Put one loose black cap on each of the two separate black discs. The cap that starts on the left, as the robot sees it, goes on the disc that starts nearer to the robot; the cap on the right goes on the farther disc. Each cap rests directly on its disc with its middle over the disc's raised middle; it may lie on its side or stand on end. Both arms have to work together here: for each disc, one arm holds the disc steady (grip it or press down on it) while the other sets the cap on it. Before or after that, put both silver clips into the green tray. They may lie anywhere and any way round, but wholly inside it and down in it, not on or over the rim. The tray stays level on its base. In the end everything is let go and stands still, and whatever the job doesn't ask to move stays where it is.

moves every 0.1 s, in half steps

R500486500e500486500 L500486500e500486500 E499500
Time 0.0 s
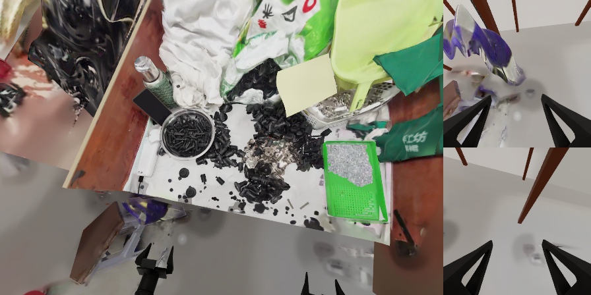C573 R561693177520563575598484486089e530661029 L410691197501561579598516486089e399661045 E500540

R502474500e500472500 L501474496e502472498
R502464498e500460500 L503462496e501460496
R502458498e500456500 L504456497e502456498
R502454500e500454500 L502454500e502454500
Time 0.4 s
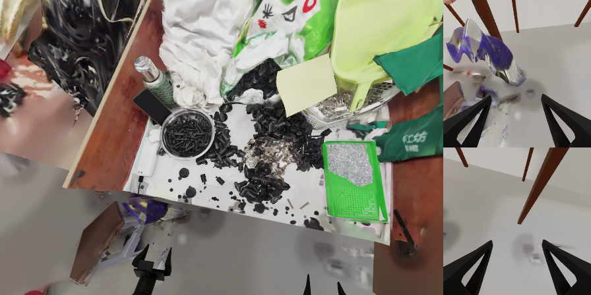C573 R561689177520563575598484486089e530657029 L410687197501561579598516486089e399657045 E500540

R502454500e500454500 L502454500e502454500
R502454500e500454500 L502454498e502454498
R502456500e500454500 L502454498e502454498
R500454500e500454500 L502454498e502454498
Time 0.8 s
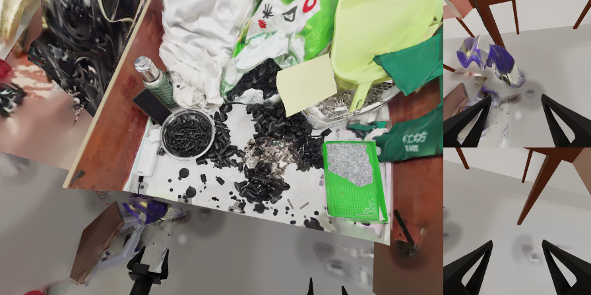C573 R561681177520563575598484486089e530649029 L410679197501561579598516486089e399649045 E500540

R500454500e500454500 L502454500e502454500
R502454500e500454500 L504454499e502454500
R502456500e498454500 L502454500e502454500
R502454500e500454500 L500454500e500454500
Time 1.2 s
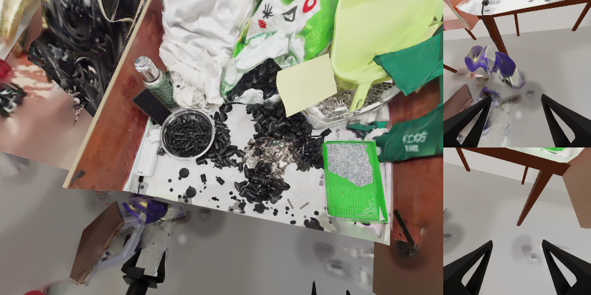C573 R561674177520563575598485486089e530642029 L410672197501561579598516486089e399642045 E500540

R500454500e500454500 L502454500e500454500
R500454500e498454500 L502454498e502454500
R502456498e498454498 L500454498e502454500
R502456500e500454500 L502454500e502454500
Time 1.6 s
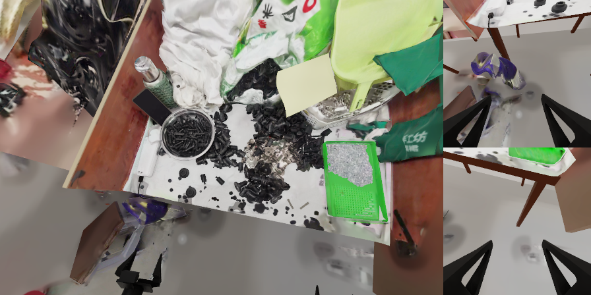C573 R561667177520563575598485486089e530635029 L410665197501561579598516486089e399635045 E500540

R500456500e500454500 L502454500e500454500
R502454500e500454500 L500454500e500454500
R502454500e500454498 L500454500e500454500
R502454500e500454500 L502454500e502454500
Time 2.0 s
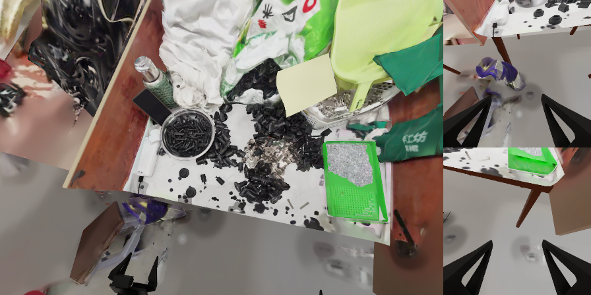C573 R561660177520563575598485486089e530628029 L410658197501561579598516486089e399628045 E500540

R502454500e500454500 L502456500e502454500
R502454500e498454500 L502456498e502454498
R502454500e500454500 L500454498e500454498
R500454498e500454498 L500454498e500454500
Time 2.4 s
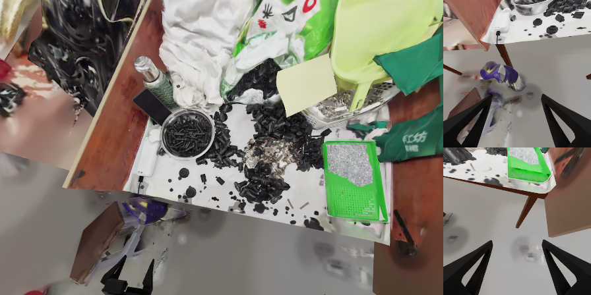C573 R561653177520563575598485486089e530621029 L410651197501561579598516486089e399621045 E500540

R500454500e500454500 L502454500e500454500
R500454500e498454500 L502454500e502454500
R500454500e498454500 L500454500e502454500
R500454500e500454500 L500454500e500454500
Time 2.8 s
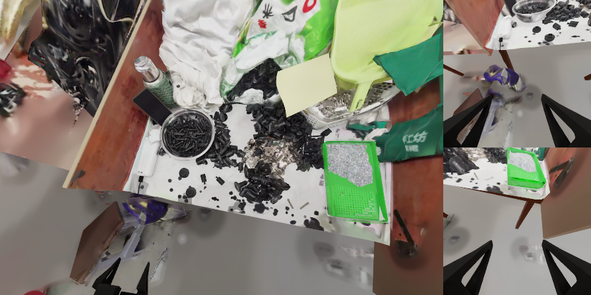C573 R561646177520563575598485486089e530614029 L410644197501561579598516486089e399614045 E500540

R500456500e500454500 L502454500e500454500
R500456500e500454500 L502456498e502454500
R502454500e500454500 L500456498e502454498
R502454498e498454498 L500456500e500454500
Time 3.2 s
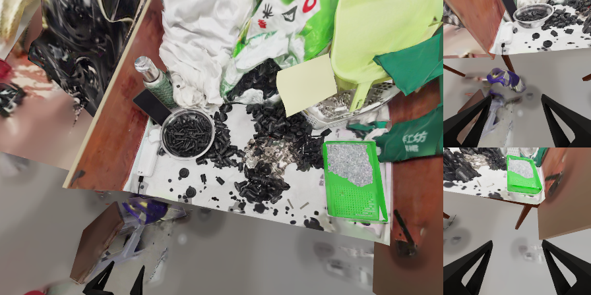C573 R561640177520563575598485486089e530608029 L410638197501561579598516486089e399608045 E500540

R500454500e500454500 L502454500e500454500
R498456500e500454500 L502454500e502454500
R500454500e500454500 L500454498e502454500
R502454500e498454500 L500456498e500454500
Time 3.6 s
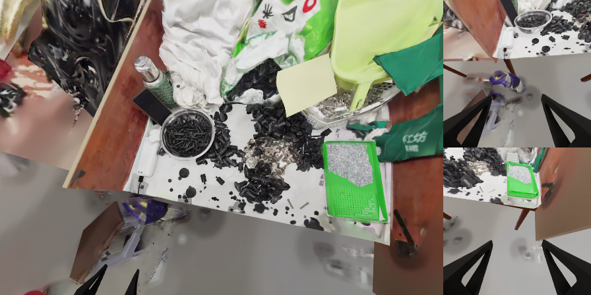C573 R561632177520563575598485486089e530600029 L410630197501561579598516486089e399600045 E500540

R502454500e498454500 L502454500e500454500
R500454500e500454500 L502454500e500454500
R498454500e500452498 L502454500e502454500
R500454500e500452500 L500454500e502454500
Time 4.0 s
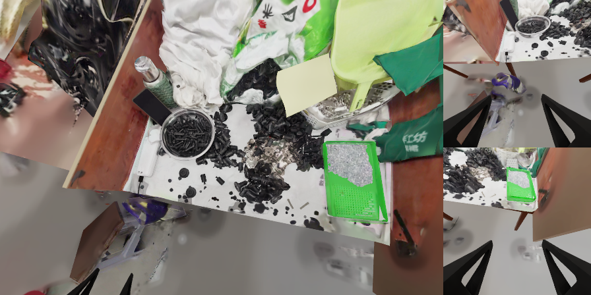C573 R561626177520563575598484486089e530594029 L410624197501561579598516486089e399594045 E500540

R502454500e498454500 L500454500e502454500
R500456498e498456500 L500458498e500456498
R500470500e500470500 L502472498e500470498
R500484500e500482500 L502484498e500482500
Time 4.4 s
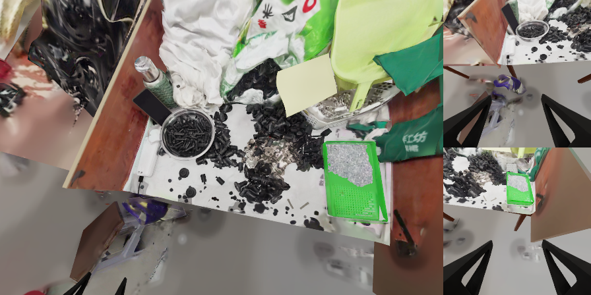C573 R561619177520563575598484486089e530587029 L410617197501561579598516486089e399587045 E500540

R500494500e500492500 L502494500e502492500
Re498496498 Le502496500
Re498496500 Le502496500
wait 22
L500496500
hold
hold
L501498490 B505501499
L501496480 B510502499
L503498473 B514504500
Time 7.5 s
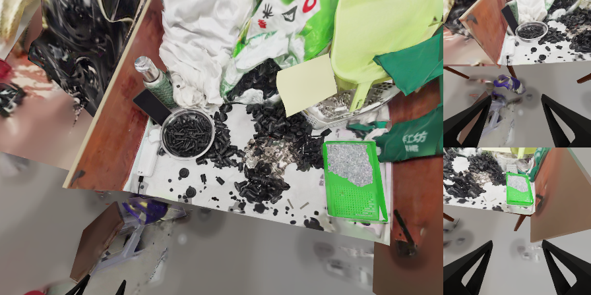C573 R561619177521563575598484486089e530587029 L410616196502561579598515486089e399587044 E500540

L502502471 B518505500
L502500471 B519506500
L502498471 B520506500
L502500471 B520506500
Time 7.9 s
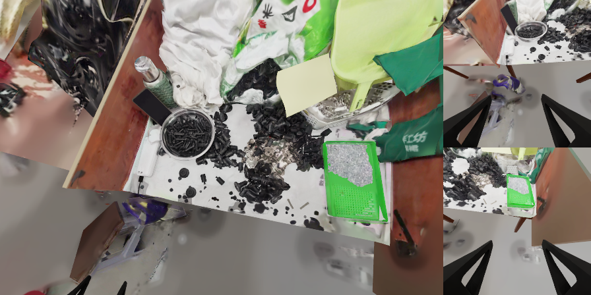C573 R560619182521563575598484486089e530587034 L411616195502561579598515486089e399587044 E500540

L502502471 B520506500
L500500472 B519506500
L500498472 B519506500
L500498472 B519506500
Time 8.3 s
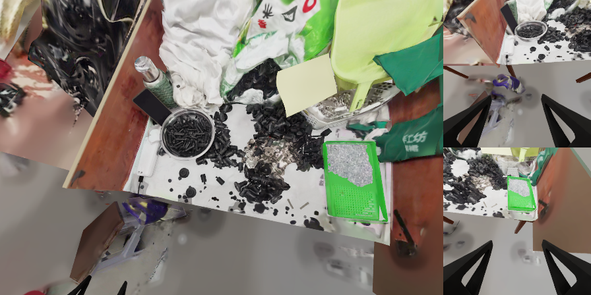C573 R560619187521563575598484486089e529587039 L411617195502561579598515486089e398586044 E500540

L500500472 B519506500
L500500472 B520505500
L503498473 B520505500
L503498473 B520505500
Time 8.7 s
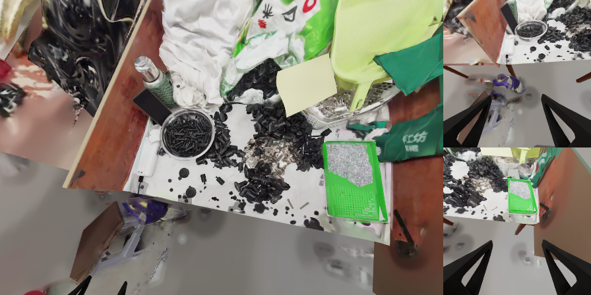C573 R560619191521563575598484486089e529587044 L411617195502561579598515486089e398586044 E500540

L501498474 B519506500
L500498472 B519506500
L500500472 B519506500
L502500471 B519506500
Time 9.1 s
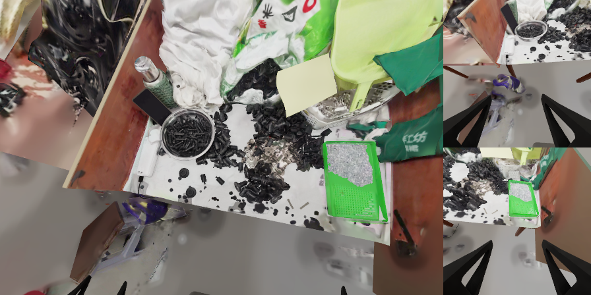C573 R559619197521563575598484486089e528587049 L411617195502561579598515486089e397585044 E500540

L502498471 B520506500
L502498471 B520506500
L502498471 B520506500
L502500471 B519506500
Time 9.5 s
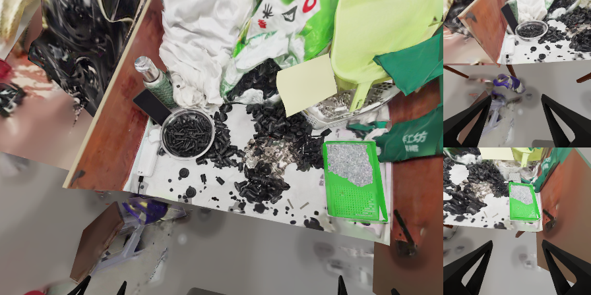C573 R558619202521563575598484486089e528587054 L410617195502561579598515486089e397584044 E500540

L502498471 B519506500
L502498471 B519506500
L502498471 B519506500
L505500473 B520506500
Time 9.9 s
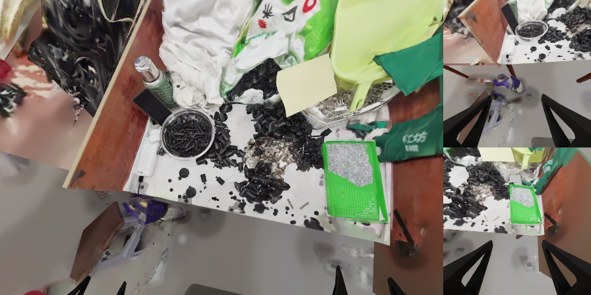C573 R558619206521563575598484486089e527587059 L410617195502561579598515486089e396582044 E500540

L505500473 B520506500
L504498471 B520506500
L502498471 B519506500
L502498471 B519506500
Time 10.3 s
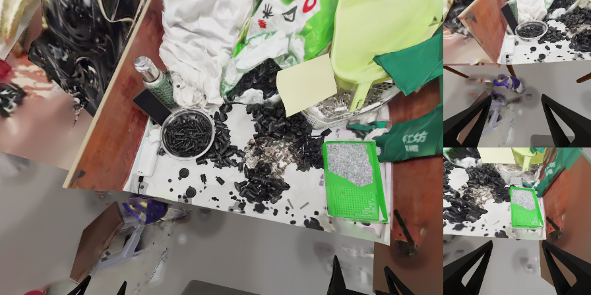C573 R557619211521563575598484486089e527587064 L411617195502561579598515486089e396581044 E500540

L502498471 B519506500
L502498471 B519506500
L502498471 B519506500
L502498471 B520506500
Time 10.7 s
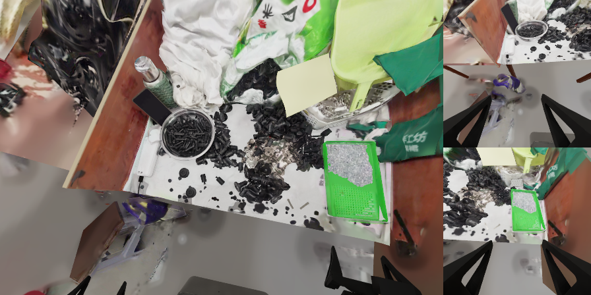C573 R557619216521563575598484486089e526587068 L410617195502561579598515486089e395579044 E500540

L504498471 B520506500
L504500471 B520506500
L504500471 B520506500
L502498471 B519506500
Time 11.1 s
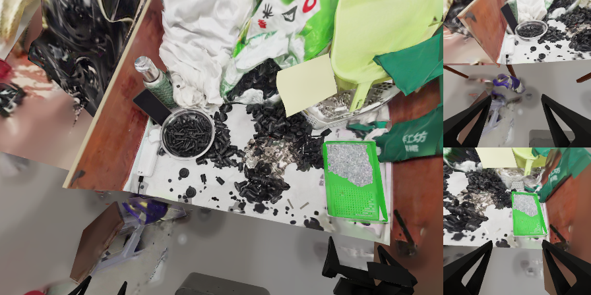C573 R556619221521563575598484486089e526587073 L411617195502561579598515486089e394577044 E500540

L502498471 B519506500
L503498473 B519506501
L502498471 B519506500
L504498471 B519506500
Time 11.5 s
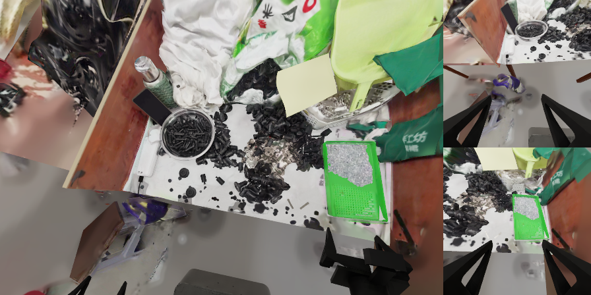C573 R556619226521563575598484486089e525587078 L410617195502561579598515486089e394575044 E500540

L504498471 B519506500
L504498471 B520505500
L502498471 B520505500
L502498471 B520505500
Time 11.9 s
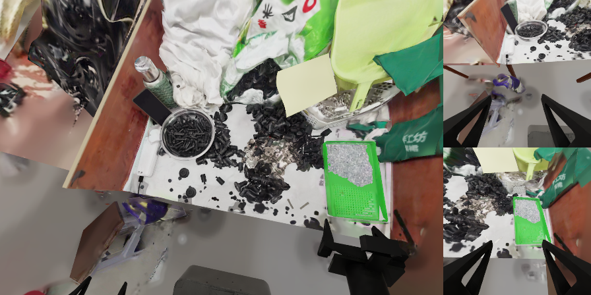C573 R555619231521563575598484486089e524587083 L411617195502561579598515486089e393572045 E500540

L502498471 B520506500
L503498473 B519506500
L503498473 B519506500
L502498471 B519506500
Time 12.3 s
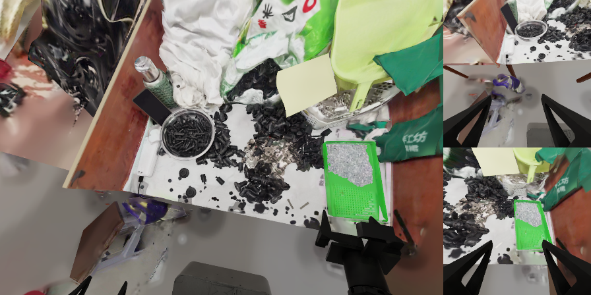C573 R555619236521563575598484486089e524587088 L411617195502561579598515486089e393569045 E500540

L502498471 B519506500
L504498471 B519506500
L502498471 B520506500
L502498471 B520506500
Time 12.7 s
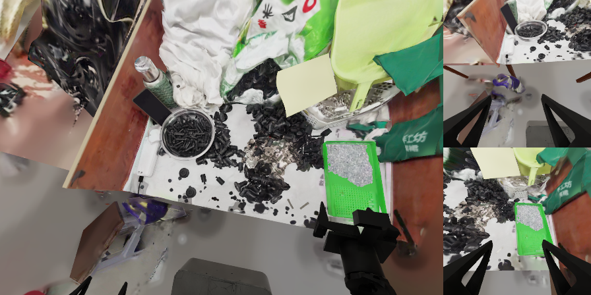C573 R554619240521563575598484486089e523587093 L411617194502561579598515486089e392566045 E500540

L502498471 B520506500
L504498471 B520506500
L502496471 B519506500
L502498482 B514505500
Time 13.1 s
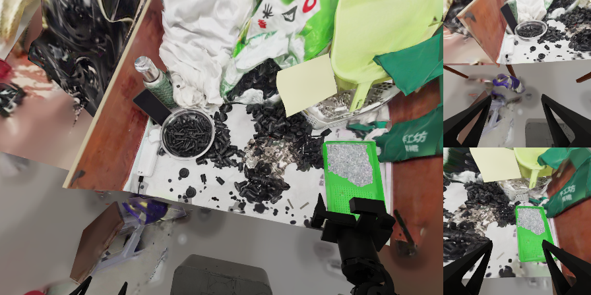C573 R554619245521563575598484486089e523587097 L411617195502561579598515486089e392563046 E500540

L501498492 B509504500
B505502500
hold
hold
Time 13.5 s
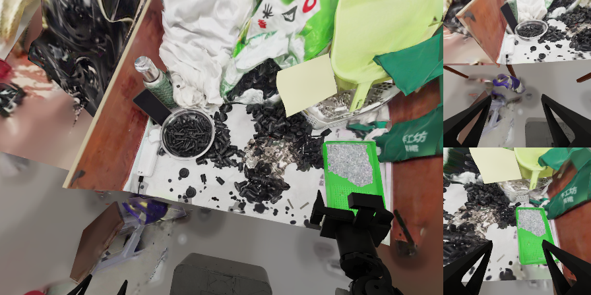C573 R553619247521563575598484486089e523587099 L411617195502562579598515486089e392563047 E500540

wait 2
R494508499496494501495
R487520496490490501495
R479540491482482502484
R472554490476476503487
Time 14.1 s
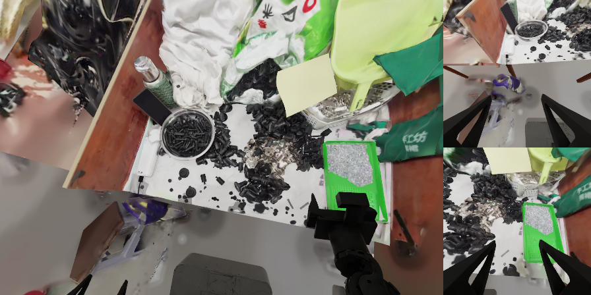C573 R548625245512569571599486497074e527586099 L411617195502561579598515486089e392562047 E500540

R473556492474472503480
R479554493476474503488
R481552492476474503480
R477556491476474503488
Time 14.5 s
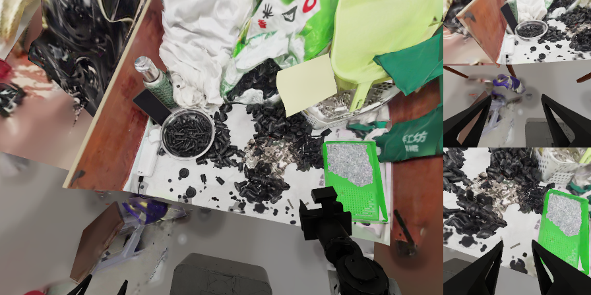C573 R542636243498580560598490517051e537584102 L411617195502561579598515486089e392562047 E500540

R479550493478476501480
R487540496482480500488
R494528499486484500493
R498522500488488500490
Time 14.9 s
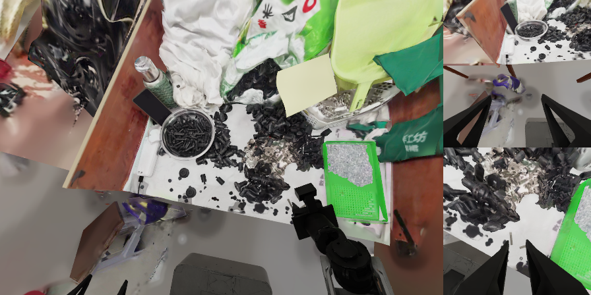C573 R536646241487587547594496534028e545582109 L411617195502561579598515486089e392562047 E500540

R498520500490492501490
R498516500492494501494
R498512498494494501500
R498508498496494501500
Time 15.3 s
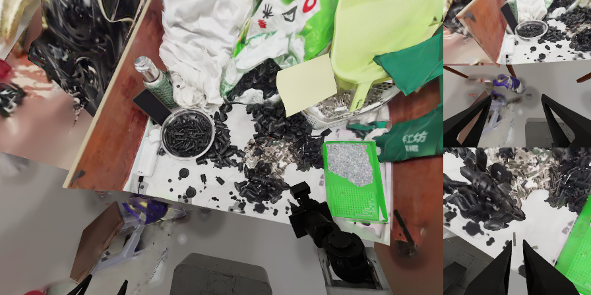C573 R534650241483590541592500539020e547581112 L411617195502561579598515486089e392562047 E500540

R502508500496496499500
R502510502496496499500
R498510502
R500506502
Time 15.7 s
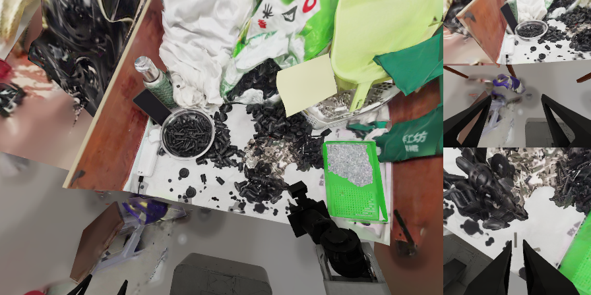C573 R534653240483591539591500541020e548580114 L411617195502561579598515486089e392562047 E500540

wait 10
R500496500
hold
hold
hold
hold
hold
R498502500498498500500
R498508498
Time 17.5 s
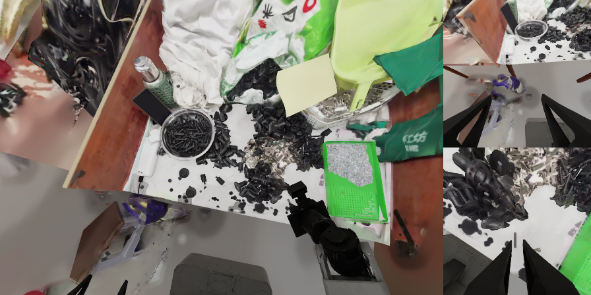C573 R533654240483591538591500541020e548580114 L411617195502561579598515486089e392562047 E500540

R496510501
R496510501500498502500
R498508498
R494506499
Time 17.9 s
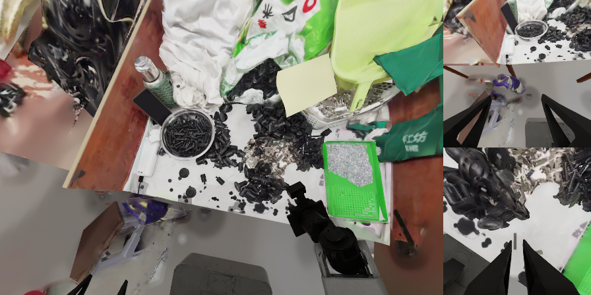C573 R534656240482591538591500542020e548580114 L411617195502561579598515486089e392562047 E500540

R494508501
R494510501
R496508501
R498506500
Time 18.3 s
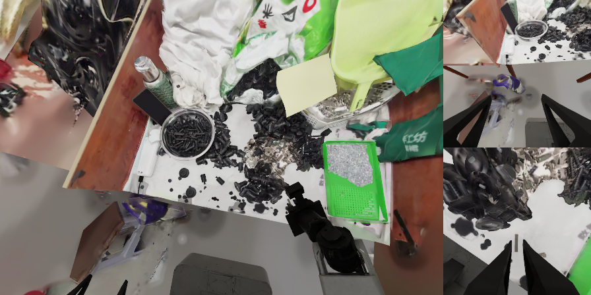C573 R533658240482591538591501542020e547580115 L411617195502561579598515486089e392562047 E500540

R498506500
R498506500
R498510500
R498512498
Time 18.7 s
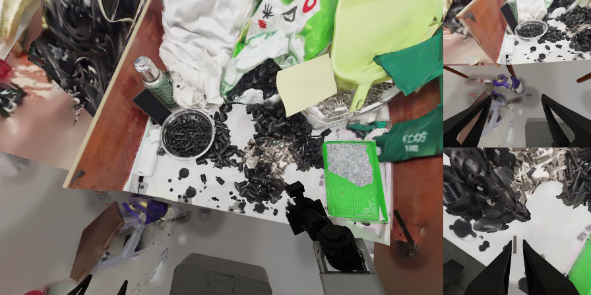C573 R534658241482590538591501542020e547580116 L411617195502561579598515486089e392562047 E500540

R500500500
R500500500
hold
hold
R499506496500500500486
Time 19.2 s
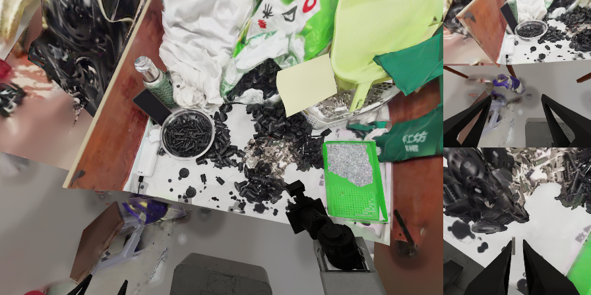C573 R533658242481590539591501542016e547580116 L411617195502561579598515486089e392562047 E500540

R499508496500500500486
R502506498500500500495
R503506496
R501496494
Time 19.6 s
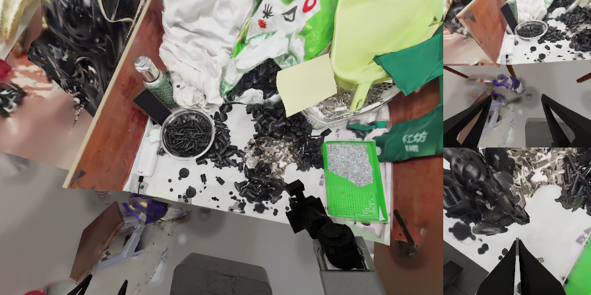C573 R533658242481590539591501543005e547580116 L411617195502561579598515486089e392562047 E500540

R503486494
R501468494
R501456496
R502466500
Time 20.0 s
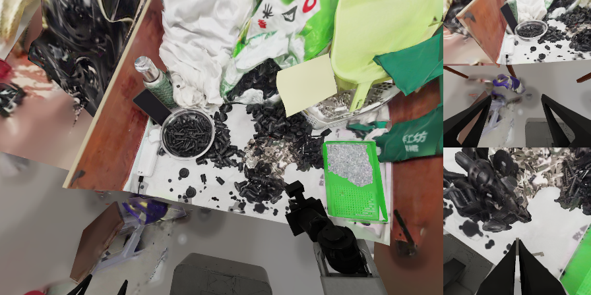C573 R532655241481590538590501543005e548580115 L411617195502561579598515486089e392562047 E500540

R506484501
R504494497
R501498496
hold
R502498498
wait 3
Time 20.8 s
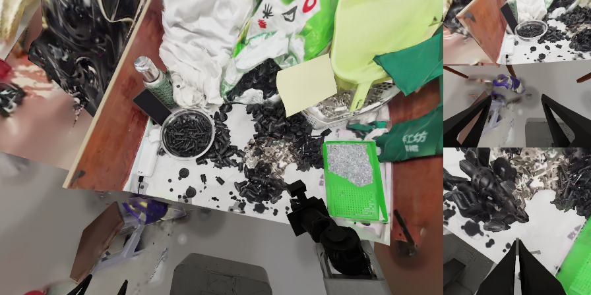C573 R533652241481590539590501543005e549579115 L411617195502561579598515486089e392562047 E500540

hold
R504492501500494498500
R508486503497486496500
R519476508497474492500
R529462518501466490500
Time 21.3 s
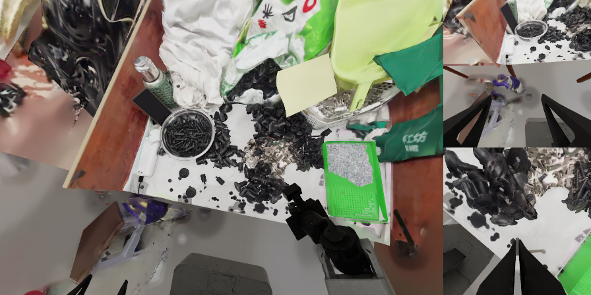C573 R531652239477592532584502555005e555577116 L411617195502561579598515486089e392562047 E500540

R542456527503464490500
R546458524500464488500
R546466524498464488500
R542470525499464490500
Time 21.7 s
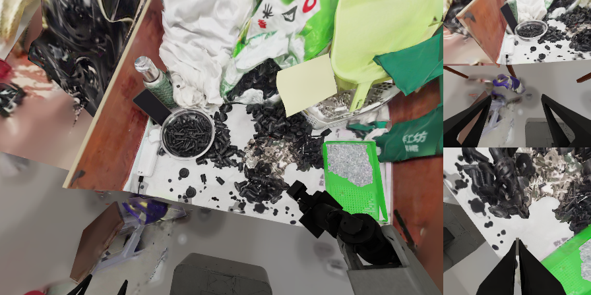C573 R538647241475594524567498575005e567568124 L411617195502561579598515486089e392562047 E500540

R548476528501464490500
R550482528501464490500
R554486529499464490500
R554488529499464490500
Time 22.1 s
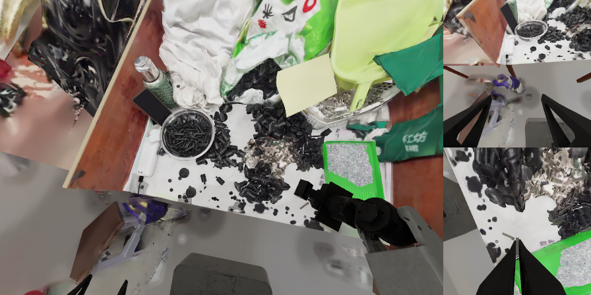C573 R544646244475595517547497588005e573562132 L411617195502561579598515486089e392562047 E500540

R551486532499464492500
R550486530499464492500
R550486528499464490500
R548488528499464490500
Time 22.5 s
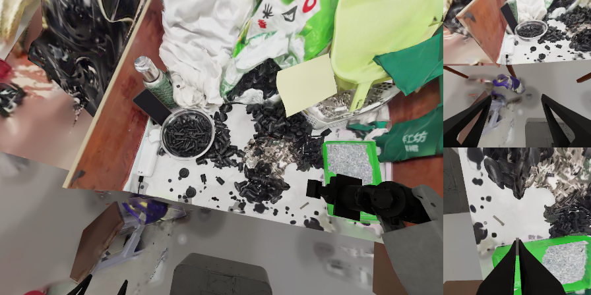C573 R555646247477597507519497598005e574556142 L411617195502561579598515486089e392562047 E500540

R546488528499464492500
R544488530499464492500
R538492529499464492500
R534494530499466494500
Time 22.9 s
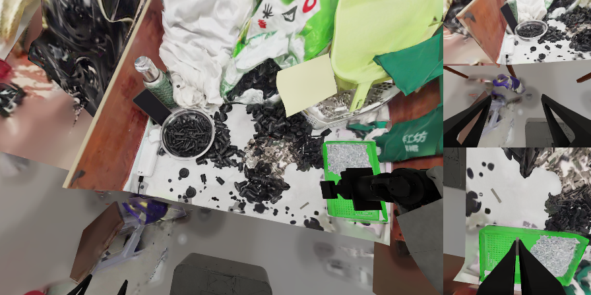C573 R564646250482598501496499600005e574552149 L411617195502561579598515486089e392562047 E500540

R536504527499472496500
R538512527499478496500
R531522524499486496500
R519528522500492498500
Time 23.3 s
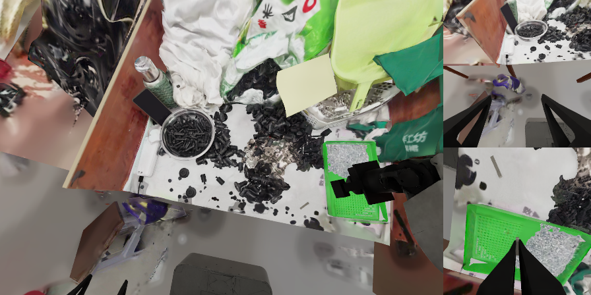C573 R574650254485599497480501598005e568550158 L411617195502561579598515486089e392562047 E500540

R504526518
R498522512
R495510509500498502516
R493500507500498500516
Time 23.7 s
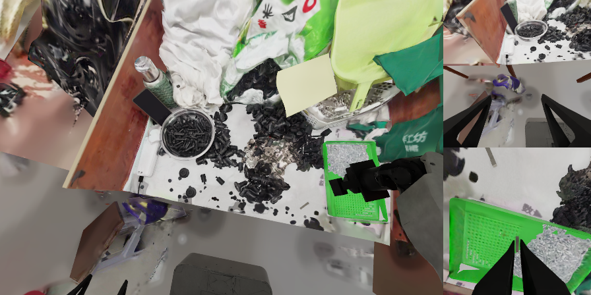C573 R575655255485599496479501598010e562551163 L411617195502561579598515486089e392562047 E500540

R495494507502500500510
R497494506
R497496504
R499494504
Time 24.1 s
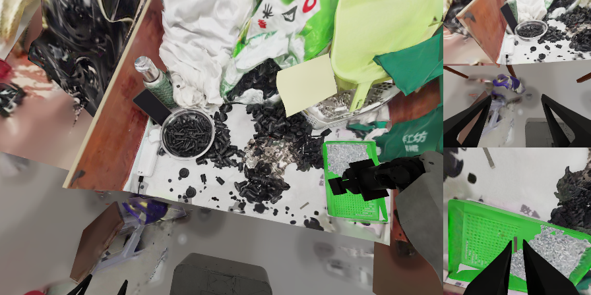C573 R574654256485599496479501598019e563550163 L411617195502561579598515486089e392562047 E500540

R490474497
R481454490500498500500
R467450478499490504500
R463462463497482506500
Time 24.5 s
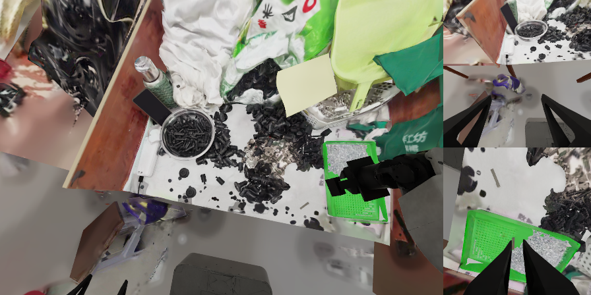C573 R568646255484599496475500597019e569550157 L411617195502561579598515486089e392562047 E500540

R450480454495474509500
R443492451495468511500
R442500455495466511500
R438504458495468511500
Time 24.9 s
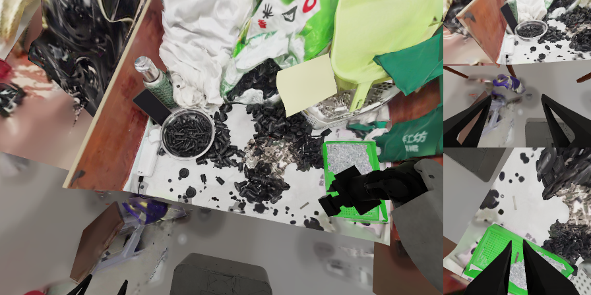C573 R558644246479597489455500589019e573551152 L411617195502561579598515486089e392562047 E500540

R445512463495476509500
R453518468497482506500
R465518476497488504500
R473518481498492502500
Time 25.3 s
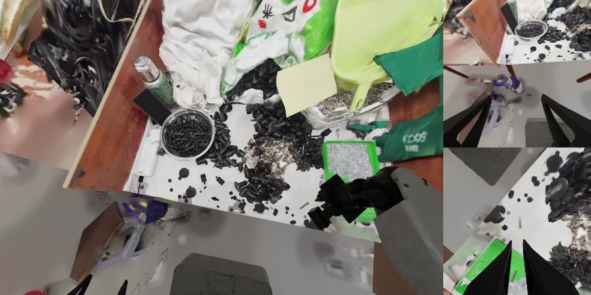C573 R551648241477596484445501584019e573553150 L411617195502561579598515486089e392562047 E500540

R474518487
R478516489
R482514488
R485510492
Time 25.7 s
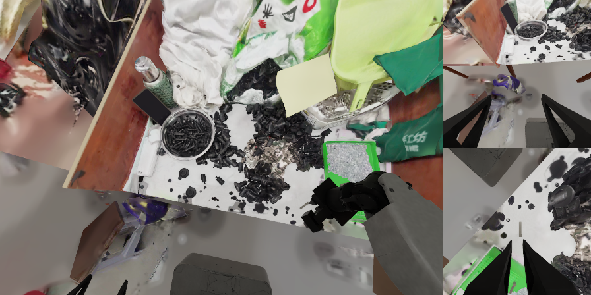C573 R548651239477596484444500583019e572554149 L411617195502561579598515486089e392562047 E500540

R487510496
R485510496
R487512496
R489512495
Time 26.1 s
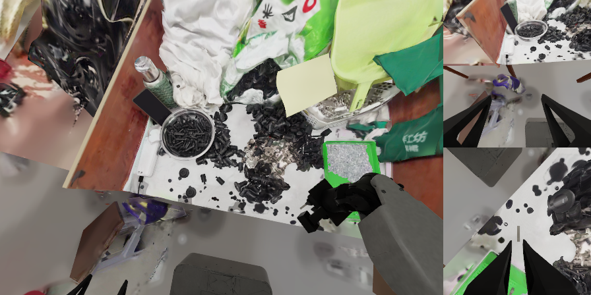C573 R546653238476596484444500583019e570555149 L411617195502561579598515486089e392562047 E500540

R493508495
R496502499
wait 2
R496498501
R496498501
hold
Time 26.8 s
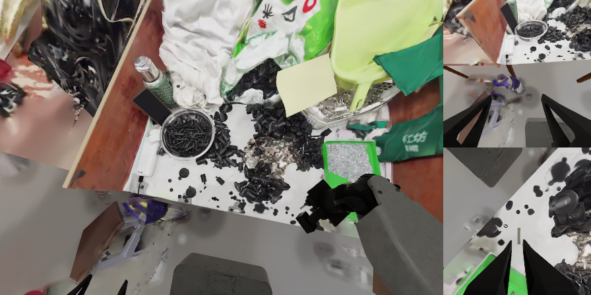C573 R545654238476596484444500583019e570556149 L411617195502561579598515486089e392562047 E500540

hold
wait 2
R498502498500498500500
R496508499
R494510499498496500500
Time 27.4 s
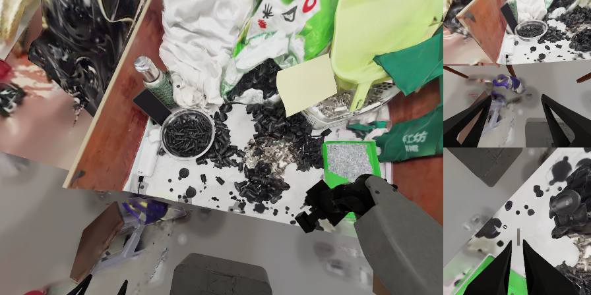C573 R545655238477596484443500582019e569556149 L411617195502561579598515486089e392562047 E500540

R490512499
R492506501
R496504501
R500504500
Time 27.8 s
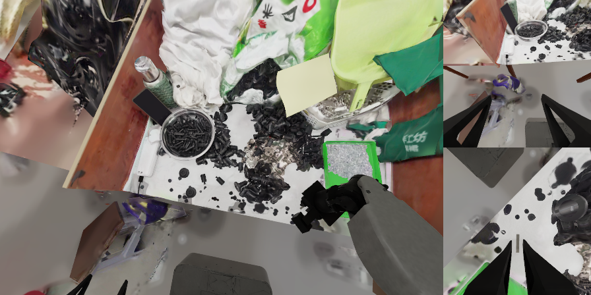C573 R543657237477596483442501582019e567557150 L411617195502561579598515486089e392562047 E500540

R502506500
R500506500
R498506500
R500506502
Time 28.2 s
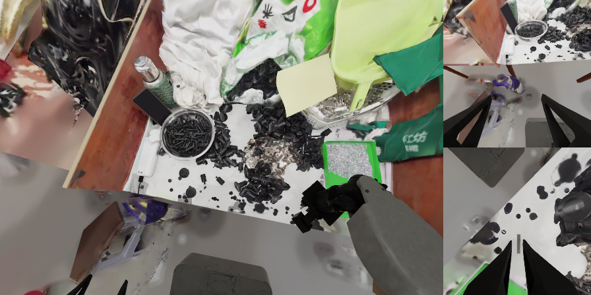C573 R544658237477596482442501581020e566557151 L411617195502561579598515486089e392562047 E500540

R500500500
R500500500
hold
hold
R502504498500500500486
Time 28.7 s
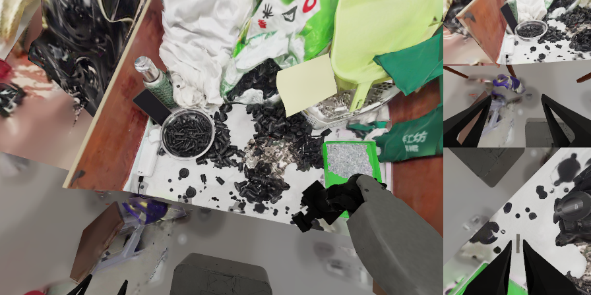C573 R544658237477596482441501581016e566557151 L411617195502561579598515486089e392562047 E500540

R502506500500500500486
R498506500500500502494
R496504501
R498494498
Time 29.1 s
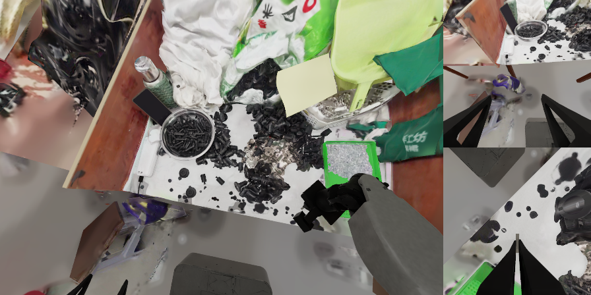C573 R544658238476595482441501581005e566557151 L411617196502561579598515485089e391562047 E500540

R497486496
R499468496
R502454498
R512466500
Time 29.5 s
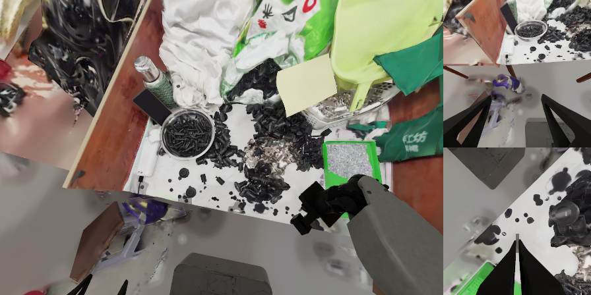C573 R542654237476595482441501581005e568557149 L411617196502561579598515485089e391562047 E500540

R514482500
R508492499
R506494499
R506494499
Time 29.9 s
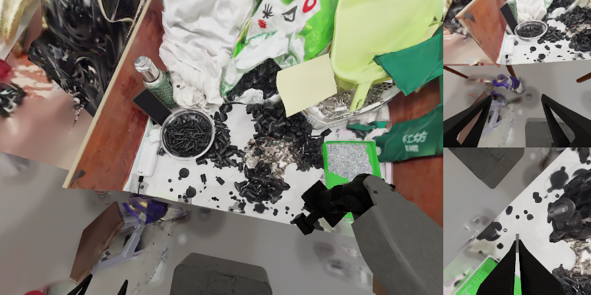C573 R543653237476595482441501581005e569556149 L411617196502561579598515485089e391562047 E500540

R506494499
R504494499
R504496499
hold
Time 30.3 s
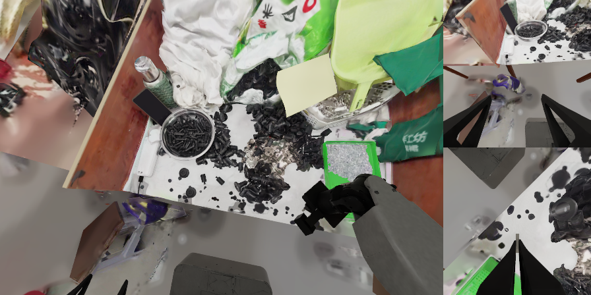C573 R543653237476595482441501581005e570556149 L411617196502561579598515485089e391562047 E500540

hold
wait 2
R508486503501506496500
R517472506503510494500
R538462513507520489500 L501502508503506504500
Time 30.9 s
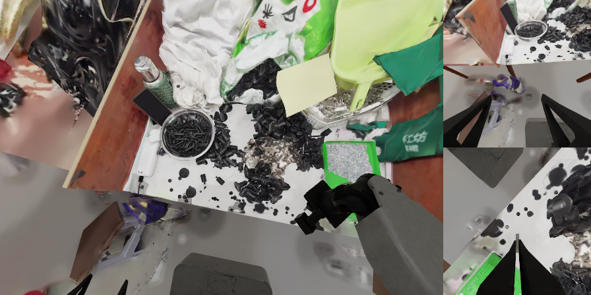C573 R544651237478596483444502583005e571555148 L411617196502561579598515485089e391562047 E500540

R557460519508528487500 L504504516505512507500
R569470517508530485500 L506510527508522515491
R571480517508530483500 L508514541511528521491
R569496517506528485500 L509514549513532522489
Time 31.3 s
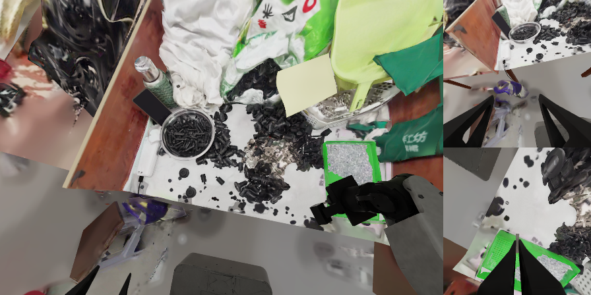C573 R558644242487599493465502594005e577552145 L413620200508557582592527473079e382565053 E500540

R563506520506526487500 L509514549513532522494
R561518518507520489500 L506516548513532522490
R555524517505516491500 L506516546513532522493
R538528515501510496500 L506514548513532522490
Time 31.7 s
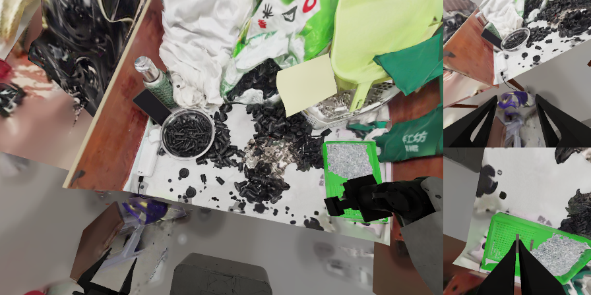C573 R571649244493600498478501598005e576552146 L415623209518552584579543457066e369568064 E500540

R524532515 L506514548513532522494
R506526515 L507514550513532522490
R500520512 L504514548513530522494
R495512505502500500516 L505514550513530522490
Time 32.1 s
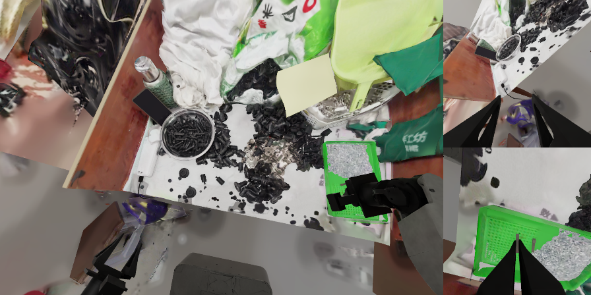C573 R574654246493600498480500598007e573553149 L418627217528548583561558446054e358569077 E500540

R494504503502500498516 L507514550513532522494e448498578
R486474504500502500511 L505514550513532522490
R474446505500504502500 L501512550513530522494
R457436508503508506500 L500510546511526521490
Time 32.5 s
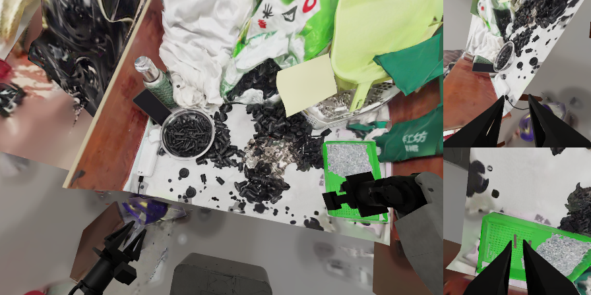C573 R570650247493600498481501598020e574553148 L419630224538546580542569441042e351570089 E500540

R456440506505514505500 L503508540510524517494
R454450504503514506500 L503506534510520515500
R441466500501514508500 L501508534508520515494
R432474501501518510500 L503510534508520515493
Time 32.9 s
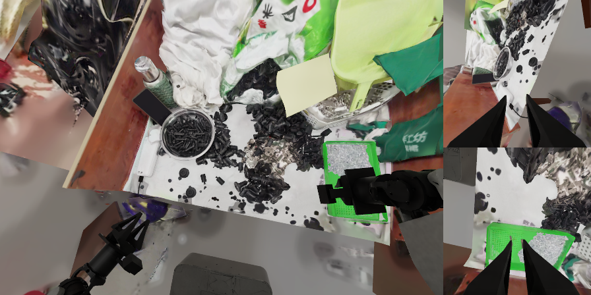C573 R561638249488599502493497600020e577552145 L421633230546545576523577440032e347570100 E500540

R428478504503518510500 L501508536508520515500
R424486506503518510505 L501506536508520515494
R416494507504520512505 L503506534508520515494
R410500506504522514500 L501506534508518515500
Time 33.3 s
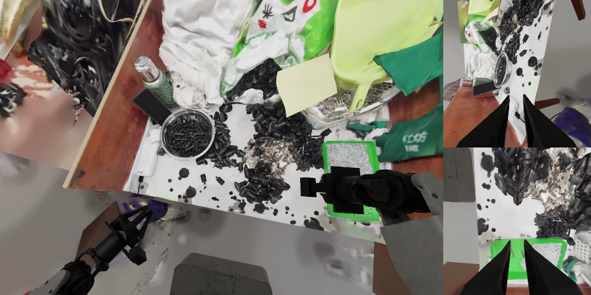C573 R547635251482598507509495599024e574556143 L423636236552546572507582443023e345569109 E500540

R438502502501512510500 L497502525505512509500
R440504502501512508500 L497502525505512509494
R433500509503518510500 L501506526508516511494
R419498511504522512500 L502510530508520515500
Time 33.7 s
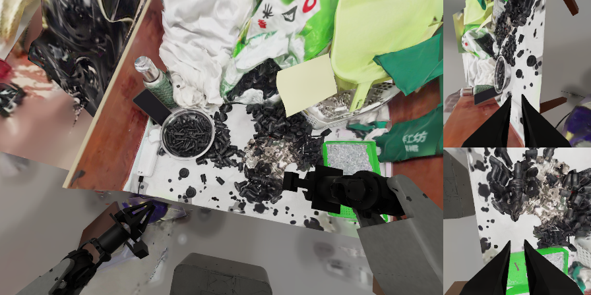C573 R538635252478597510520494598024e570559142 L424637239556547568497584445017e345569114 E500540

R434502503501514510500 L498500529507512509500
R432504501501514510507 L496500529507512509493
R428502506503518510507 L499506526506516513493
R418500507504522512500 L502512528506518515500
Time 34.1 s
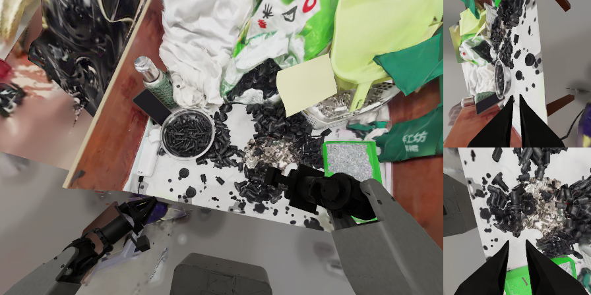C573 R525636254473595516534494594030e564564141 L425640243560549563483585451010e345569121 E500540

R434500503503514508500 L498498529507510509500
R432502501501512510500 L498498531507512509500
R430500505503518510500 L500506528508516511500
R420498509504524512500 L500512530508518515500
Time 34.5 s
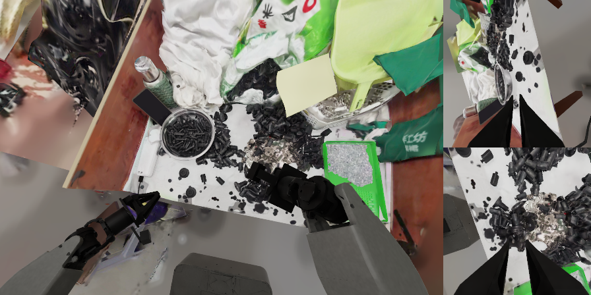C573 R513635256470593522546494588030e557569140 L426642247563551559471586457010e345569127 E500540

R432500501501514510500 L498498529505510509500
R427502500501512510506 L502498530505508505489
R428500506503518510506 L507510525505510507489
R420500507504522512500 L510518529505512509500
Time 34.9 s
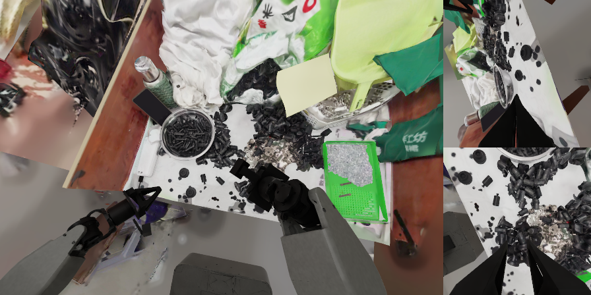C573 R502636257468590528557495582035e548574138 L426645252564553556463585463000e347569133 E500540

R431500499501512510500 L509506523503508506500
R429508497499512510500 L516508526503504504500
R430514505501518510500 L518518528503504504500
R439514508503516508500e421522486 L522522525
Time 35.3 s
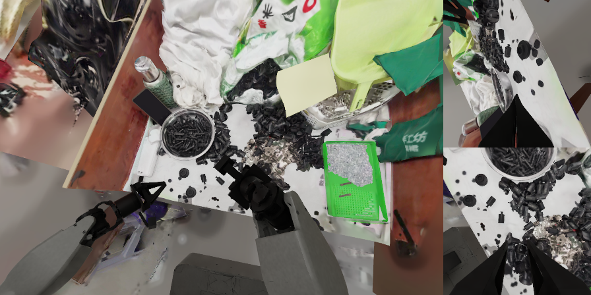C573 R490636259466588534566497575035e537578136 L429648256564554554459584465000e351570138 E500540

R431530499499508508500e422518490 L525516523
R437542494499506506500 L519516522
R453538498501506504500 L517514518
R468530500 L512510513
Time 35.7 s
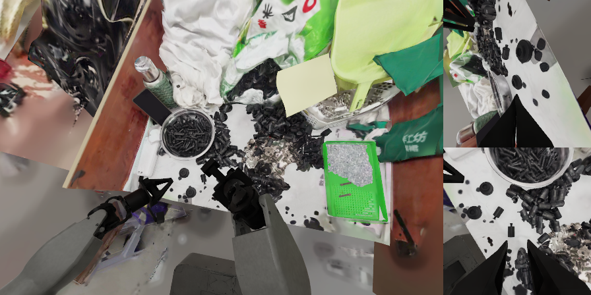C573 R480643258464587535569499572035e526581135 L432652259565554554459584466000e356572142 E500540

R478526503 L507504509
R486524502 L505502507
R488518502 L503500506
R488512504 L503500506
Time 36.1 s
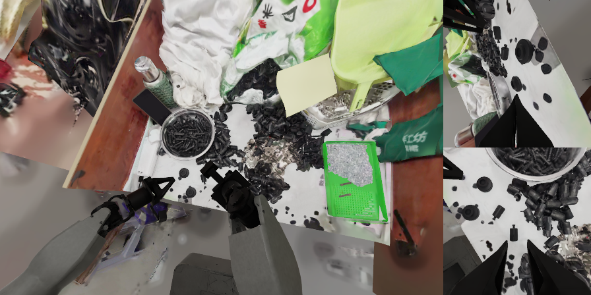C573 R478649258464587534569500572035e522581135 L433653260565554554459584466000e358573143 E500540

R488510504 L503500506
R491510505 L503500506
R491510505 L503500506
R491508505 L503500504
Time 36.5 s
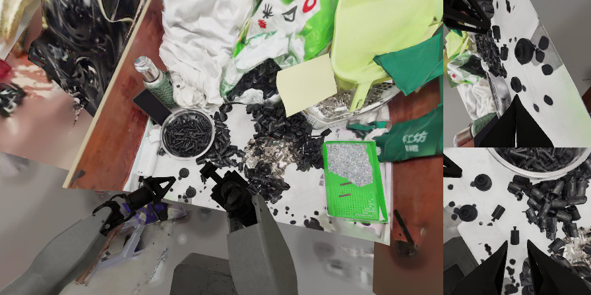C573 R477652258464587534569500572035e521581136 L434654261565554554459584466000e359573143 E500540

R492504503e480498501
R494498503e482498500
R492496501 L500496502
R490496499
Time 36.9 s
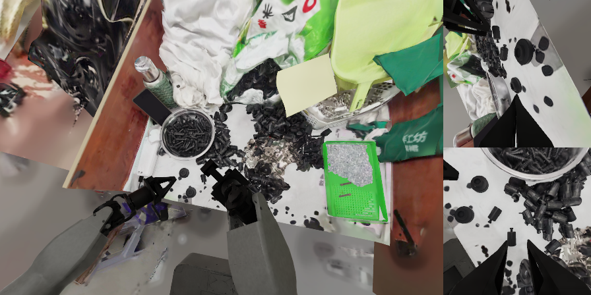C573 R477652260465587536570499571035e519581137 L434654261565554554459584466000e359573144 E500540

R492498499
R494498501
R494498499
hold
hold
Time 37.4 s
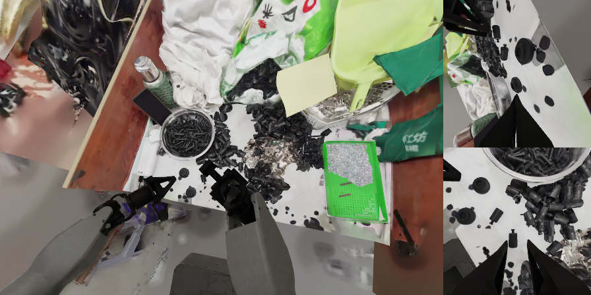C573 R476652259465586536570499572035e518581137 L434654261565554554459584466000e359573144 E500540

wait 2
R496502499 L503498504
R494508497500498500500 L507500505
R489516495498496500500 L513500510
R491522495 L518500512
R496520499500498500500 L518500512
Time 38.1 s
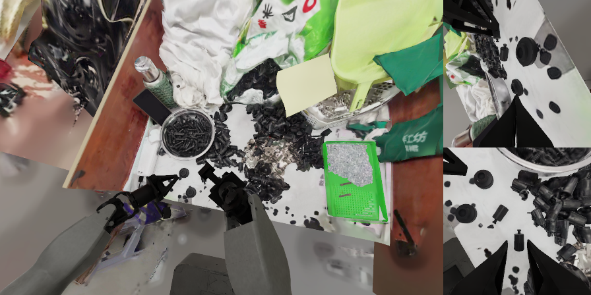C573 R474657257463587533568501573035e517581137 L436655263565554554459584466000e362574145 E500540

R498514502 L514502512
R503508506 L507506507
R503506506 L502510502
R502506502500500498492 L500508500
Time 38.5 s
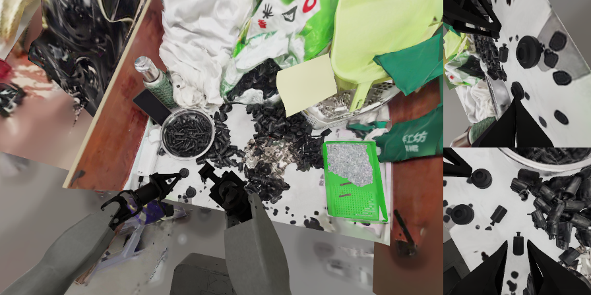C573 R474658258463586534568500573034e516581138 L438656264565553554459585466000e364574147 E500540

R502502502500500498492 L500508498
R502500502500500498481 L500506498
R506500501500500498486 L499508496
R506502501502500498493 L497512496
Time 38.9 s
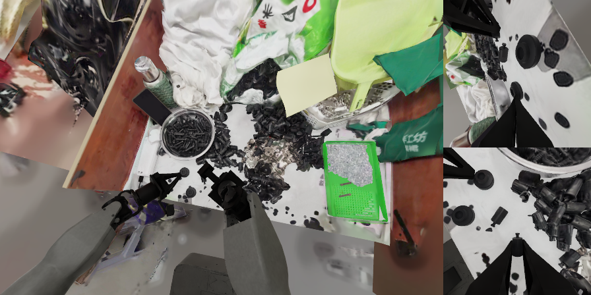C573 R473658259463586534568500574017e516581138 L438656264566552555460585467000e364574147 E500540

R506502501 L497514494
R504490499 L497512494
R504480499 L497510494
R486462502500494500506 L497508494
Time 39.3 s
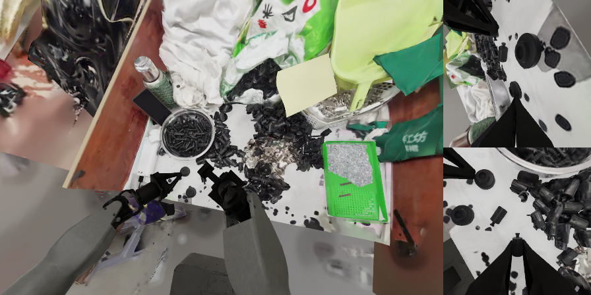C573 R474657258463587534567500574017e517580138 L438657265566552555460586467000e365575148 E500540

R473450506500488500500 L497508492
R453446512500482500500 L497506494
R442444522502478502500 L497504496
R463456523502486502500
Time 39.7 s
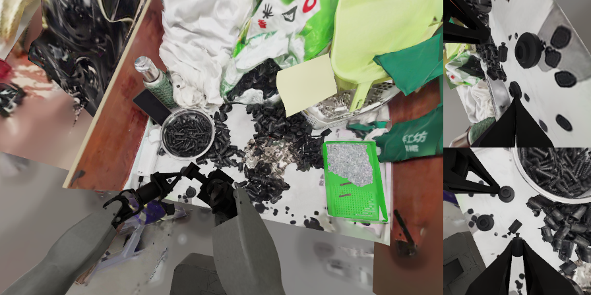C573 R465650258460587528558500582017e517579142 L438657265566552555460585467000e365574148 E500540

R459468524502484502500
R442478518500478500500
R439482514500480500500e471480538
R440480516502484502500e468482533
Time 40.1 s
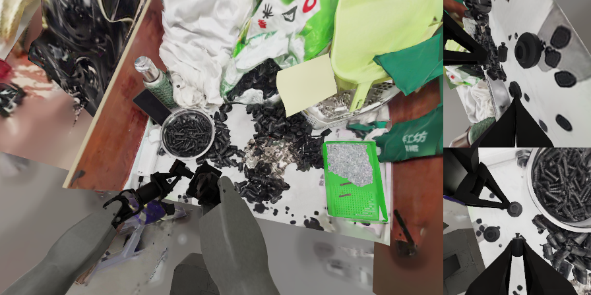C573 R456648261458588523547500588017e514576148 L438657265566552555460585467000e365574148 E500540

R448484515501486504500
R460488515500488502500
R471488512500490502500
R473490510500492502500
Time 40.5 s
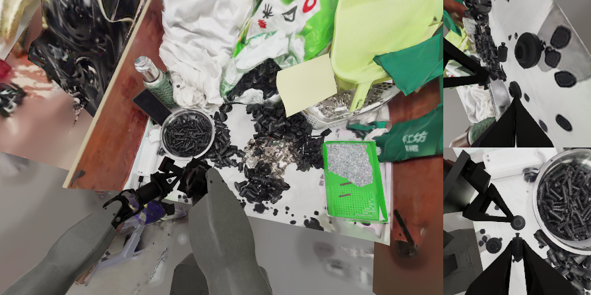C573 R449647263455587520541500591017e510574153 L438657265566552555460585467000e365575148 E500540

R477494507500494502500
R479496507
R480494505500494500500
R482494504e500488516
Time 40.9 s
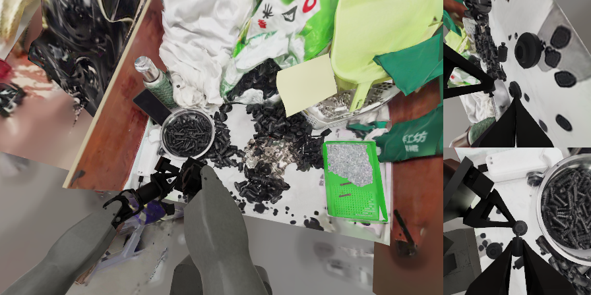C573 R446648263455587518538500593017e508572155 L438657265566552555460585467000e365575148 E500540

R487496508
R491498511
R499500508
R499494504
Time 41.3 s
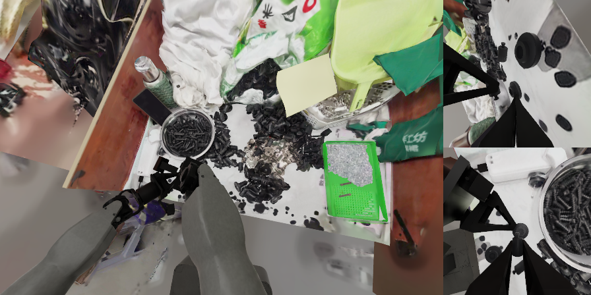C573 R445650264455588518537500593017e507571157 L438657265566552555460585467000e365575148 E500540

R494490503
R494490503
R494490503
R494490503
R496492503
R498494502
R500494502
R500496500
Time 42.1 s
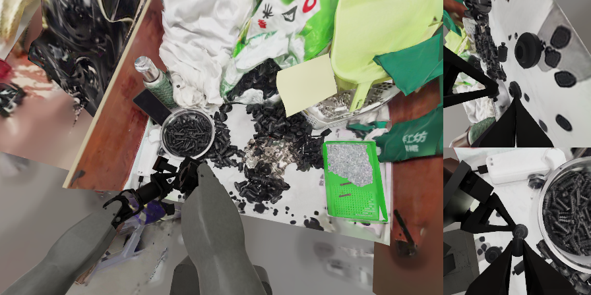C573 R444649264455587518537500593017e507571157 L438657265566552555460585467000e365575148 E500540

hold
R498502502
R497506504
R491510509
R489514511
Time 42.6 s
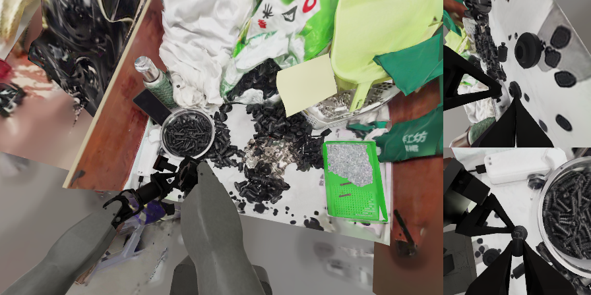C573 R443651265455587518537500593017e505570159 L438657265566552555460585467000e365575148 E500540

R491508509
R491506509
R493508507
R493508507e500486516
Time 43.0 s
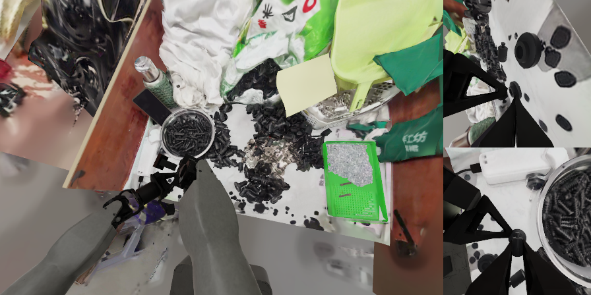C573 R442653267454587518537500593017e502568161 L438657265566552555460585467000e365575148 E500540

R493506505e502488514
R501504506
R505506507
R501508504
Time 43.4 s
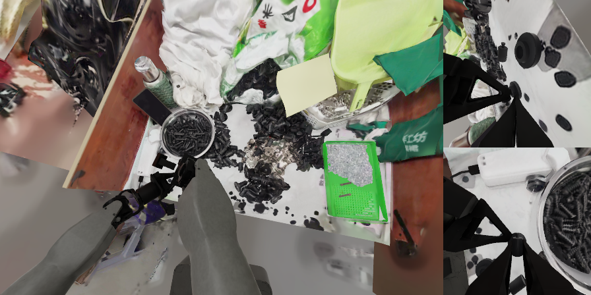C573 R441654268454587518537500593017e502566164 L438657265566552555460585467000e365575148 E500540

R498506500
hold
hold
hold
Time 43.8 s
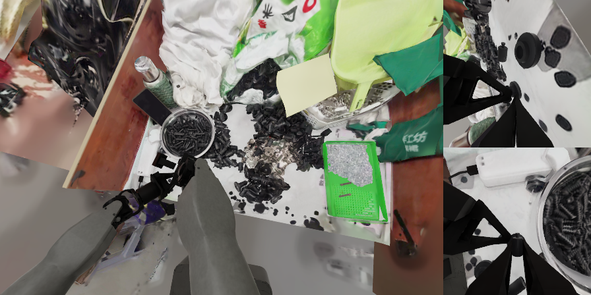C573 R440654268454587518537500593017e501566164 L438657265566552555460585467000e365575148 E500540

hold
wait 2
R502498500500500502520
R502498500500500502520
R500498500500500500514
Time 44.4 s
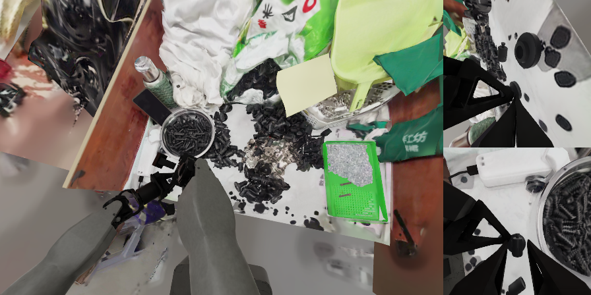C573 R440654268454587518537500593036e501566164 L438657265565552555460585467000e365575148 E500540

hold
hold
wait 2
R502496500500500500507
R504494499500500500507
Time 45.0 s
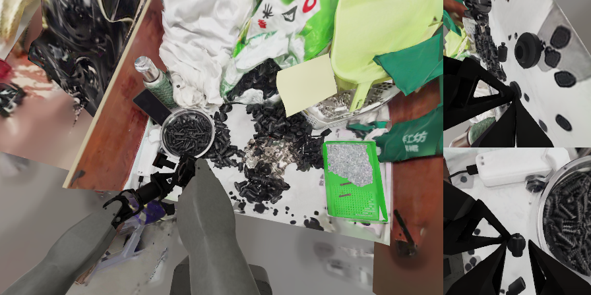C573 R440654268454587519537500593041e501566164 L438657265565552555460585467000e365575148 E500540

R504490499500500500509
R506486497500500500506
R511484494500500500506
R515484492
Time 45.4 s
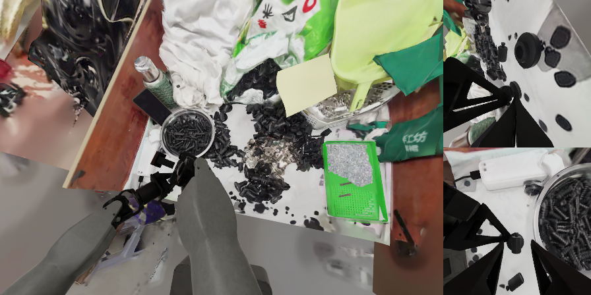C573 R441651268454586519537499593049e504567163 L438657265565552555460585467000e365574148 E500540

R523478489498506500500 L498494500
R527472488498512500500e549516475 L496490501
R528478486500520500492e544522466 L491480493
R535488489502526498492 L488472485
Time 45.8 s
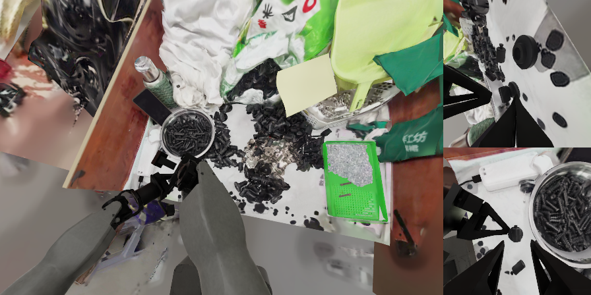C573 R445646267456587524547499589044e510571158 L437657263564555553457584466000e364574147 E500540

R530498486500534500491 L489466475
R519504477498538500500 L492462473505500495500
R515506474498538502500 L505460465505500495500
R509504475499538504500 L514466456503500496500
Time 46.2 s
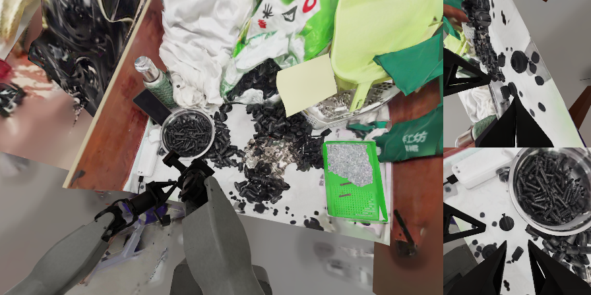C573 R452646266464587534566498575038e510576149 L436655257564555554456583466000e358573141 E500540

R505500477499538504500 L523472448503500494500
R501498480501534504500 L528476450503500494500
R492498483501520506500 L518478469503500494500
R496498484501524506500 L517478480503500494500
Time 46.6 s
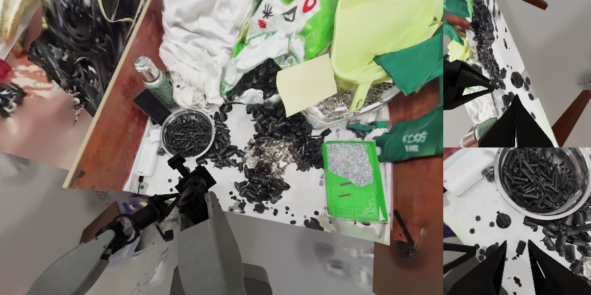C573 R455647263472586543583499556038e502580138 L440654246565555553457584466000e355574134 E500540

R511498489503532504500 L518478483503500496500
R503492492503522504500e478504473 L513478492
R492502483499520504500e478502475 L514480498503500494500
R506504487498528502500 L512484502503500496500
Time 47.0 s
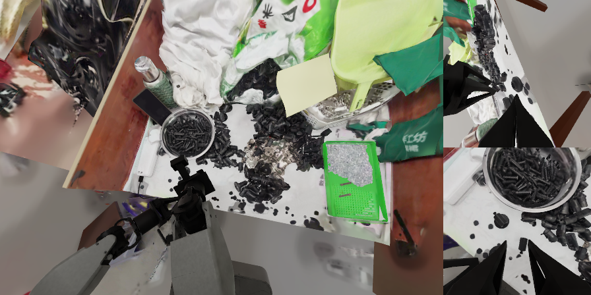C573 R455647262477585548590500543038e497581133 L442653243565555553457584466000e354574132 E500540

R519506493498528498500 L511484509503500496500
R494512487496516503500 L511486511503500496500
R485510490496510503500e492496497 L510484513503500494500
R491508495496508501500e507498505 L512480513505500493500
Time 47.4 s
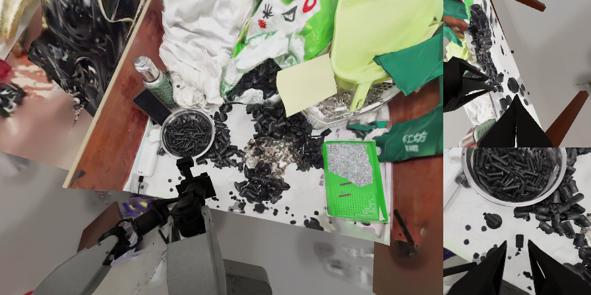C573 R457649260485585550596501527038e491581130 L441655242564556553456583465000e355574132 E500540

R504512497 L510478511505500493500
R514514502497502496500 L510476511503500494500
R511506505 L510476511503500494500
R504500503 L508476511503500496500
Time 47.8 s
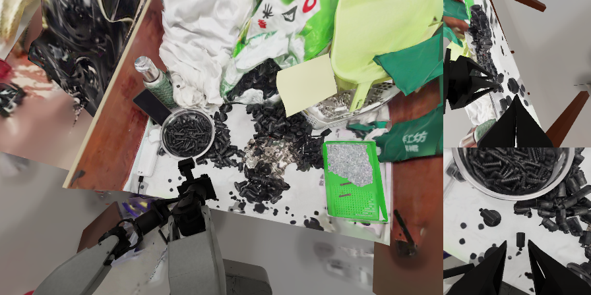C573 R458652260487587548596500526038e492581131 L442655243564555553457583466000e355574132 E500540

R502496502e515498506 L505484507
R502496502e515498504 L503488506
R506496503 L503490506
R504496503 L501492504
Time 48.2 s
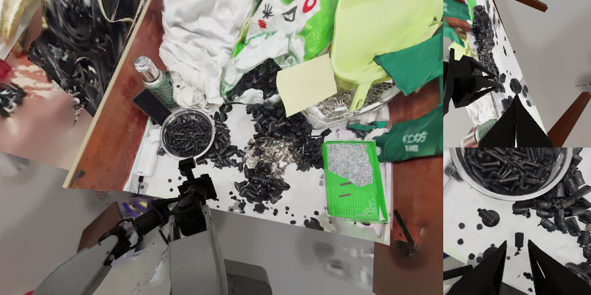C573 R459652260487587548597499526038e493581132 L442654243565554553458584466000e355574132 E500540

R496496501 L500494502
R496496501 L500496502
R498496500
hold
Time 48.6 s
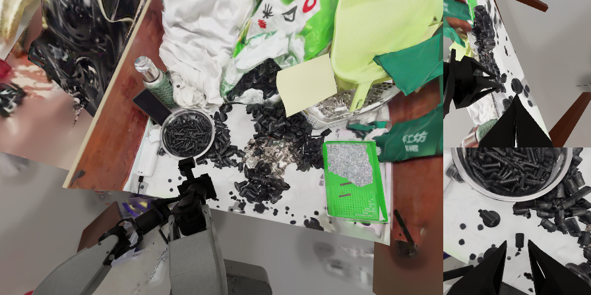C573 R458651260487587548596500526038e493581132 L442654243565554553458584466000e355574132 E500540

hold
hold
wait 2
R502504502 L502498502
R503510504 L504500503
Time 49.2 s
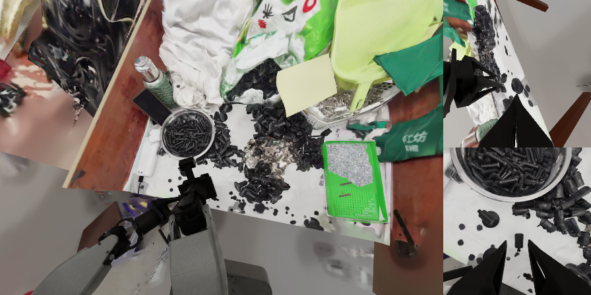C573 R458652261487586549597500526038e494581132 L443653243565554553458584466000e355574133 E500540

R505518505498502500500 L511500509
R505524505 L518502512
R500520502e524496515 L517504510
R500514500e530498514 L515506508
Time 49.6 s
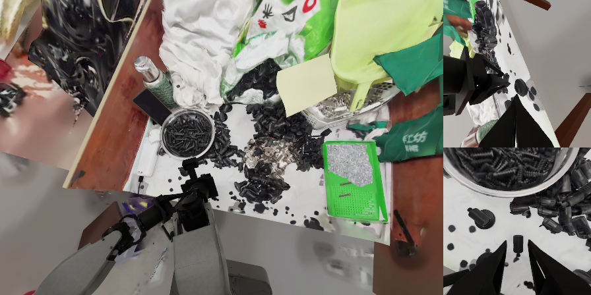C573 R458656261487587548597501525038e495581135 L445654246565553554458584466000e358575134 E500540

R506510501 L508510501
R517510506 L504512497
R508508501500500500489 L501512496
R500502498500500500489 L501512496
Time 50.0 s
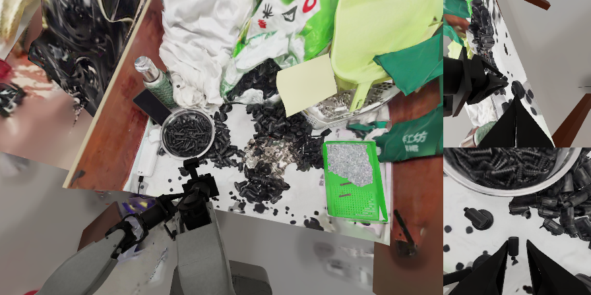C573 R459658262487587548597500525029e498581136 L445656246565554554458584466000e359575135 E500540

R502500500500500500481e521498507 L501510496
R500500498500500500487e525498509 L501508496
R506500501500500500493 L501510496
R510498503 L501512494
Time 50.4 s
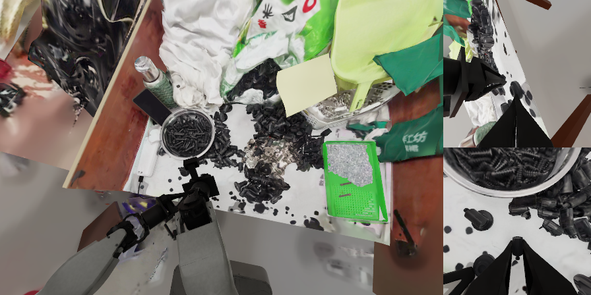C573 R459658262487586549597500526018e500581137 L445656247566553554459585467000e360576135 E500540

R497488496 L501512494
R493476495 L499510492
R493462495500492502506e542502500 L499510492
R495458493502484502500e563502502 L499510492
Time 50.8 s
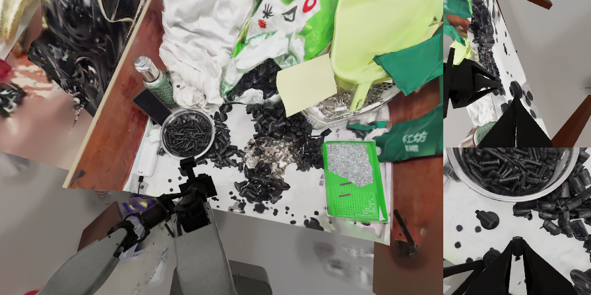C573 R456654260484586548596502529018e504581136 L445657247566552555460585467000e360576135 E500540

R506466487504474499500 L499510490
R515468492506470497500 L499510492
R513470488504464497500 L499508492
R504472485502462498500 L499506494
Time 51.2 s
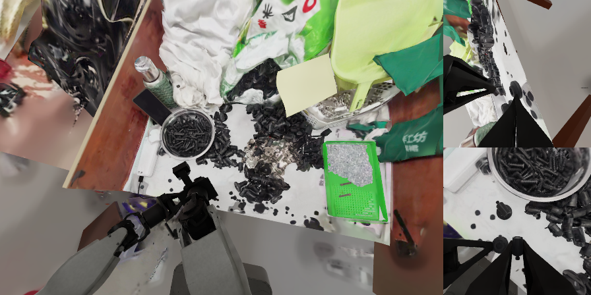C573 R455649256473585544586501551018e518581137 L445657247566552554459585468000e360576136 E500540

R506476485500462498500 L497502496
R508478487499462496500
R506482487501462496500
R504484487501462496500
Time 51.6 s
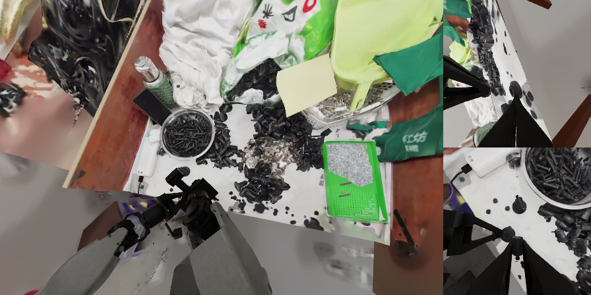C573 R454646251463586534569501573018e531576144 L445657247566552554459585468000e360576136 E500540

R502490484500462498500e565458548
R502492486500462498500e559456549
R510490499502478498500
R510490503504482497500
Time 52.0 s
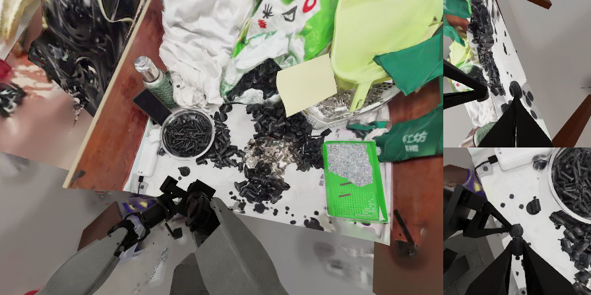C573 R453645249457587525551500586018e539571151 L445657247566552554459585467000e360576136 E500540

R501498490502478500500
R498504484498482500500
R501504496500488500500
R499508492500486500500
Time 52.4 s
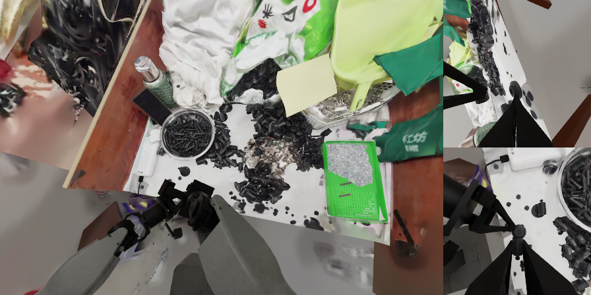C573 R451646246454586519539500592018e541568154 L445657247566552554459585467000e360576136 E500540

R497510494500490500500
R499508504
R498508502
R496502499
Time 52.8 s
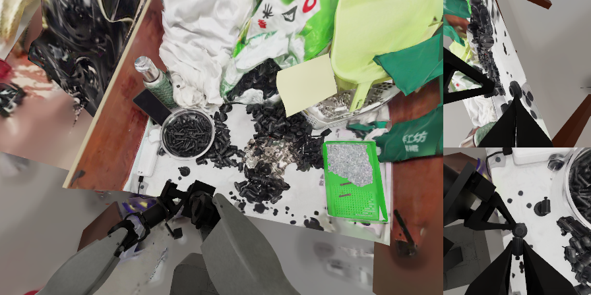C573 R452648246454587518537500593018e541568155 L445657247566552554459585467000e360576136 E500540

R494498497
R496498497
R497498496
R496498497
hold
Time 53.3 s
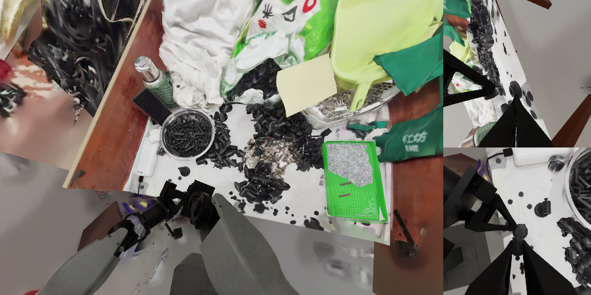C573 R452648246454587518537500593018e541568155 L445657247566552554459585467000e360576136 E500540

hold
hold
hold
R498502502
R497506504
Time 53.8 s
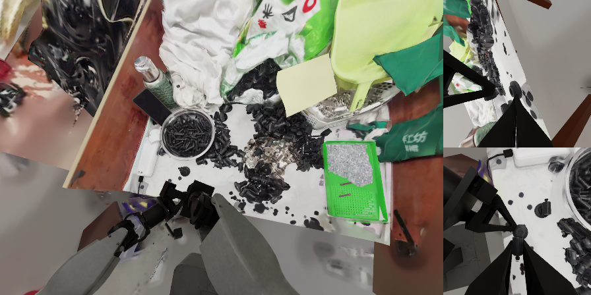C573 R452648246453587518537500593018e540568155 L445657247566552554459585467000e360576136 E500540

R491512509
R487516512
R485510508
R485508506
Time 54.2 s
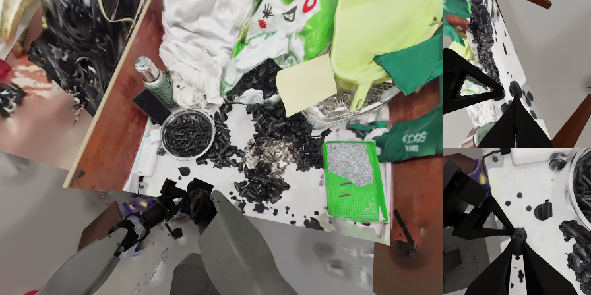C573 R450651248453587518537500593018e537568156 L445657247566552554459585467000e360576136 E500540

R491508507
R493510509
R495506505
R492504503
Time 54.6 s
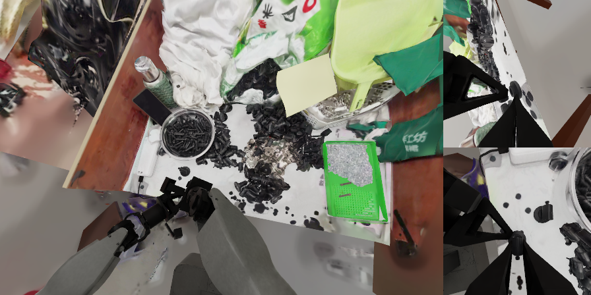C573 R449653249453586518537500593018e535568157 L445657247566552554459585467000e360576136 E500540

R492506501
R492508501
R492508501
R494504501
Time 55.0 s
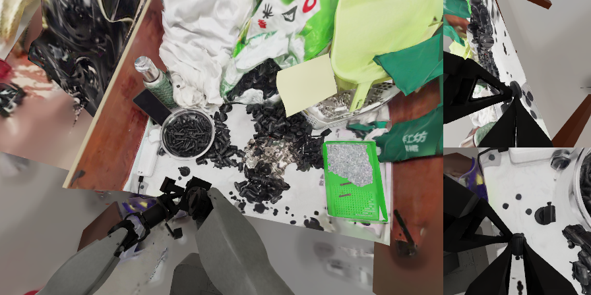C573 R448654250453586518537500593018e533568158 L445657247566552554459585467000e360576136 E500540

R496500501
hold
hold
hold
R500498498498500498520
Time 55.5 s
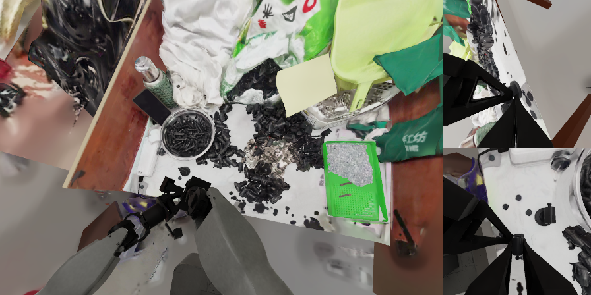C573 R448655250453586518537500593021e533568158 L445657247566552554459585467000e360576136 E500540

R500498498498500498520
R498498498500500500514
hold
hold
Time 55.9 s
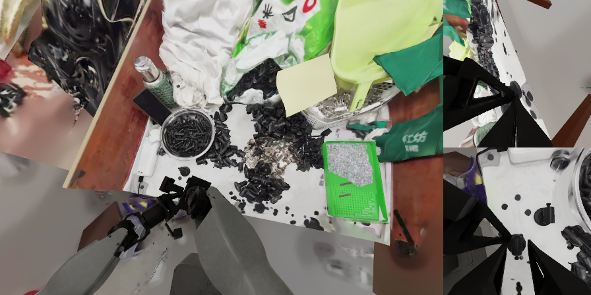C573 R448655250454587518537500593036e532568158 L445657247565552554459585467000e360576136 E500540

R500496500
R500496502
R502496500500500500507
R504492499500500500507
R506490497498500500509
R503488496498500500506
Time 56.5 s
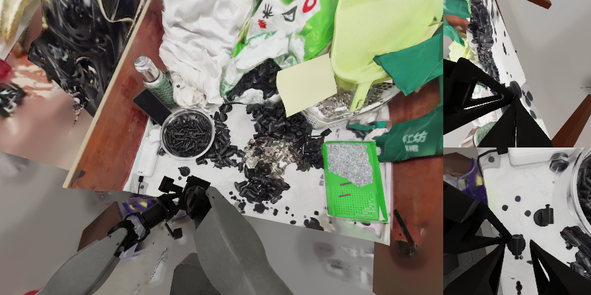C573 R447654250454587518537500593046e533568158 L445657247565552554459585467000e360576136 E500540

R510484497500500500506
R514480496
R524468495500500500506 L500494502
R531460492500500498505 L500490502
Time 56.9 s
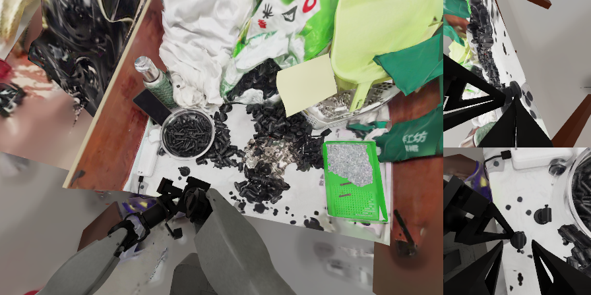C573 R449649249453587518536500593052e537567157 L445657247565553554459585467000e360576135 E500540

R537448491500502498511 L494480497
R541442491500502500509 L489472491
R543436488500500500513 L480460488503498496500
R547436486500500500509 L473450491505498495500
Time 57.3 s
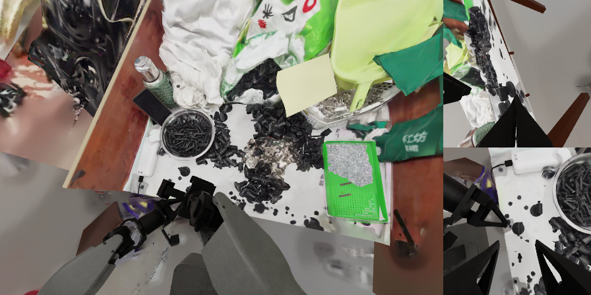C573 R455638246453587517536501593066e547565155 L443656242565555553457583466000e356575132 E500540

R533458492500500500506 L482454502505498495500
R518482500 L480454499503498496500
R508498503 L475450497503498496500
L483448494505500495500
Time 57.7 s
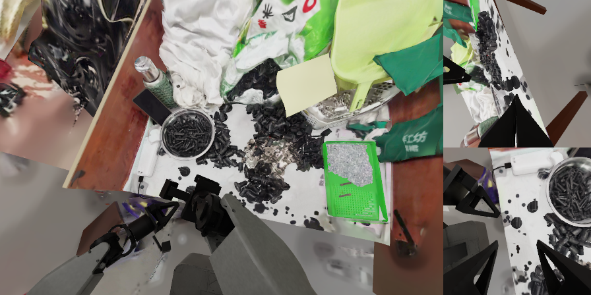C573 R458634246453586518536500593069e551564154 L439650238565555553457584466000e350572129 E500540

L478458499506500497500
L482460502505498495500
L488460504503498496500
L493462505503498496500
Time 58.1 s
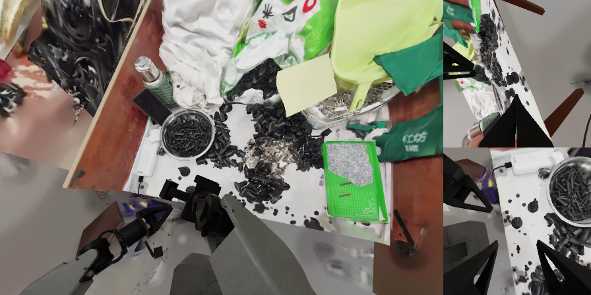C573 R458634246453587518536500593069e551564154 L435647236565555553457583465000e345569126 E500540

L493464509505498495500
L493466511505498495500
L493468509505500495500
L495466509505500495500
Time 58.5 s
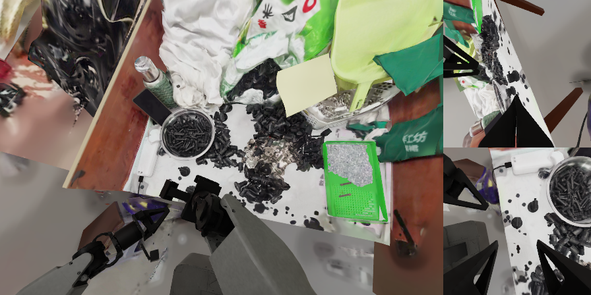C573 R458634246453587518536500593069e551564154 L434646235565555553457583465000e343568125 E500540

L495468511505498495500
L500472514503498496500
L504476516503498496500
L504476516505500495500
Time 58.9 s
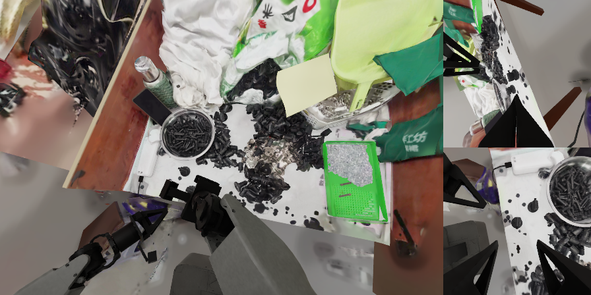C573 R458634246453587518536500593069e551564154 L433645234564556553457583465000e342567124 E500540

L506474517505500495500
L504474518505500495500
L504480514
L501488508
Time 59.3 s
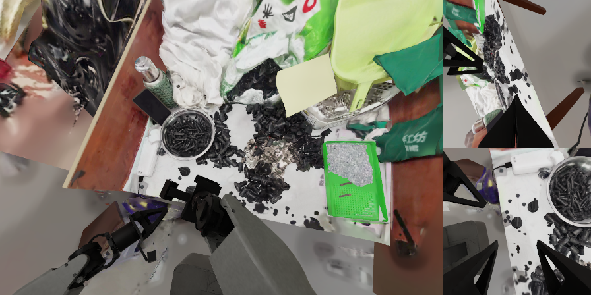C573 R458634246453587518536500593069e551564154 L433643235565554554458584466000e342567124 E500540

L501492504
L500494502
L500494502
L500496502
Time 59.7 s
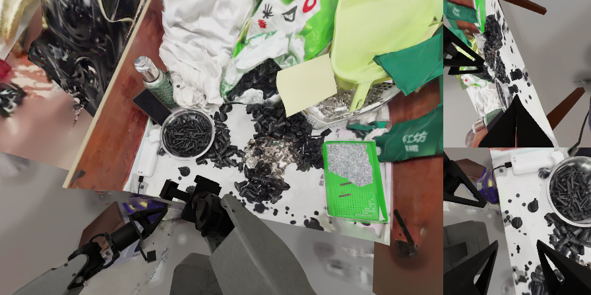C573 R458634246453587518536500593069e551564154 L433643235565554554458584466000e342567124 E500540

L500496502
L500496502
hold
hold
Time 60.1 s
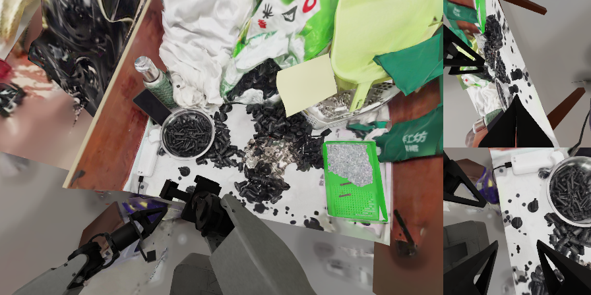C573 R458634246453587518536500593069e551564154 L433643235565554554458584467000e342567124 E500540

hold
hold
hold
hold
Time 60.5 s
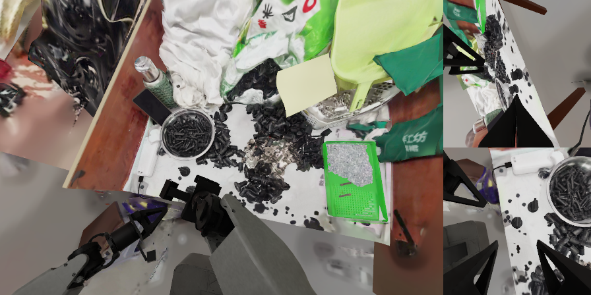C573 R458634246453587518536500593069e551564154 L433643235565553554458584467000e342567124 E500540

done
